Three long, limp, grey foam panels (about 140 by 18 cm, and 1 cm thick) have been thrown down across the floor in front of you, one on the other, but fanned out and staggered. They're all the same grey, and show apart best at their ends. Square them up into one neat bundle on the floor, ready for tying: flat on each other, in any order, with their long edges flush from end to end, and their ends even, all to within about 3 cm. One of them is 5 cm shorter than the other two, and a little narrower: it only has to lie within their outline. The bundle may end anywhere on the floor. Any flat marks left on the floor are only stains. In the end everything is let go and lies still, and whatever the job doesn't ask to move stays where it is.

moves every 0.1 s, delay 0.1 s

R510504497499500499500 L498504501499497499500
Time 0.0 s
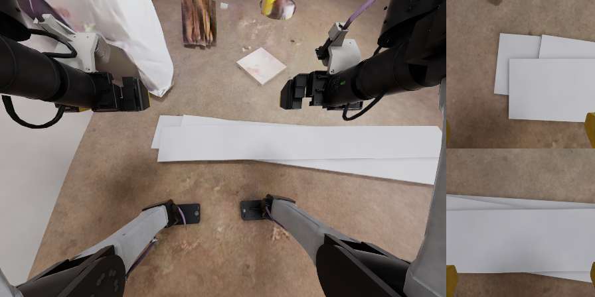C569 R555563309497587549600501504095 L442562304495587549600502508095

R519507495498501498500 L495508503497494497500
R539516489495502496488 L490517506494488494487
R552522484493501495488 L485525509492484492487
R563527481492499494483 L480532510490478489481
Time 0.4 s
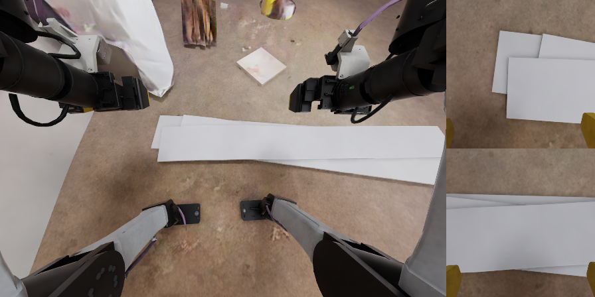C569 R569568305504590544600498495081 L439567306495590544598497518080

R566529481491497494489 L477535511489474488488
R567530482491495493484 L476536512488471487482
R568530483491494493489 L476536513488470487488
R568530483491494493484 L477537512488470486481
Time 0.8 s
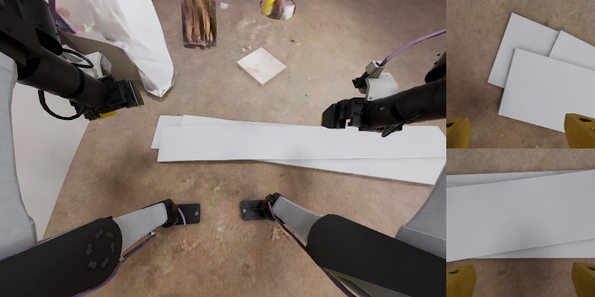C569 R593577298511593534599491491060 L432579310497596529589489544057

R569530483491494492490 L477535511488470486487
R571530482491495492485 L477532511489470487482
R573529481491496491489 L478530512489470487488
R575527481490497491484 L480530512489470486482
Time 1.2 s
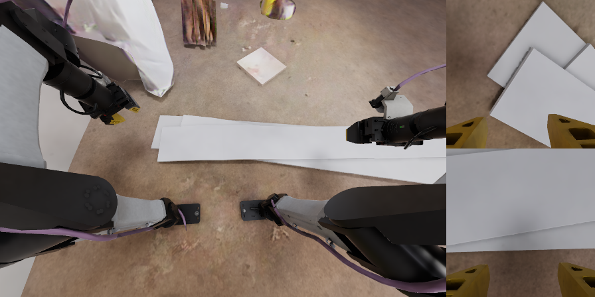C569 R613587292515595526599486491043 L424590313501599517574487567036

R577524482491498489489 L480531512488469486488
R578521482491498489484 L482534510487469485482
R578522481491499489489 L483536508487469485488
R579523480490499490485 L486541505486470484487
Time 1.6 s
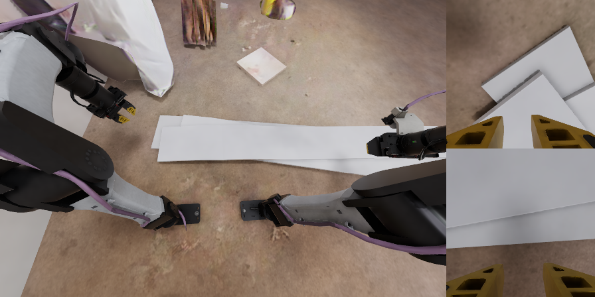C569 R638597286523596517597478491022 L416603320510599509549488586013

R578524480490500490490 L487545504485470484493
R575529480489500492489 L492548501486473485492
R573533479489500493494 L497550499488476486500
R560541483490500498492 L502544497491481489500
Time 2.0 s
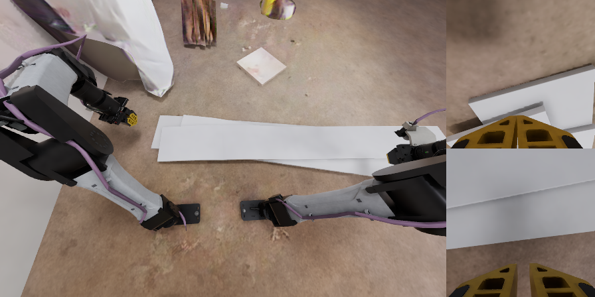C569 R663607280532595507595469491004 L411619322521598500524495597000

R547548486491500502500 L504541497493485492500
R529546491493499505500 L504534496494489493500
R516541494494498507500 L504529496495491494500
R507530496496498506500 L503522496496493495500
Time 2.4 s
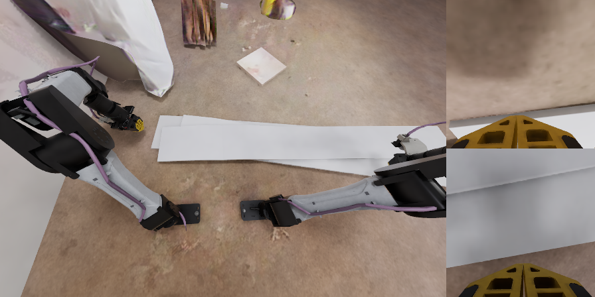C569 R676623278530596501595471492000 L412630322526597499513497599000

R504522496497499505500 L503518494496494495500
R501516496497499505500 L504514493496495495500
R501513496497500504500 L504512492495495495500
R498510495498500504500 L505510491495496495500
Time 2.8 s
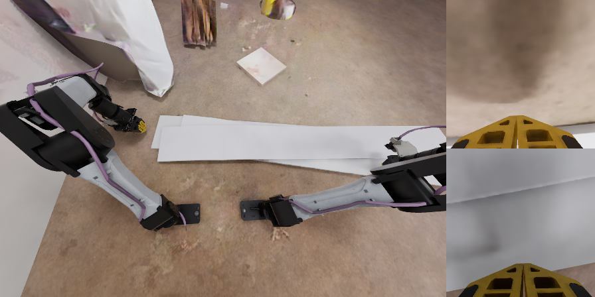C569 R679627278528596500596472493000 L411633323527596501509497600000

R495508495498500504500 L505507491495497495500
R495507495498500504500 L506506490495498495500
R495507495498500504500 L506505490495498495500
R495506495498500504500 L506505490495498495500
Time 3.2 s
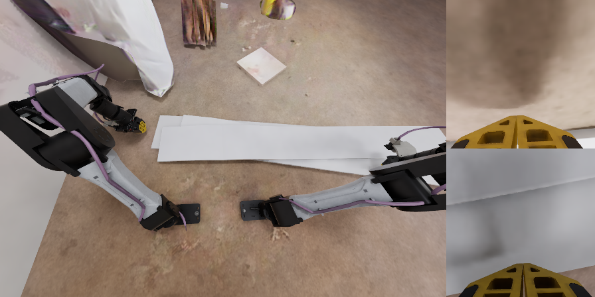C569 R679628278528596500596472493000 L411634323527596501508497600000

R495506495498500504500 L505505490495498496500
R496506496498499504500 L505503491495499497500
R497504497 L505500494497500498500
R498502499 L503499496
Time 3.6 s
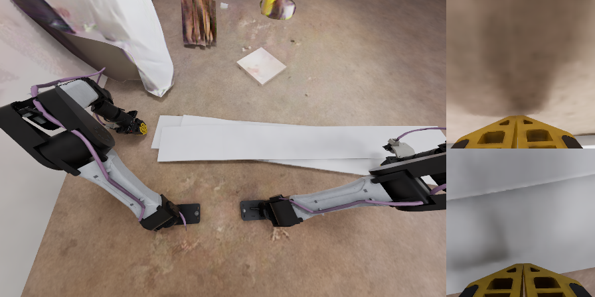C569 R678629277525597498597475494000 L412635321530595497507500600000

L502499498
hold
L500498501
L499498501
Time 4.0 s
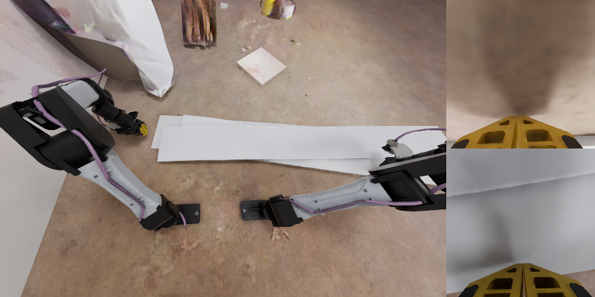C569 R678629277524597498597476495000 L413636320531595497507501600000

L499498502
L499498502
L499498502
L499498502
L499498502
L499498501
L499498501
L499498501
L499498501
L499498501
L499498501
L499498501
R500504497 L499499501
R499509494 L499499501
R497515494 L499498501
R496518494 L500499501
R495515495
R491518494
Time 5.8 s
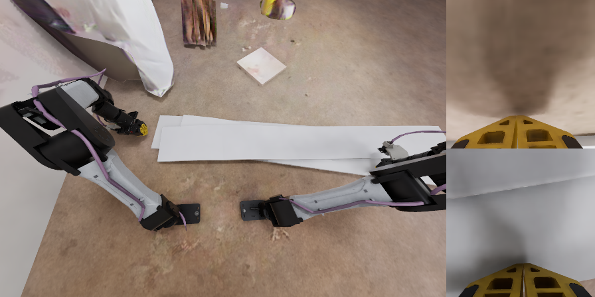C569 R677633276525597498597475495000 L413636320531595497507501600000

R490521493
R490522494
R488525493499501503500
R486529492499501504500
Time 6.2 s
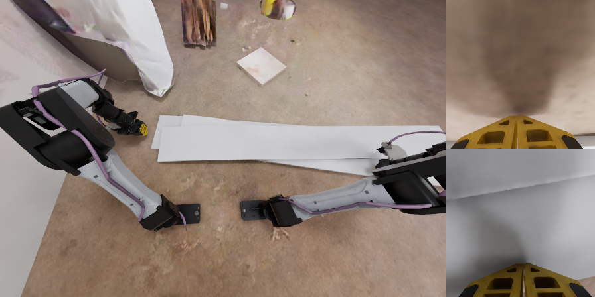C569 R677633276530595500595470495000 L413636320531595497507501600000

R483532492498501505500
R482535492498501506500
R482536492498501508500
R482536492498501509500
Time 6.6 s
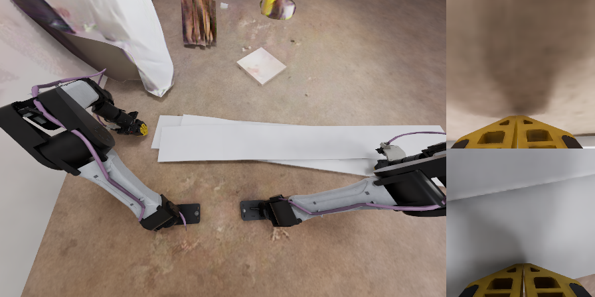C569 R677634276533594501594467494000 L413636320531595497507501600000

R481536491497501509500
R480536491497501510500
R480537491497501510500
R480537491497501510500
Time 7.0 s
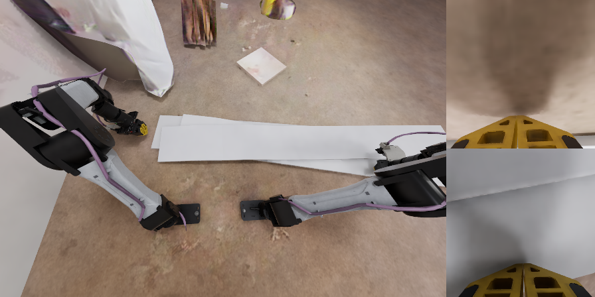C569 R677634276533594501594467494000 L413635321531595497507501600000

R479538491497501510500
R479539491497501510500
R478539491497501511500
R478540491497501511500
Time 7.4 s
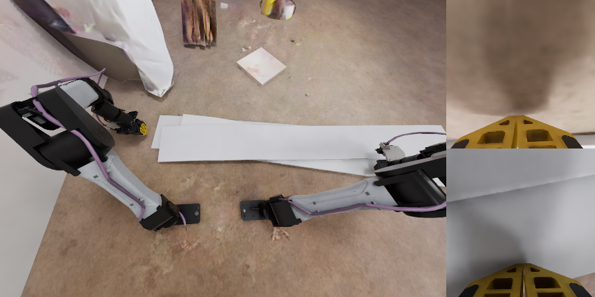C569 R677634276534594501594466494000 L412635321530595497507501600000

R478540490497501511500
R477541490497501511500
R477541490496501511500
R477542490496501512500
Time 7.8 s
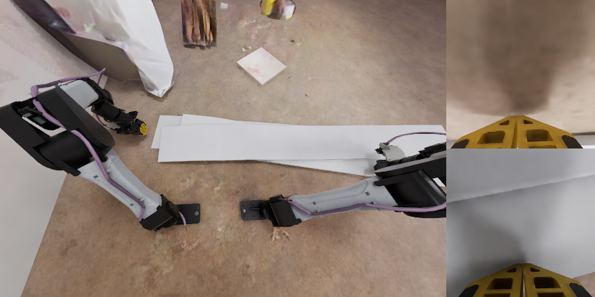C569 R677634276535594501594465494000 L412635321530595497507501600000

R477542490496501512500
R476543490497501512500
R476543490497501512500 L507500499
R476544490497501512500 L514500499
R476544490496501512500 L519499498
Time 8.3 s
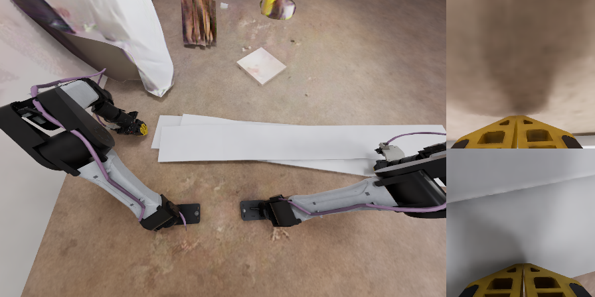C569 R677634276535594501593465494000 L413636320531595497507501600000

R475544490496501512500 L524498501
R475545489496501513500 L525498503
R475545490496501513500 L525499503
R475545490496501513500 L524500503
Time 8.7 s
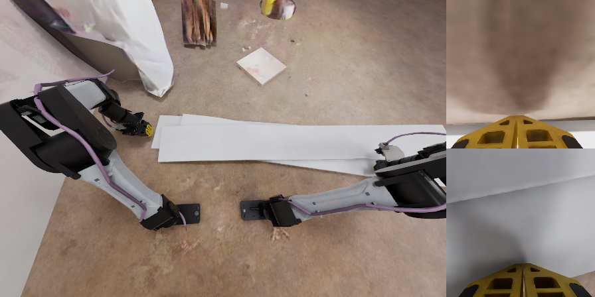C569 R677634276536593502593465494000 L422635319530595496509501600000

R475546490496501513500 L525500502
R474546490496501513500 L526500502
R474547490496501513500 L528502501499498498500
R473547490496501513500 L528502502499498498500
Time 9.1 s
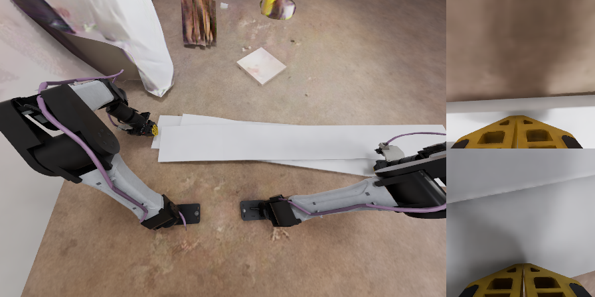C569 R677634276536593502593464494000 L428634319529596497509501600000

R473548490496501513500 L526502501500497498500
R473548490496501513500 L520502501500497498500
R473548490496501513500 L520502500499498498500
R473549490496500514500 L521503500498499497500
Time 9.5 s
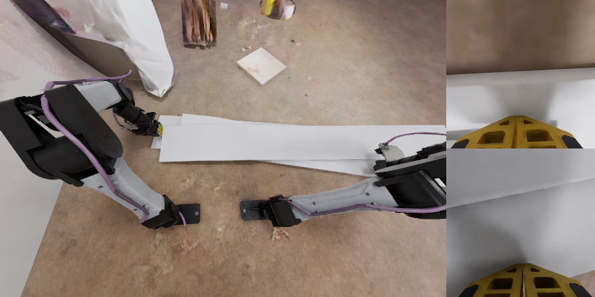C569 R677634276536593502593464494000 L432634319528596498507500600000

R472549489496501514500 L522502500498499497500
R472549490496501514500 L522502499498500497500
R472549489496501514500 L521503498498500496500
R473549489496500514500 L521503498498500496500
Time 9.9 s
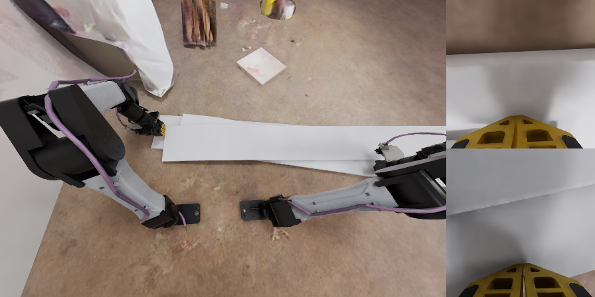C569 R678634276537593502593463494000 L436633319527596499506500600000

R472549489496501514500 L521503498498500496500
R472549489496501514500 L521503497498500496500
R472549489496501515500 L518503497498500496500
R473549489496501515500 L515503497498500496500
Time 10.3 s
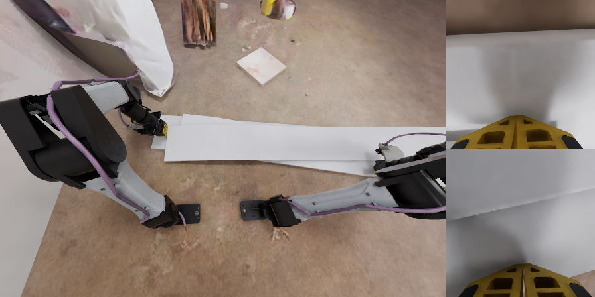C569 R678634276537593502593463494000 L438633319527596499506499600000

R473549489496501514500 L513503498498500496500
R473549489496501514500 L513503498498500496500
R473549489496501514500 L513503498498500496500
R473549489495501515500 L513503498498500496500
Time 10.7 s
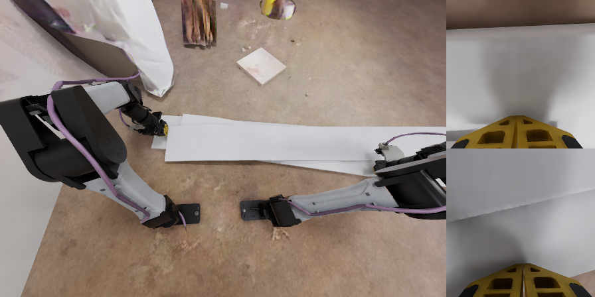C569 R678634276537593502593463494000 L438633319527596499506499600000

R472549489495501515500 L512503498498501496500
R473549489496501514500 L510503497498501496500
R473549489496501514500 L508503497498500496500
R473549489496501514500 L507503497498500496500
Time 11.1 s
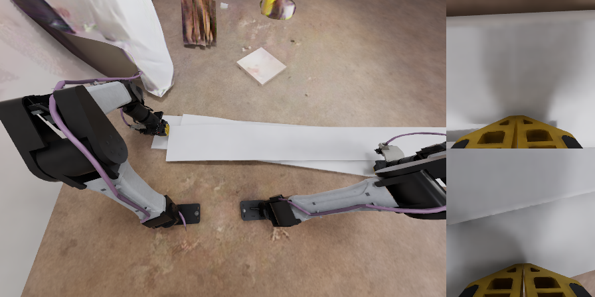C569 R678634276537593502593463494000 L440633320528596499506499600000

R473549489496501515500 L506503497498500497500
R472550489495501515500 L504503497498500498500
R473549489495501515500 L502503497
R473549489496501514500 L501503497
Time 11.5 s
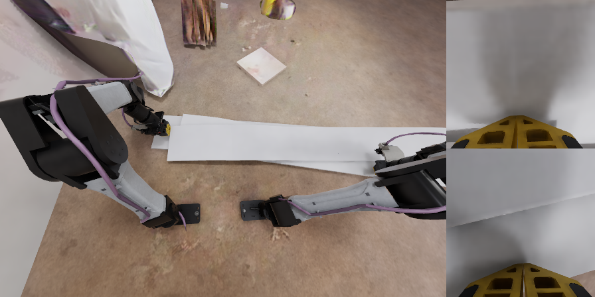C569 R678634276537593502593463494000 L441633320530595499506499600000

R473549489496501514500 L500503497
R473549489496501514500 L500503497
R473549489496501515500 L500503497
R472549489496501515500 L499503497
R473549489496501515500 L499503497
R473549489496501514500 L499503497
R473549489495501514500 L496497498500504500500
R473549489496501514500 L493490498503508499500
R473549489496501515500 L487481500508517498500
R473549489496501515500 L480473502512524497500
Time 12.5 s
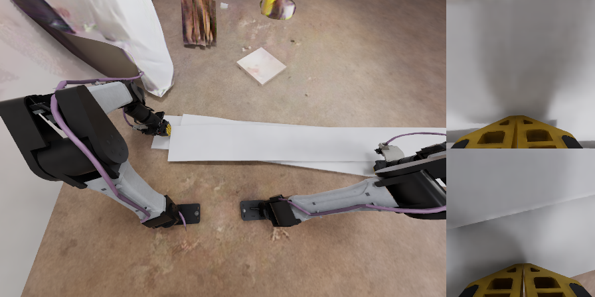C569 R678634276537593502593463494000 L442632318533594497515498599000

R473549489496501514500 L472472507519530497500
R473549489496501514500 L464476510523533498500
R473549489496501514500 L461484509525536499500
R473549489495501515500 L461489509526538499500
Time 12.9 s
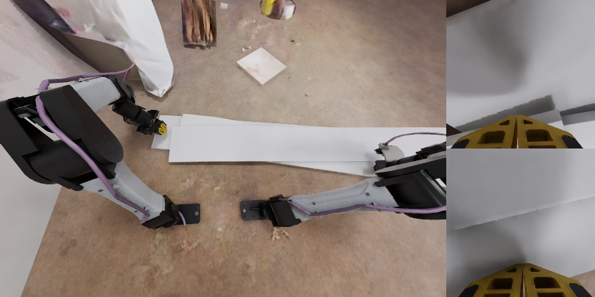C569 R678634276537593502593463494000 L437627318540592500538483591000

R473549489495501515500 L461491510528539500500
R473549489496501514500 L461491510529540500500
R473549489496501514500 L460491511530540500500
R473549490496501515500 L460490511530540500500
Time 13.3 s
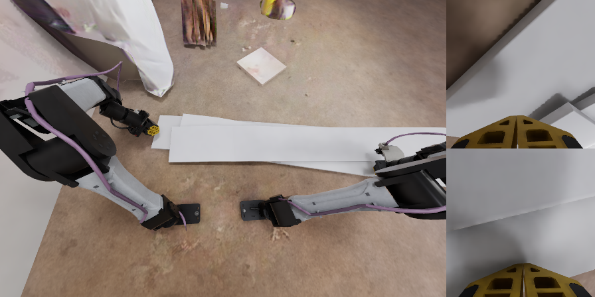C569 R678634276537593502593463494000 L427627320548588505567460562000

R473549489496501515500 L461492509530540500500
R473549489496501514500 L463493507529540500500
R473549489496501514500 L468498505527537500500
R473549489496501514500 L471502504526534500500
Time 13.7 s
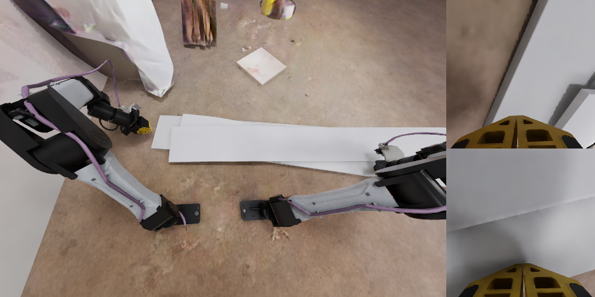C569 R678634276537593502593463494000 L420628321554584506579447530000

R473549489495501515500 L478508502522529500500
R472549489495501515500 L481513502520524501500
R473549489496501514500 L484513503517518503500
R473549489496501515500 L484511505516514503500
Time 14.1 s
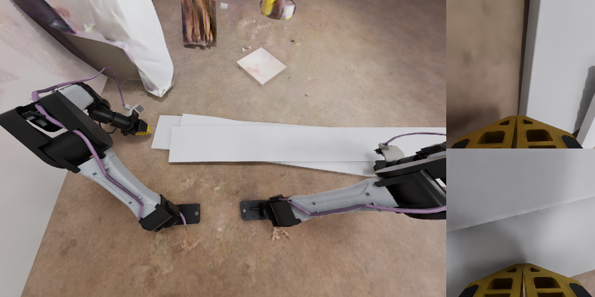C569 R678634276537593502593463494000 L419634320560580503580440500000

R473549489496501515500 L483507506514510504500
R473549489496501514500 L483507506512507505500
R473549489496501514500 L482504506510504505500
R473549489496501514500 L482501506509502505500
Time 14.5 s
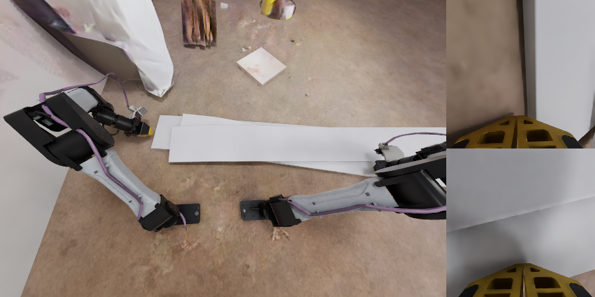C569 R678634276537593502593463494000 L420636320561579502579439492000

R473549489495501515500 L481501506508501506500
R472549489495501515500 L482501506508500506500
R473549489496501514500 L482501506507500506500
R473549489496501515500 L481501506507500506500
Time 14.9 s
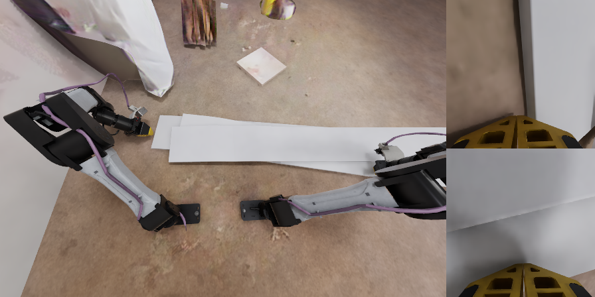C569 R678634276537593502593463494000 L420636320562579503578439490000

R473549490496501515500 L482501506506500506500
R473549489496501515500 L484501506505500506500
R473549489496501514500 L487501506504500506500
R473549489496501514500 L490501505503501506500
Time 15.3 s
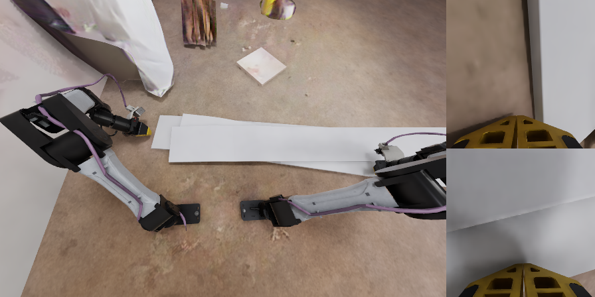C569 R678634276537593502593463494000 L417636321561579506579440489000

R473549489496501515500 L493501503502501505500
R473549489495501515500 L494501502502501504500
R473549489496501514500 L494501503502501504500
R473549489496501514500 L501501502502501504500
R473549489496501515500 L508501502501500504500
R473549489495501515500 L515501501501500504500
R473549489496501515500 L520501500
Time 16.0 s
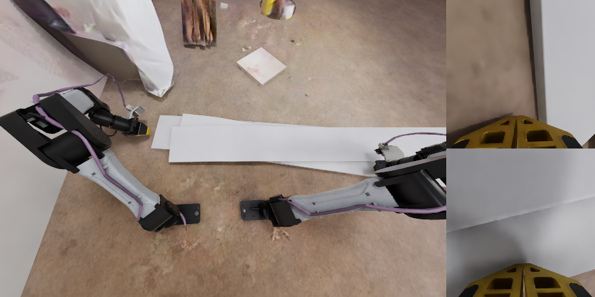C569 R678634276537593502593463494000 L417636321559580509581442488000

R473549489496501515500 L526502500
R473549489496501515500 L532502499
R473549489496501514500 L536502498497501498500
R473549489496501514500 L537502497496500497500
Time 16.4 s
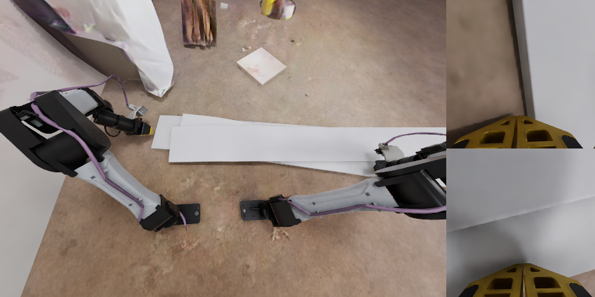C569 R678634276537593502593463494000 L422636321555583511583446485000

R473549489496501515500 L537501495496500497500
R472549489495501515500 L542501495495500495500
R473549489496501515500 L542501494494501493500
R473549489496501515500 L546501494493501491500
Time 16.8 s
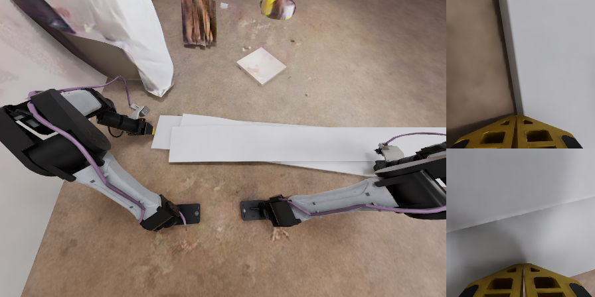C569 R678634276537593502593463494000 L422636322549586514587453486000

R473549489496501515500 L551501494492502489500
R473549489496501515500 L553501493492502488500
R473549489496501515500 L555501493492502486500
R472549489496501515500 L558501492493502485500
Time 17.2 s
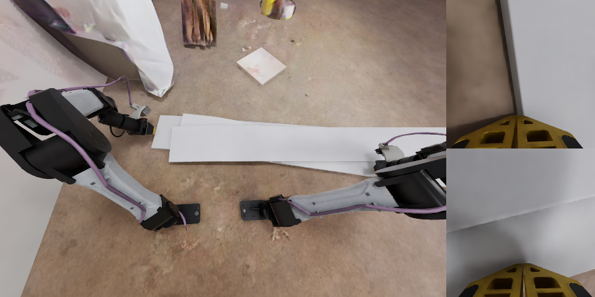C569 R678634276538593502592462494000 L422636322544588515589457486000

R472549489496501515500 L560501491492503484500
R471549489496501515500 L562501491492503483500
R471550489496500516500 L563501490491503482500
R469550489496500516500 L561501488491503481500
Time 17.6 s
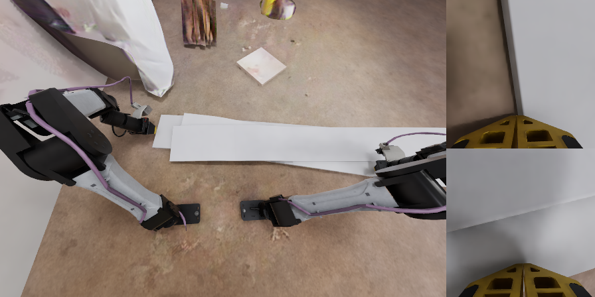C569 R679634276540592502592461493000 L424636323542589517591460486000

R468550489496500517500 L560501487490503481500
R467550489495501517500 L559501486490503481500
R467550489495501517500 L559501486490503480500
R467550489495500517500 L559501486489504480500
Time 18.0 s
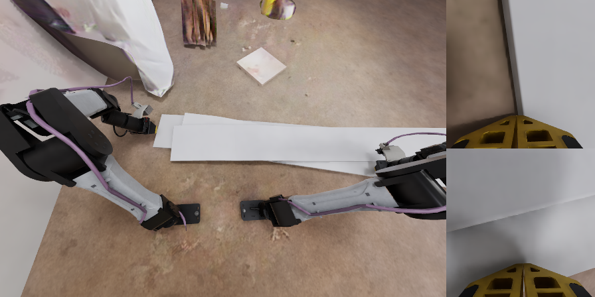C569 R679634276540592502592460493000 L424636323542589518591460486000

R467550489495500517500 L559501486489504480500
R466550489495500518500 L558501486489504480500
R466550489496500518500 L558501485489504480500
R466550489496500518500 L558501485489504480500
R466544489496500518500 L550501486489504480500
R466538489496500518500 L542501487489503480500
R466534484496500518500 L533500489489503480500
R465532479496500518500 L525500490490503481500
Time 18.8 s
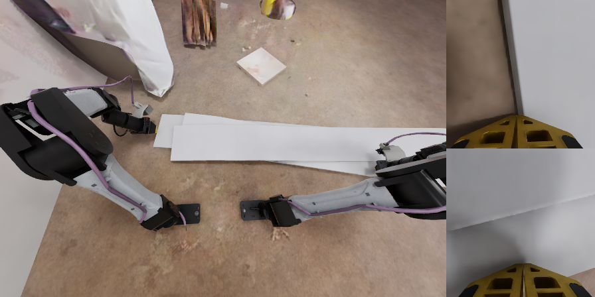C569 R679633276540592502592460493000 L424636323543589515590459486000

R465532477496501518500 L522500491491502482500
R465532474495501518500 L519500491493501484500
R465532475495501517500 L519500491494501487500
R465532476494502517500 L520501491494501489500
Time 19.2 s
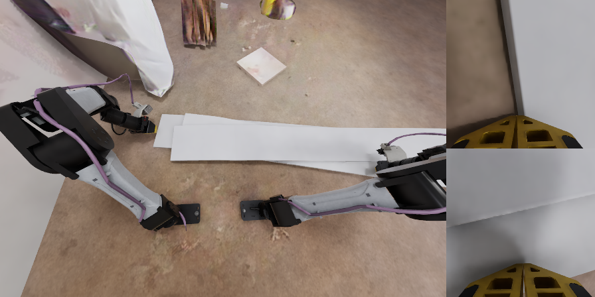C569 R679633276539592505592461494000 L424636323550586512586452485000

R465532476494502517500 L520501491494501490500
R465532475493503517500 L520501491494500490500
R465532476493503517500 L520501491494500490500
R465532475493503517500 L520501491494500490500
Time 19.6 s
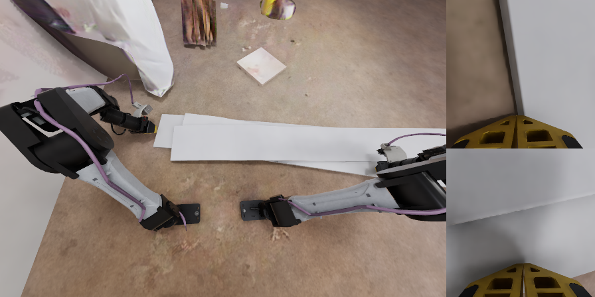C569 R679633276539592505592461495000 L424636323550586512586452485000

R465532475493503517500 L519501491494500490500
R465532475493503517500 L519501491494500491500
R465532475493503517500 L519501491494500491500
R465532476493503517500 L519501491494500491500
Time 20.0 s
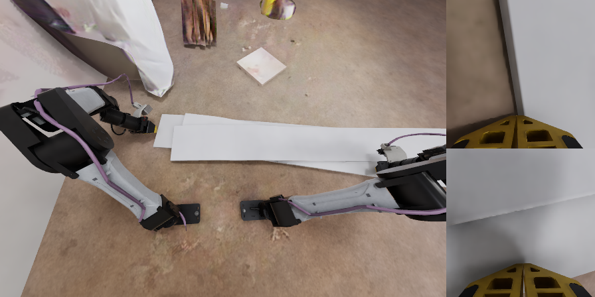C569 R679633276539592505592461495000 L424636323551585512586451485000

R465532475493503517500 L519501491494500491500
R470522477493503517500 L519501491494500491500
R476513479493503517500 L519501491494500491500
R483500482493503517500 L519501491494500491500
R491491486494502515500 L519501491494500491500
R494487490495502511500 L519501491494500491500
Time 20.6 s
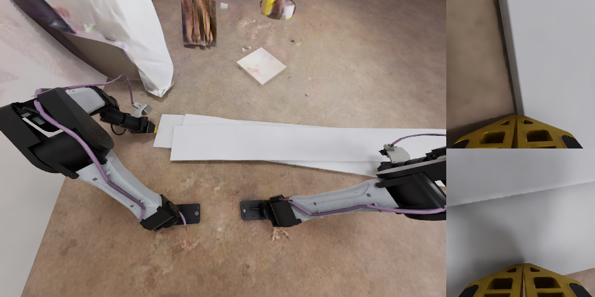C569 R680631273530595501595470494000 L424636323551585512586451485000

R495485494497501508500 L519501491494500491500
R491492495498500507500 L519501491494500491500
R489500496498500506500 L519501491494500491500
R488506495498500506500 L519501491494500491500
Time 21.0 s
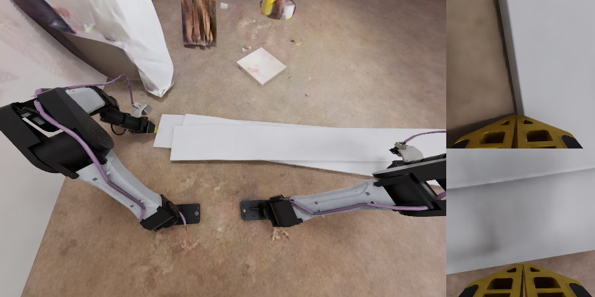C569 R680627273528596500596472494000 L424636323551585512586451485000

R491506496498501504500 L519501491494500491500
R493505496499501503500 L519501491494500491500
R494505497499500503500 L519501491494500491500
R495505497 L519501491494500491500
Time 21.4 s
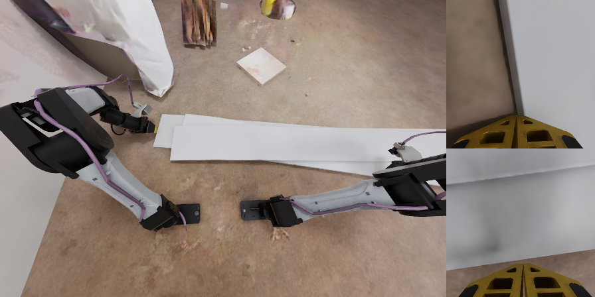C569 R679627273527596499596473494000 L424636323551585512586451485000

R496504498 L519501491494500491500
R498503498 L519501491494500491500
R499503499 L519501491494500491500
R499502499 L519501491494500491500
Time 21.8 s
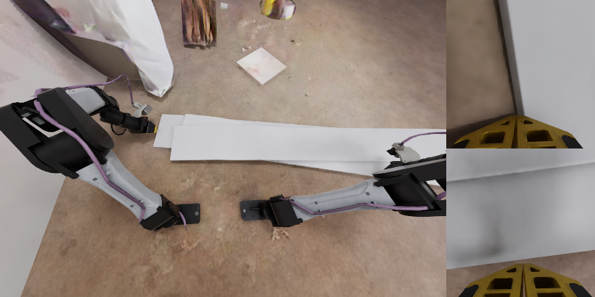C569 R678628272525597498597475494000 L424636323551585512586451485000

L519501491494500491500
L519501491494500491500
L519501491494500491500
L519501491494500491500
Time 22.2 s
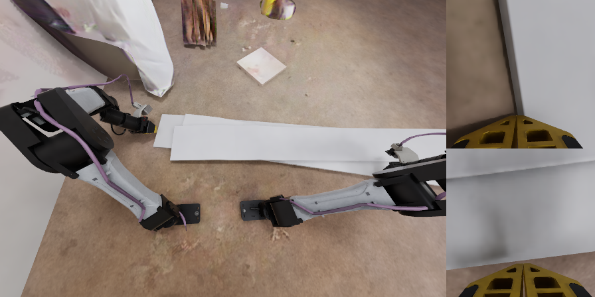C569 R678629272524597498597476495000 L424636323551585512586451485000

L519501491494500491500
L519501491493500491500
L519501491493500491500
L519501491494500491500
L519501491494500491500
L519501491494500491500
L519501491494500491500
L519501491494500491500
R501502503 L519501491494500491500
R500507505 L519501491494500491500
R499512504 L519501491494500491500
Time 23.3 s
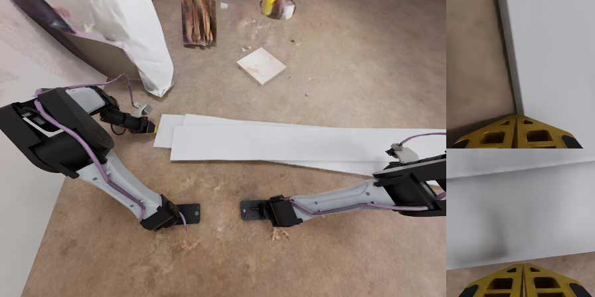C569 R678629272524597498597476495000 L424636323551585512586451485000

R498517503 L519501491494500491500
R498517501 L519501491494500491500
R500514502 L519501491494500492500
R494518501 L519501491494500492500
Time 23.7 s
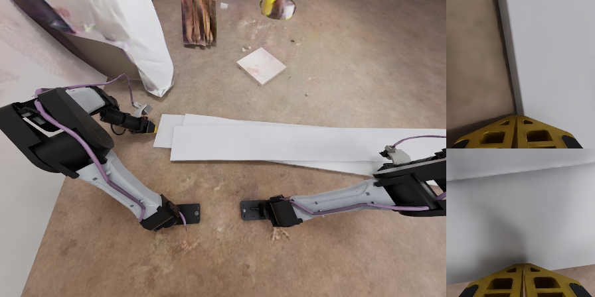C569 R677633272524597498597476495000 L424636323551585512586451485000

R489524499 L519501491494500491500
R488525499 L518501491494500492500
R486528498 L518501491494500492500
R482532497499501505500 L518501491494500492500
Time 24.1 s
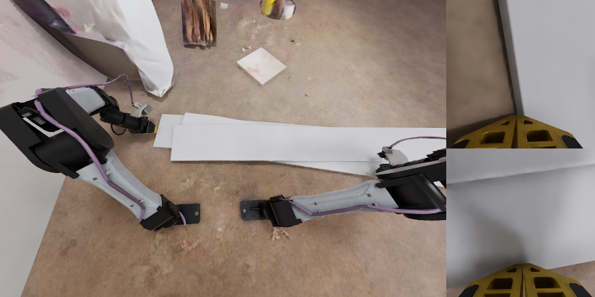C569 R677634272530595500595470494000 L424636323551585512586451485000

R480535497499501506500 L518501491494500492500
R478537496498501507500 L518501491494500492500
R477537496498501509500 L518501491494500492500
R476539495497501510500 L518501491494500492500
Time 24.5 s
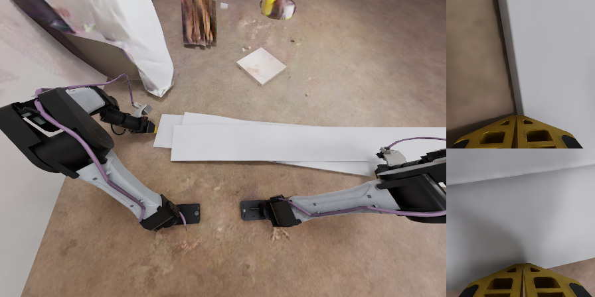C569 R677635272535594501594465494000 L424636323551585512586451485000

R473542495497501511500 L518501491494500492500
R471545495497501512500 L518501491494500492500
R470547494497501513500 L518501491494500492500
R470547494497501514500 L518501491494500492500
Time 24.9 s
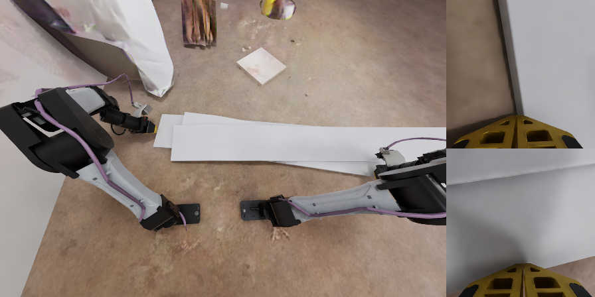C569 R677635272537593502593463493000 L424636323551585512586451485000

R470547494496501515500 L518501491494500492500
R469547494496501515500 L518501491494500492500
R469547494496501515500 L518501491494500492500
R469548494496501515500 L518501491494500492500
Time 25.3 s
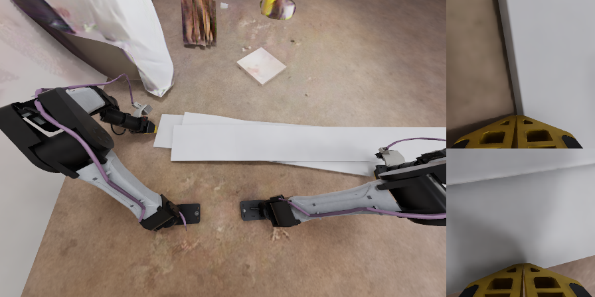C569 R677635272538592502592462493000 L424636323551585512586451485000

R469548494496501516500 L518501491494500492500
R469548494496501516500 L518501491494500492500
R469548494496501516500 L518501491494500492500
R468549494496501516500 L518501491494500492500
R468549493496501516500 L518501491494500492500
R468549493496501516500 L518501491494500492500
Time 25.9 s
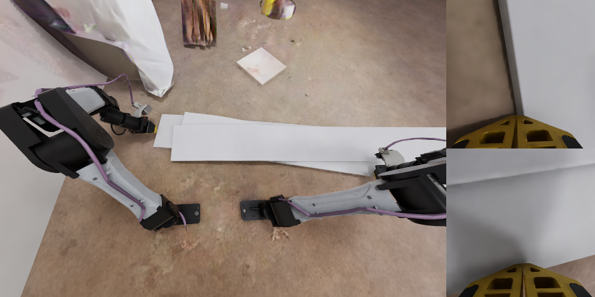C569 R677635272539592502592461493000 L424636323551585512586451485000

R468549493496501516500 L518501491494500492500
R468549493496501516500 L518501491494500492500
R468549493496501517500 L525500490494500492500
R468550493496501517500 L532499488494500492500
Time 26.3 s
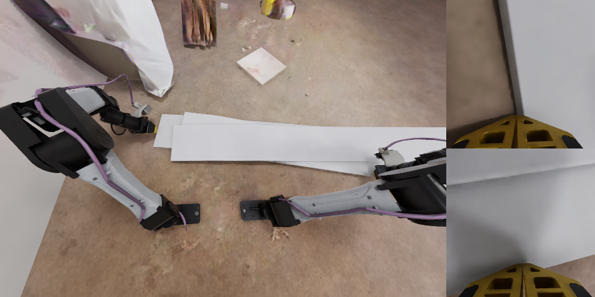C569 R677635272539592502592461493000 L424636323551585512586451485000

R468550493496501517500 L540499486494500492500
R467550493496501517500 L547498484493500492500
R467550493496501517500 L554497483492501490500
R467550493496501517500 L561497481490502489500
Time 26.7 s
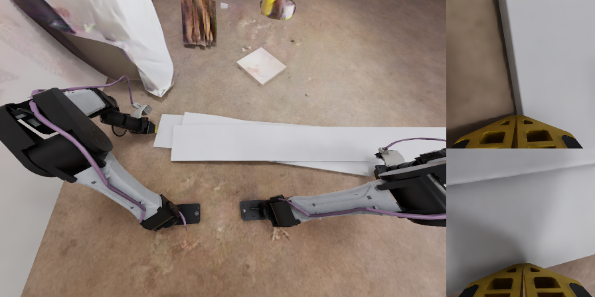C569 R677635272540592502592461493000 L424636323547587518588455485000

R467551493496501517500 L568496480489503487500
R464551493496501518500 L573496478488503485500
R461552494496500520500 L569496477487503483500
R457553493496500522500 L572496475486503482500
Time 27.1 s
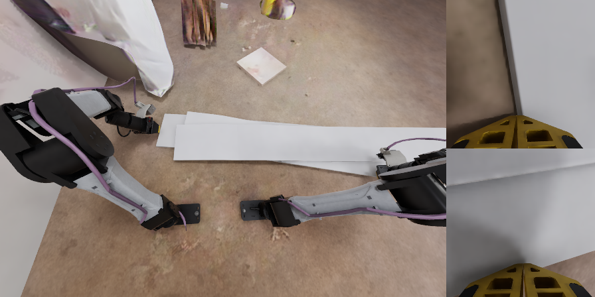C569 R681634271545589501589455492000 L428636325542589520591461484000

R453554494496500523500 L568496474485503481500
R451554494496500524500 L573496473485503481500
R449555494496499525500 L571496472485503479500
R447555494496499526500 L568496471485504479500
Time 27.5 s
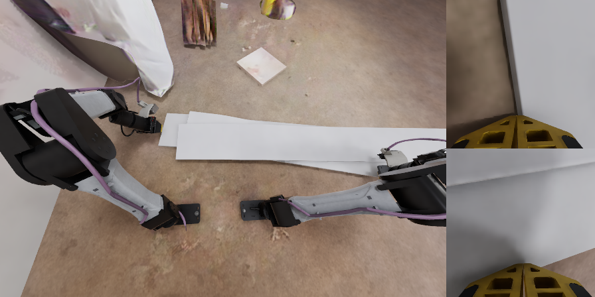C569 R683634271548588501588452492000 L430635325539589522592464485000

R445556494496499527500 L566495471485504478500
R444557494496499528500 L566496470484504477500
R443557495496499528500 L566496470484504477500
R443557494496499528500 L566496469484504477500
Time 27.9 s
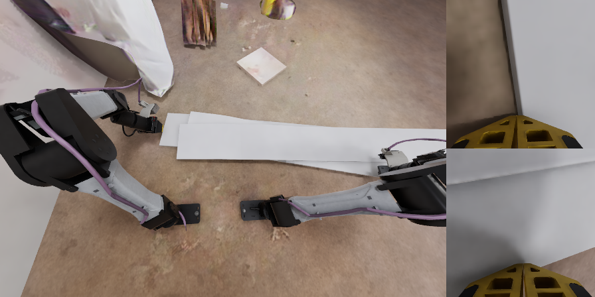C569 R683634271548588501587452492000 L431636325539589522592464485000

R443557494496499528500 L566496469484505478500
R442558494496499528500 L566496470484505478500
R442558494496499528500 L566496469484505477500
R442558494496499528500 L566496470484505477500
R442557494496499528500 L566496469484505477500
R442557494496499528500 L566496470484505477500
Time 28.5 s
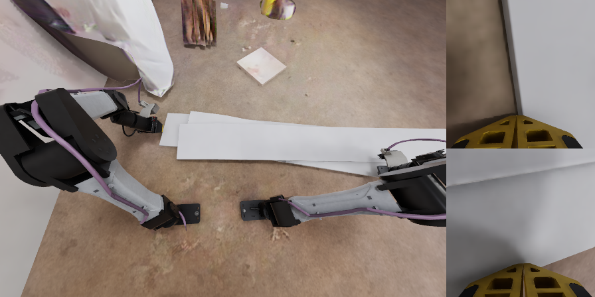C569 R683635271549587501587452492000 L431636325539590522592464485000

R442557494496499528500 L566496469484505477500
R442557494496499528500 L566496469484505477500
R441557494496499528500 L566496469484505477500
R441557494496499528500 L566496470484505477500
R441557494496499528500 L500500500500500500500
R441557494496499529500
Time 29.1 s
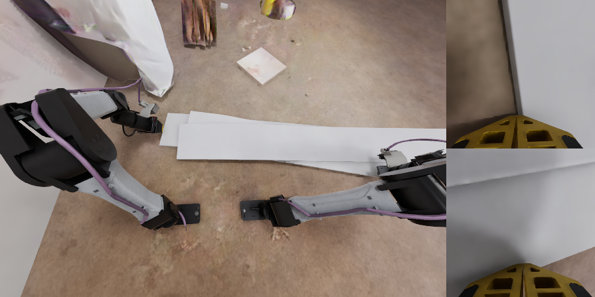C569 R683635271549587501587451492000 L431636326539590522592464485000

R441558494496499529500 L503499499
R441557494496499529500 L505499499
R441558494496499529500 L505499499
R441558494496499529500 L502490500499500497500
R441558494496499529500 L499482502499500494500
R441558494496499529500 L501472506498499490514
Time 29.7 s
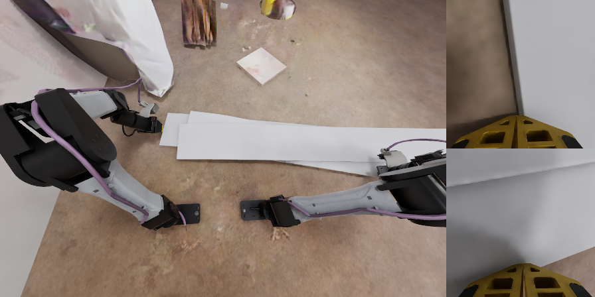C569 R683635271549587501587451492000 L431635326539589521592463485000

R440559494496499529500 L504464509498498486507
R440559494496499529500 L519465516497496480519
R440559494496499529500 L534469521496495475513
R440559494496499529500 L552478524494494471526
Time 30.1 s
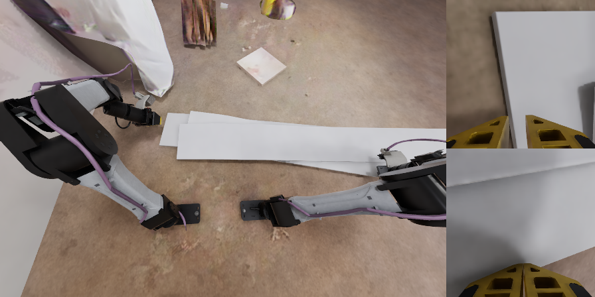C569 R683635271549587501587451491000 L434627334554581523584448487025

R440559494496499529500 L565482526493494468517
R440559494496499529500 L566488520494494472514
R440559494496499529500 L558492515496494477506
R440559494496499529500 L542494510498494484505
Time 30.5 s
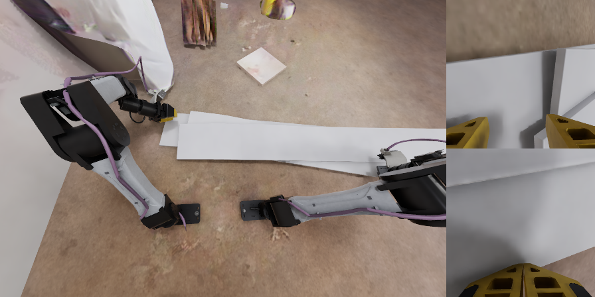C569 R683635271549587501587451491000 L451627339571568519570429492043

R440559494496499529500 L530496508499494488500
R440560494496499529500 L519494509501495492500
R440560494496499529500 L513493508502496495500
R440560494496499529500 L511493506502498497500
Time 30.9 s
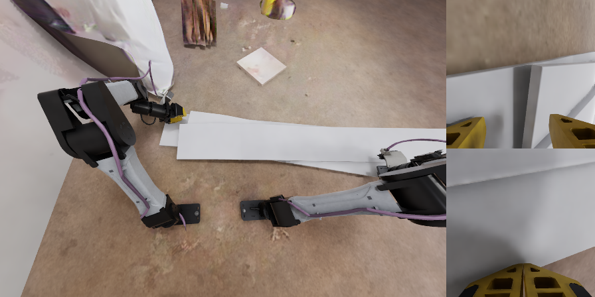C569 R683635271549587501587451491000 L457628340576562521564423497044

R439560493496499529500 L510494504
R439560494496499529500 L510494503
R439560494496499530500 L509494502
R439560493495499530500 L508494501
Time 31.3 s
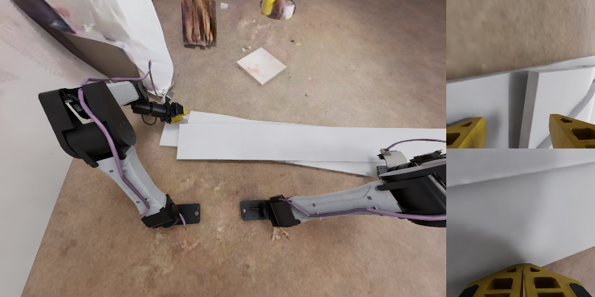C569 R683635271550587501586450491000 L458627341576561522563422498044

R439560494495499530500 L508494501
R439560494495499530500 L507494501
R439560493495499530500 L506495500
R439560494495499530500 L506495500
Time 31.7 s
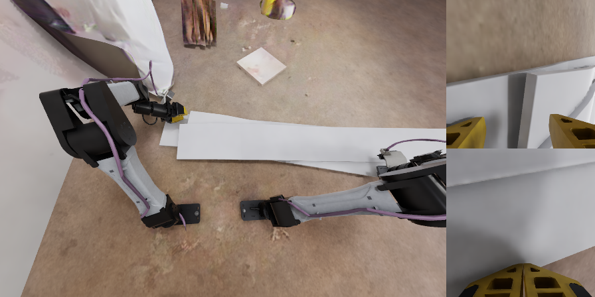C569 R683635271550587501586450491000 L459627341576560522562422498044

R439560494495499530500 L505494500
R439560494495499530500 L505494500
R439560493495499530500 L512494500
R439560494495499530500 L520493500
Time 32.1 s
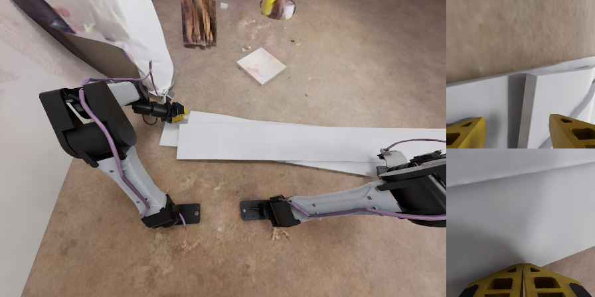C569 R683635271550587501586450491000 L460627341576560523563422497044

R439560494496499530500 L527493499502501501500
R439560494495499530500 L530494499
R439560494495499530500 L519494500
R439560493495499530500 L514494502
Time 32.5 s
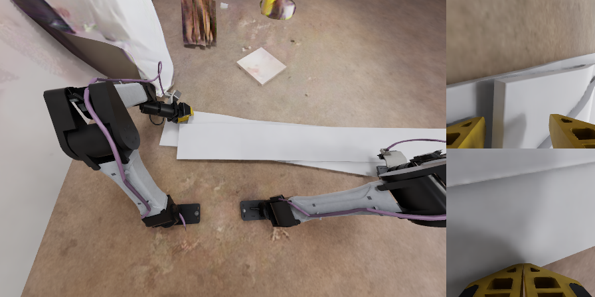C569 R683635271550587501586450491000 L468627340576561522563423494044

R440560493495499530500 L512494502
R439560494495499530500 L512494501
R439560494496499530500 L509496501501500500485
R440560494496499530500 L506498500501501500485
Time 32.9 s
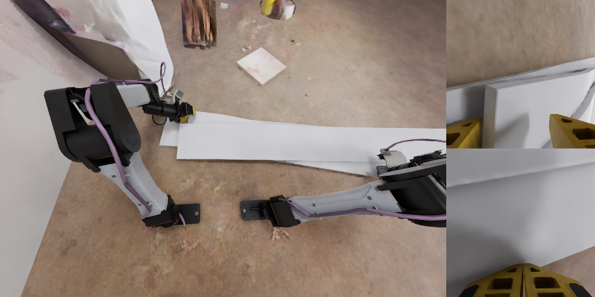C569 R683635271550587501586450491000 L468627341575562524565424496039

R439560494495499530500 L505497499501501499475
R439560494495499530500 L505494498500501497483
R439560494496499530500 L506490497500501496476
R439560494496499530500 L506487497499501496479
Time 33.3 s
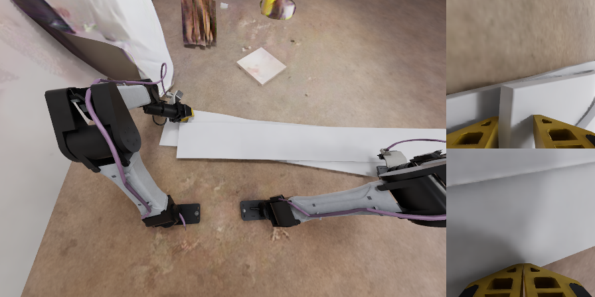C569 R683635271550587501586450491000 L467628342573563525566425494020

R439560494496499530500 L507484497498501496480
R439560494495499530500 L507481497498501496481
R439560494495499530500 L507481497498501496481
R439560494496499530500 L507482496498501496490
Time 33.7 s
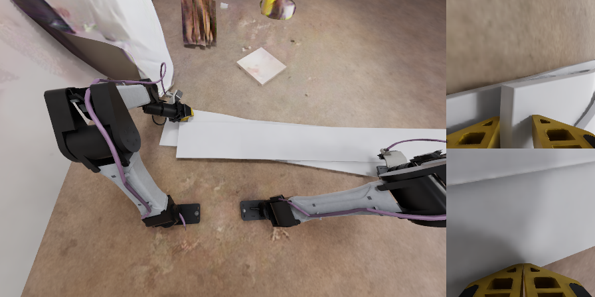C569 R683635271550587501586450491000 L467628342574563525566425494019

R439560494496499530500 L507483496498501496490
R439560494495499530500 L507484496498501496490
R439560494495499530500 L507484496498501496490
R439560493495499530500 L507484496498500496490
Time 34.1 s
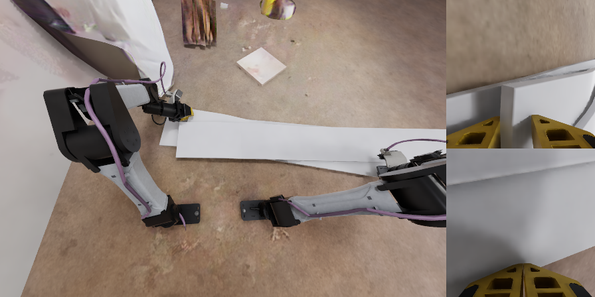C569 R683634271550587501586450491000 L467627342574563525566425494019

R439560494496499530500 L507485496498500497490
R439560493495499530500 L507485496498500497490
R439560494495499530500 L507485496498501497490
R439560494496499530500 L507485496498501497490
R439560494496499530500 L507485496498500497490
R439560494495499530500 L507485496498500497490
R439560494495499530500 L507485496498500497490
R439561494495499530500 L507485496498501497490
R439561494496499530500 L507485496498501497490
R439561494496499530500 L507485496498500497490
R439561494495499530500 L507485496498500497490
R439561494495499530500 L507485496498500497490
R439561494495499530500 L507485496498501497490
R439561494495499530500 L507485496498500497490
R439560494496499530500 L507485496498500497490
R500500500500500500500 L500500500500500500490
hold
R498502500
R496505501
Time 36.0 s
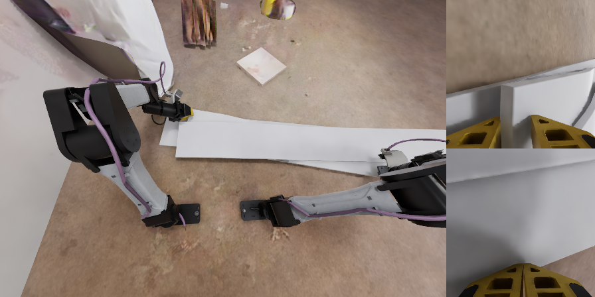C569 R683634271550586501586450491000 L467627342574562525566425494018

R496505501
R496506501
R496506501
R496497502502498503500
R497488502504497503500
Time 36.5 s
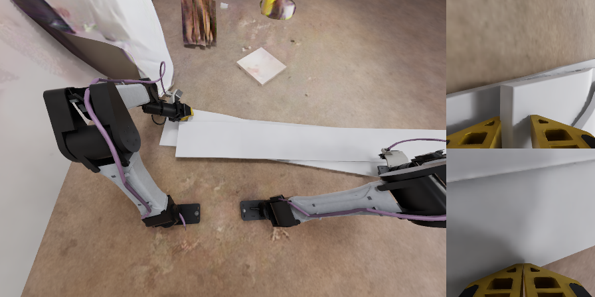C569 R683634271550586501586450491000 L467627342574562525566425493018

R497475503508494504500 L493495499499500499490
R498464502512492505500 L486490499498500498490
R500464499515491504500 L477486499497500498490
R503465498517490502500 L470485500497500498490
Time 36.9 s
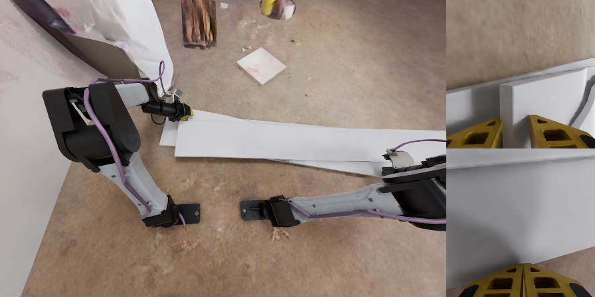C569 R683629269544589511590456492000 L467624341577560522562422494015

R502473498517490501500 L460491500
R502477500516489501500 L452496500499498502490
R503479502516489500500 L449500499500498504490
R504481503516489499500 L449501499500498504490
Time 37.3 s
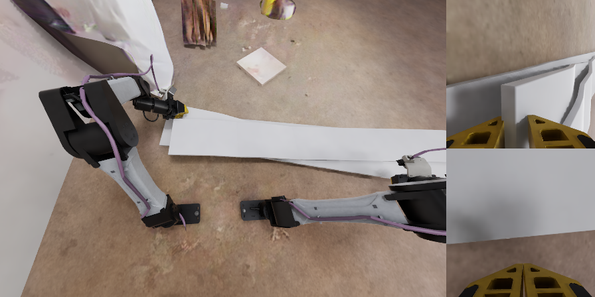C569 R684626265541588524591460492000 L459623342579558521560420495014

R503487504514490500500 L450500499500498505490
R501493505511492501500 L453500499500499505490
R501495508508493501500 L460500498500499505490
R500495509506495500500 L463501498500499505490
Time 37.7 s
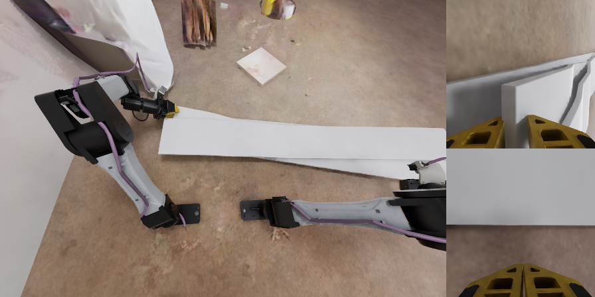C569 R684624263538586535592461493000 L450622342579557522559420496014

R500494509505496499500 L466501497500499505490
R501493508504497499500 L467501498500499506490
R501493507503498499500 L468502497500499506490
R502494506503498499500 L470502497500499506490
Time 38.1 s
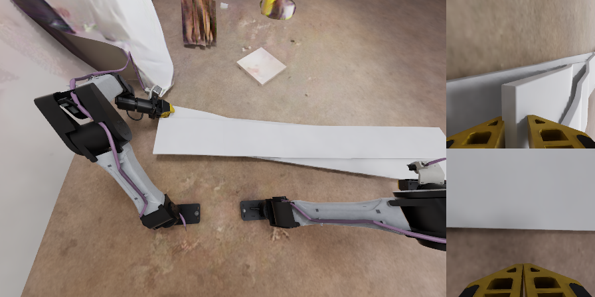C569 R684624264537585537592462495000 L446622342579557522559419496014

R502494506503499499500 L471502497500499506490
R502495504 L470503497500499506490
R501498503 L470503497500499506490
L472503497501499506490
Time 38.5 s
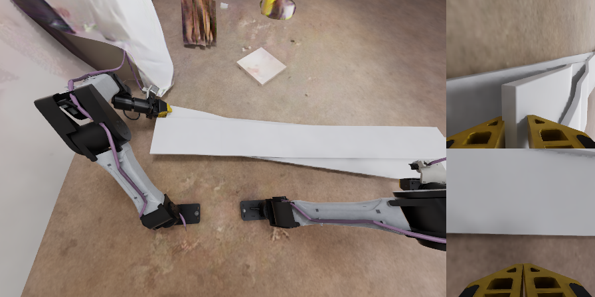C569 R684623265537584540592461495000 L443622343580557521559419496013

L475503497501499506490
L478502497501499506490
L479502498501499506490
L479503498501499506490
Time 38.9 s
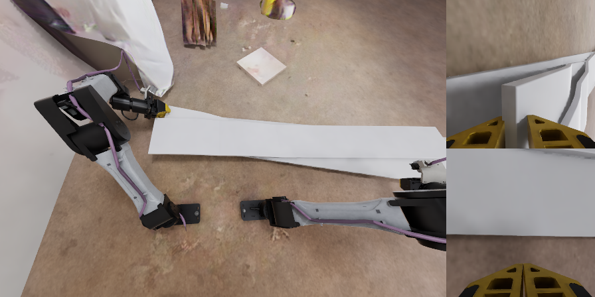C569 R684622265538584540592461495000 L442622342580556522559419496013

L479503498500499506490
L481503498500499506490
L486503499500499505490
L492503500500500504490
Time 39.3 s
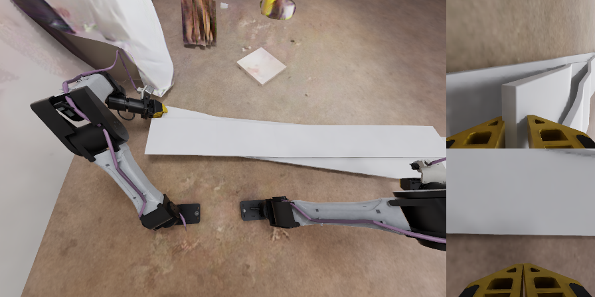C569 R684622265538584540592461495000 L438622341578558522560420496013

L496503502501500503490
L497503502
L497503501
L497503501
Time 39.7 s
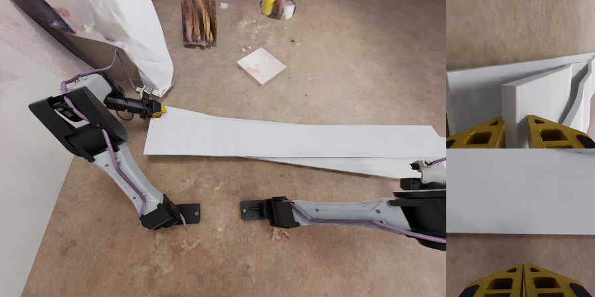C569 R685622265538584540592461494000 L437622342578559522561421496013

L498503501
L498503500
L498503500
L498503500
L498502500
L498502500
L498502500
L499501500
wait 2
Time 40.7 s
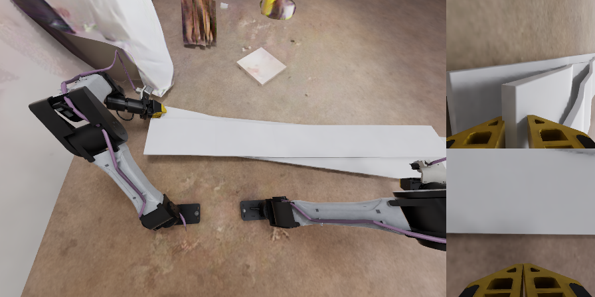C569 R685622265538584540592461494000 L437622342578559523561421497013

hold
hold
R500510499 L497500501
R500520498499500499500 L495501502
R499531498 L495501502
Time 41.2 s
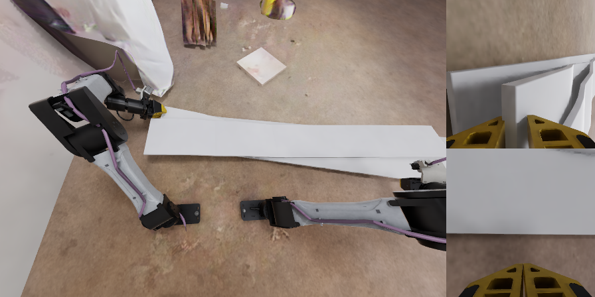C569 R685623265539583540591460494000 L437623342577559523561421497013

R497540498499500500500 L496500502
R498534498 L496501502
R499525498 L496502501
R501512499 L497502501
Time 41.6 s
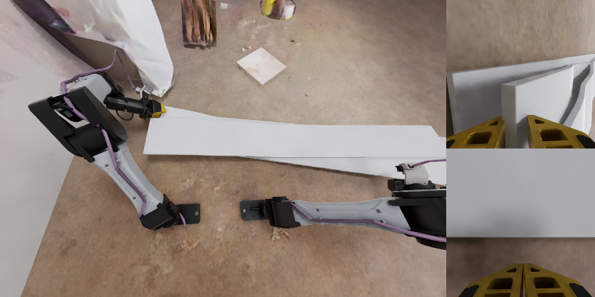C569 R684634265538584539592461494000 L437622342577559523562421496013

R500505499 L497502501
R499505507 L498502501
R497505514 L498503500
R497506520 L499503500
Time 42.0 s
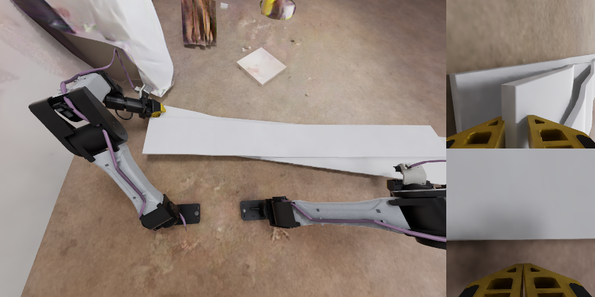C569 R686633265540583539591458494000 L436622342577560523562422496013

R497506526 L500502499
R498505529
R501502527
R501501524
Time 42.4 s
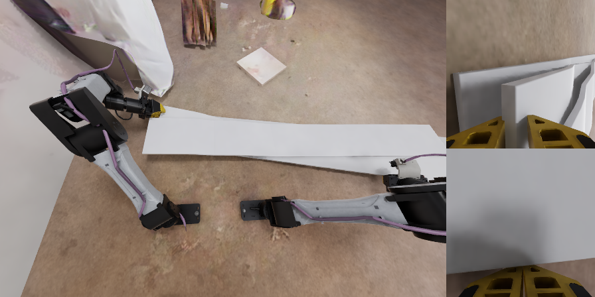C569 R686635271540584537591460494000 L436622342577560523562421497013

R500500526 L502501500
R499499527502498499500 L503501500
R499498528502497499500 L503501500
R499498529503497499500 L504501500
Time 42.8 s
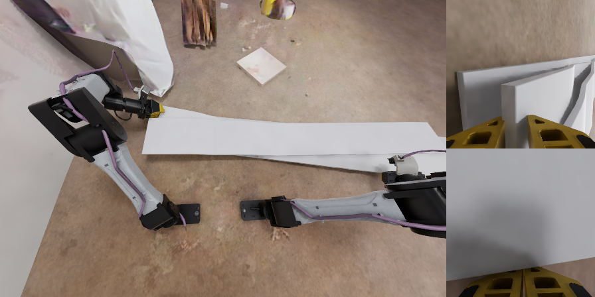C569 R686636273540585535591460492000 L435622342577560524562422497013

R499498530503496499500 L504501500
R498498530503496499500 L504500500
R498498531504495499500 L504500500
R498497531504495499500 L504500500
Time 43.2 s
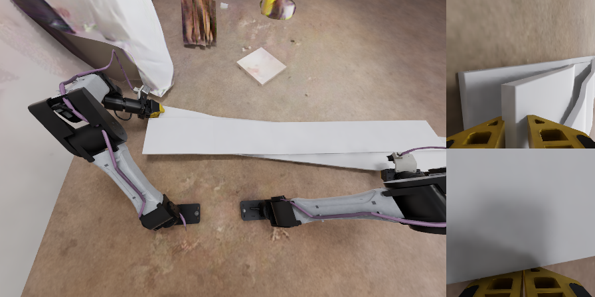C569 R687636276541585534591460492000 L435623342577560524562422497013

R498497530504495499500 L504500500
R497497527504495499500 L503500499
R497497525504495499500 L502500499
R496497524504495499500 L502500499
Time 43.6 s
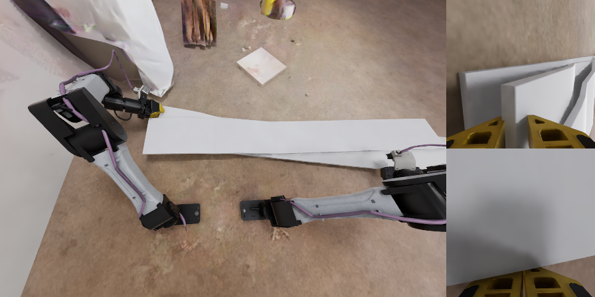C569 R687636277541585533591459492000 L435623342576560524562422497014

R496497524504494499500 L502500499
R496497523504494499500 L502500499
R496498522504495500500 L502500499
R496497517504496500500 L502500499
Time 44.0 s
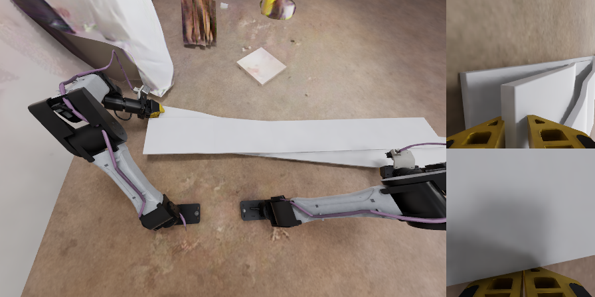C569 R687636280542584534590458493000 L435623342576560524563422497014

R496498511504497501500 L503499499
R496498506503497502500 L503499499
R496499503502498502500 L503499499
R497499501 L503498500
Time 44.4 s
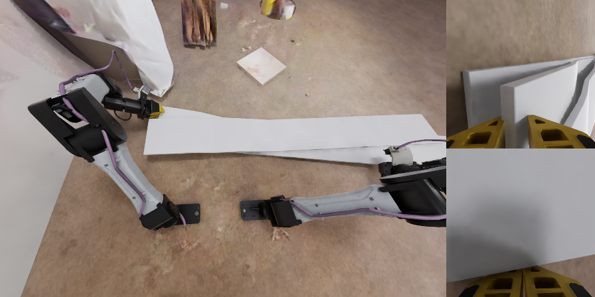C569 R687635283541583538591458494000 L434623342576561523563423497014

R498500499 L503498500
R498500499 L503498501
R499500498 L503498501
R499500498 L502498501
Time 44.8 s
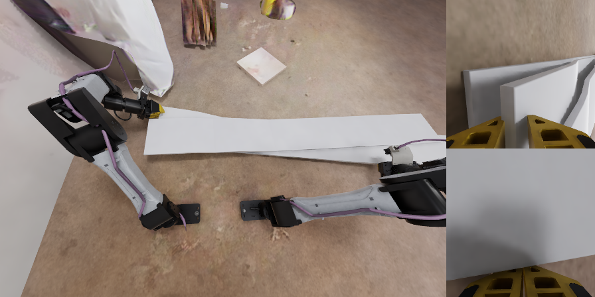C569 R686635283539583539591459494000 L434623342576561523563423497014

L502498501
R500500498 L502498501
R500500498 L502499501
L502498501
R500500498 L502499501
R501500498 L502499501
L502499501
L502498501
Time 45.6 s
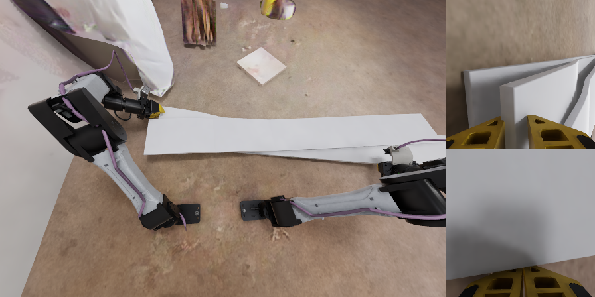C569 R686635283539584539591460495000 L434623342576561523563423496014

L502498501
R501501498 L502498501
R501501498
R498495492 L501502500499500499505
R494489485 L500504500
R489476485500502499500 L500507500499500499514
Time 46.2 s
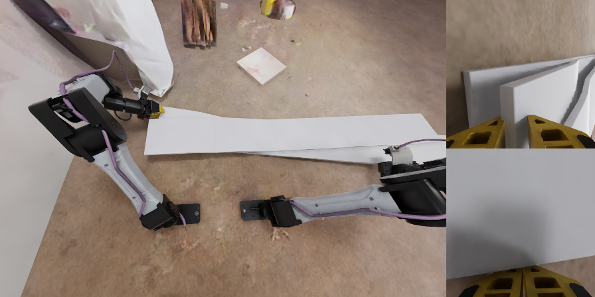C569 R686635283538583540592460495000 L434624342576561523563423496014

R484463485499503499500 L499507500
R482441489497506498500 L501503501498497498507
R482425493495508496500 L500497501498494495500
R474432505494510497500 L498494500497493493507
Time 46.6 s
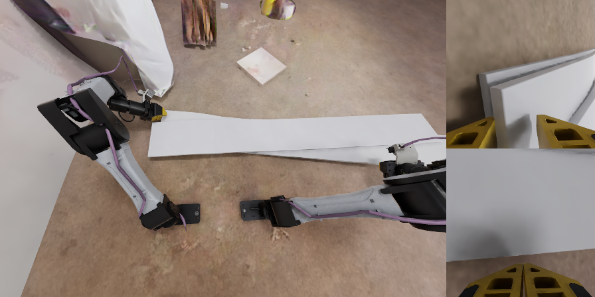C569 R679623285537583543592461496000 L434630342573565520568427490026

R467447514493512499500 L495492500497492492507
R461472525492515500500 L484489498496492492509
R457493532491517502500 L472485498496492492505
R457503536490519501500 L471471493498495496507
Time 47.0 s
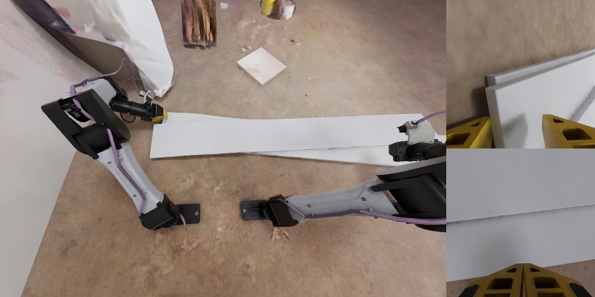C569 R663611303536585540593463496000 L431630344573566520568429485038

R463502537490521499500 L473461485497497500505
R467496536491522496500 L483453471497502505509
R471491534492523494500 L488447465498507510507
R471491534493524494500 L490453446501510515509
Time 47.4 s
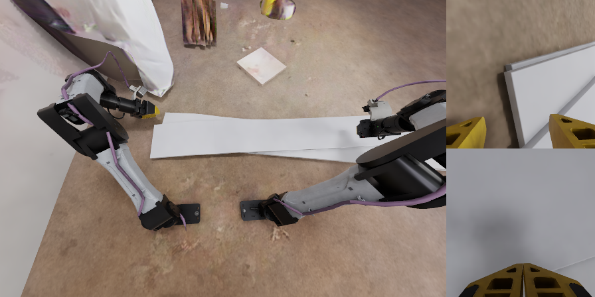C569 R645614324535588531594466492000 L425624339567573515574437476049

R473491535493524493500 L490458432504512519506
R476492539493524493500 L488469417506514523510
R476501539492524494500 L482480415510516527507
R477511534491524495500 L479489416512517529510
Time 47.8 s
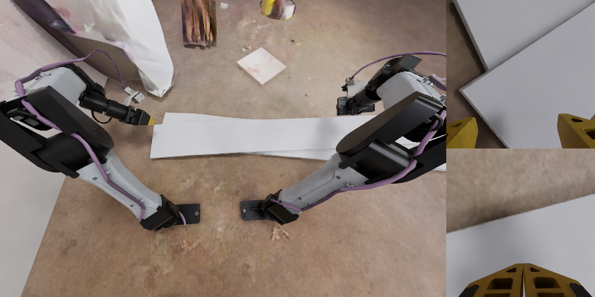C569 R631610343539588528592464485000 L425616316554584507578453458059

R477515529490523495500 L479493419514518531507
R487524516491522495500 L480504434513516528507
R497532506491521494500 L482513446512514526500
R509541490492518493500 L485528469510510520500
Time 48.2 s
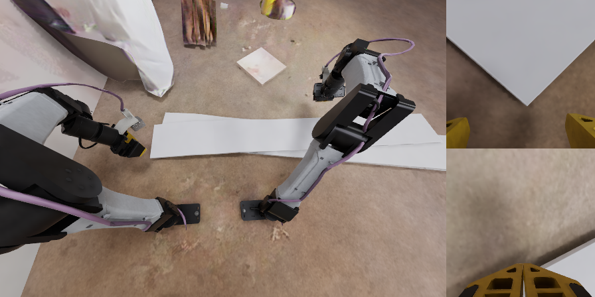C569 R616620359538591518591466477000 L422619290527596507572485433069

R519544484493516492500 L487539484508506515500
R524536482495514491500 L488536497508501511500
R525528487497512490500 L489528503508497508500
R525519489498510490500 L491516506507494505500
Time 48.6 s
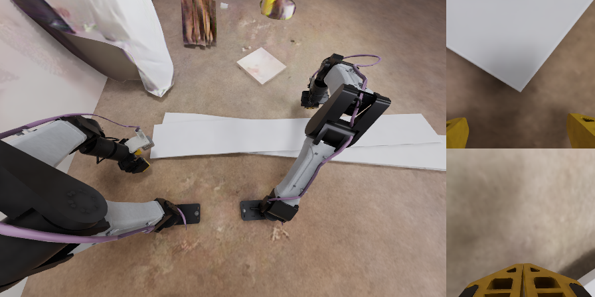C569 R616632357538592512590466472000 L420631287517598509565496424069

R524514489498509490500 L493510505506492503500
R524508488498508490500 L497504502504491500500
R523505487497507491500 L500502499502490498500
R522504486496507491500 L502499498501490496500
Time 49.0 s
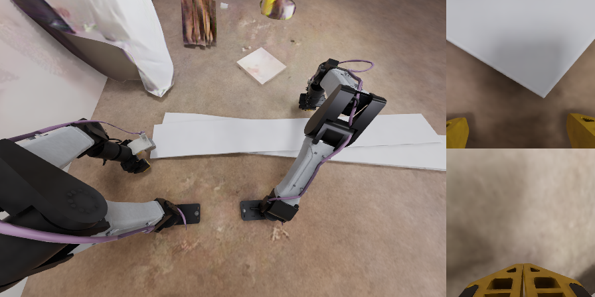C569 R616634358539591513589466471000 L418633288512599513564502423069

R522502486496507491500 L503499497501489495500
R522503486496507491500 L504499496500489495500
R522503486496507491500 L505499496500489495500
R520503486496507492500 L506499497500490495500
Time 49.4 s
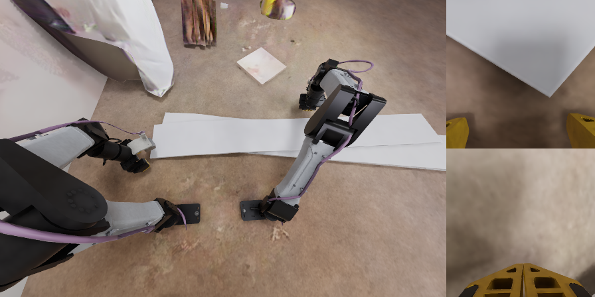C569 R618634357542590511588463469000 L418634288512599512565502424069

R516502488496505493500 L505498497501491495500
R511500492497504495500 L503497498501493496500
R506498496498502496500 L502497498501496497500
R502498499 L502497499
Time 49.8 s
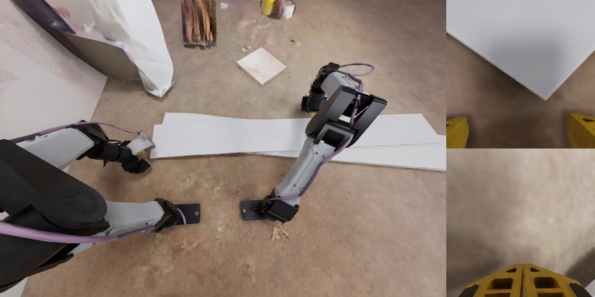C569 R622635355546589507585459467000 L419634288514598514570500428069

R500498500 L502497500
R499498501 L501498500
R499499501
R499499501
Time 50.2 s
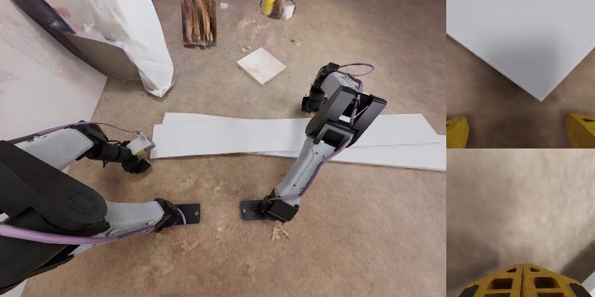C569 R622635354547588506584457467000 L419633288515598514570500429069

R499499501
R499499501
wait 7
R500499497 L506500503
R501499494 L513501506
R502499490 L520501510
R503496487 L524501515
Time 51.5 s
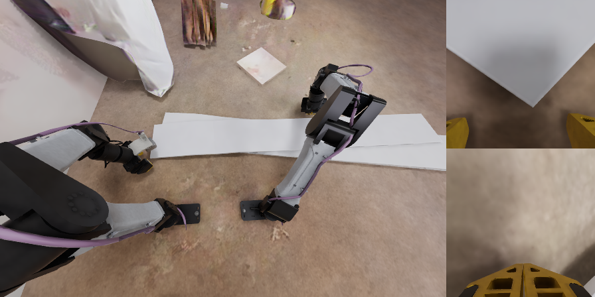C569 R622636353547588506584457467000 L424634289516598513568498427069

R505494484 L520501519501497502500
R507493482 L516501522501496502500
R507493481 L511501524501496502500
R506494482 L508501526501496501500
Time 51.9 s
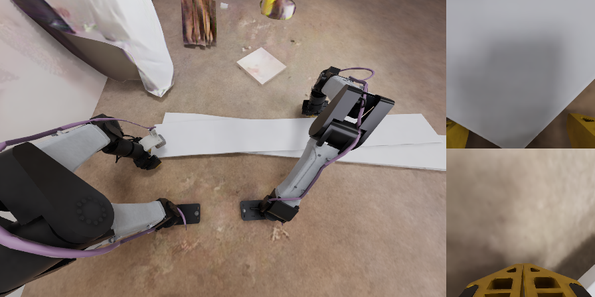C569 R623636350547588506584457466000 L429634293515598513569499427069

R505494482 L508500529
R504494480 L509501532
R503494478 L510501532
R501495478498499502500 L511501531
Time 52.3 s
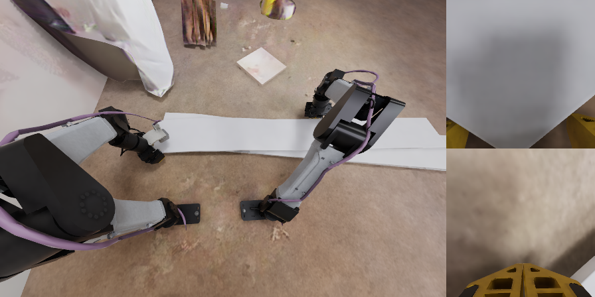C569 R626635347549587509583457465000 L431634299513598513570500429069

R499496481498499503500 L509501525
R498497482498499503500 L508501523
R497498483497499503500 L508501521
R496498482497499503500 L508501522
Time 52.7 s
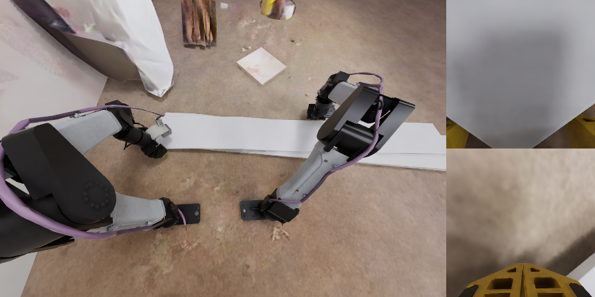C569 R628635344549587510583457465000 L433633304513598513571500430069

R496498482497499503500 L509502520
R496498483497499503500 L509502519
R495498483496499503500 L509502519
R495499483496499503500 L509502519
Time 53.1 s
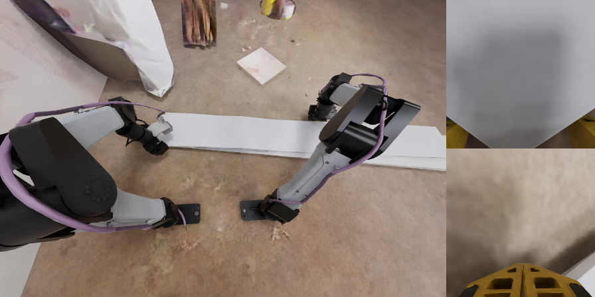C569 R628635343549587510583457465000 L433633307513598513571500430069

R495499484496500503500 L509502518
R494499485496500503500 L508502515
R494499486496500503500 L508502513
R494499486496500503500 L508502513502501498500
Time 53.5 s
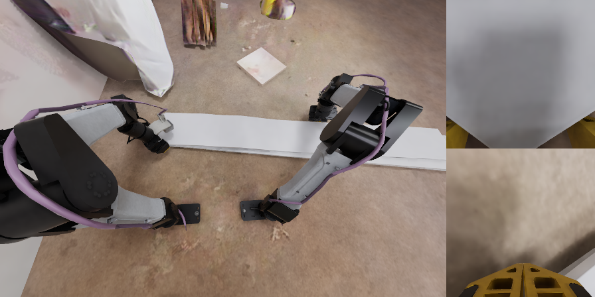C569 R628634342549586510583457465000 L434634308512598513571500430069

R494499486496500503500 L508502513502501498500
R494499486496500503500 L508502513502501498500
R494499487496500503500 L508501513502501497500
R495500490497500503500 L507501512502501497500
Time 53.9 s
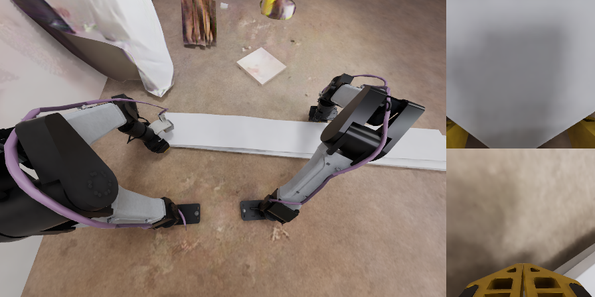C569 R628634340548587509584457465000 L434633309512599512571500430069

R496501493497500502500 L507502508502501497500
R498501496 L507502506502501497500
R498501499 L507501506502501497500
R499501500 L507501506502501497500
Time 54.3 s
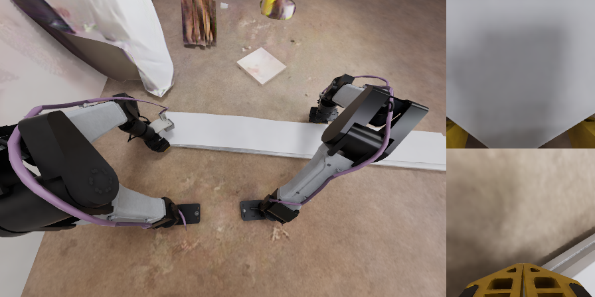C569 R627634339547588507584458466000 L434634309512599512571500429069

L507501506502501497500
L507501506502501497500
L506501506502501497500
L506501506502501497500
R500500497 L502500502502501497500
R500500494 L497499499502501497500
R500500494 L491496494502501497500
R500501495 L485493490502501497500
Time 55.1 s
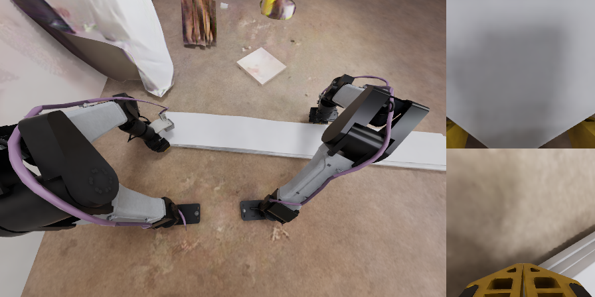C569 R626634337546588507585458467000 L434634309513598512571500429069

R502496507 L486483491502501498510
R502491516 L486473491501500500510
R499480519503500499514 L488457493500499502516
R499473523506502497508 L489446494501498503511
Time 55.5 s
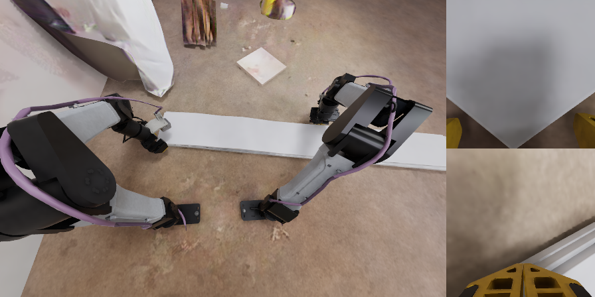C569 R626630337544590504585459468007 L432627310517597515570499428086

R491460519509503495521 L489441493500494502511
R485444516513503493513 L491443491499490501505
R482430508514503491533 L491445491498484499500
R482419501515504490525 L492447491497480499500
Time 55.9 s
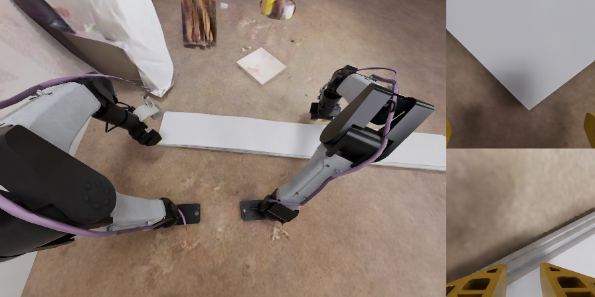C569 R619622337544590505585460467035 L431611313516597520573502432094

R483421494514504491539 L492448492498478498500
R482430489511504492526 L491450492498478499500
R484444489508504494529 L492458491498480499500
R486452492507504494516 L492464490498482500500
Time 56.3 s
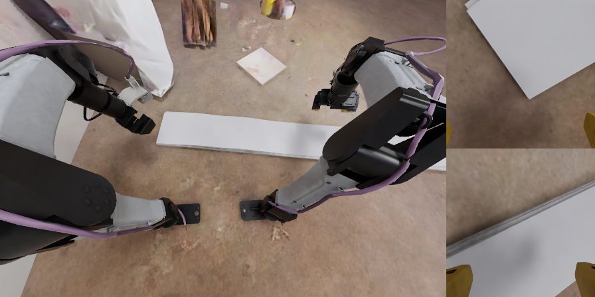C569 R612599332548587511583459462080 L430596315515596525584501445094

R492463497507503495515 L493475488497486500500
R497467503508503494507 L492482488497489500500
R503472509510502494500 L492489489497492501500
R506475514510502493500 L491493490498494502500
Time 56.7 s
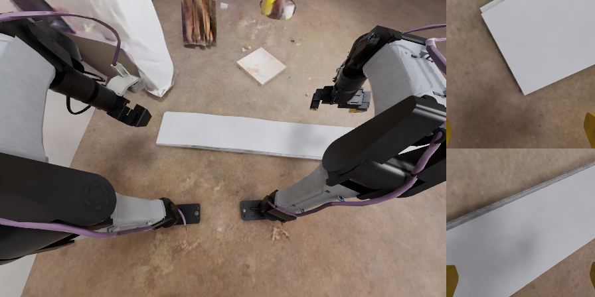C569 R608594327547588508583459462094 L430590315515596525588499453094

R507478516511501493500 L491496491498495503500
R508479517511501493500 L490497492499496503500
R508480518511501493500 L490496493499496503500
R508480518511501493500 L490496493499497503500
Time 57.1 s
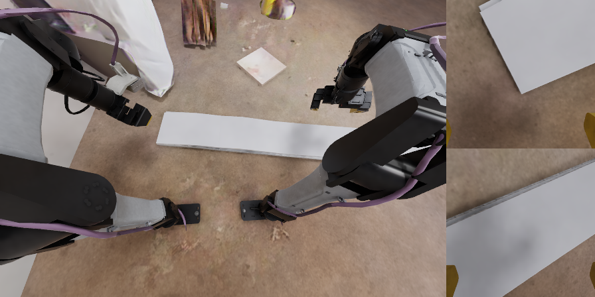C569 R608594327547588508583459462094 L431590314515596525589498454094

R508481517511501493500 L490496493499497503500
R507484514509501494500 L492496495499498503500
R505490510507501496500 L494497497500499503500
R504495507504500498500 L497497498
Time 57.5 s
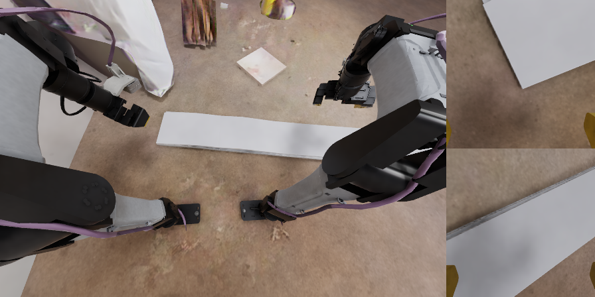C569 R609589330552584514580458457094 L429590313513596524590498456094

R502500504 L498498499
R500502501
R500502500
R499503499
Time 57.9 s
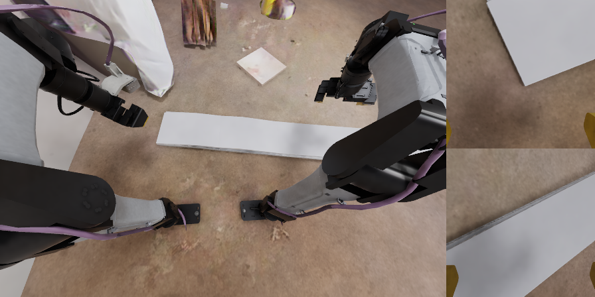C569 R610588331553583516579458456094 L428589313512596524590500457094

R499503499
R499503499
R499503499
R499503499
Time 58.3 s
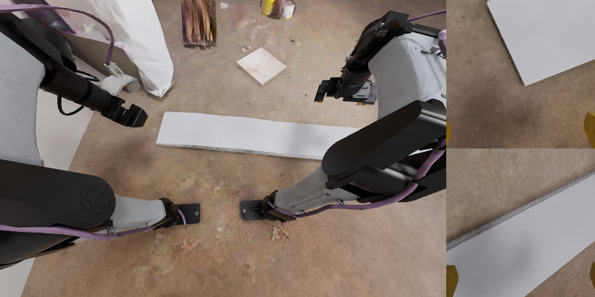C569 R610588331553583516579458456094 L428589313512596524590500457094

R499503499
R499503499
R499502499
R499502499
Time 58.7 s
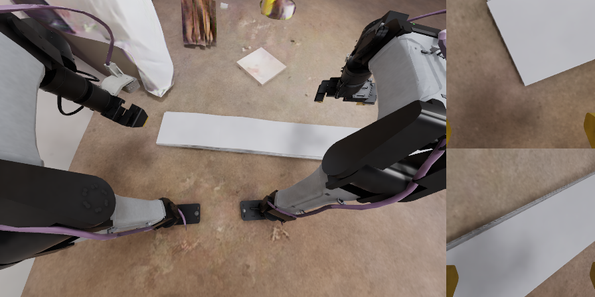C569 R610588331553583516579458456094 L428589313512596524590500457094

R499502499
R499502499
R499502499
R500502499
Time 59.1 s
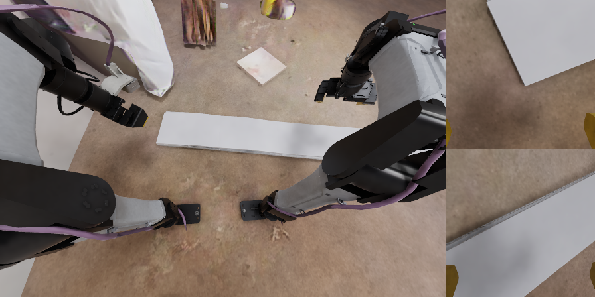C569 R610588331553583516580458456094 L428589313512596524590500457094

R500502500
done
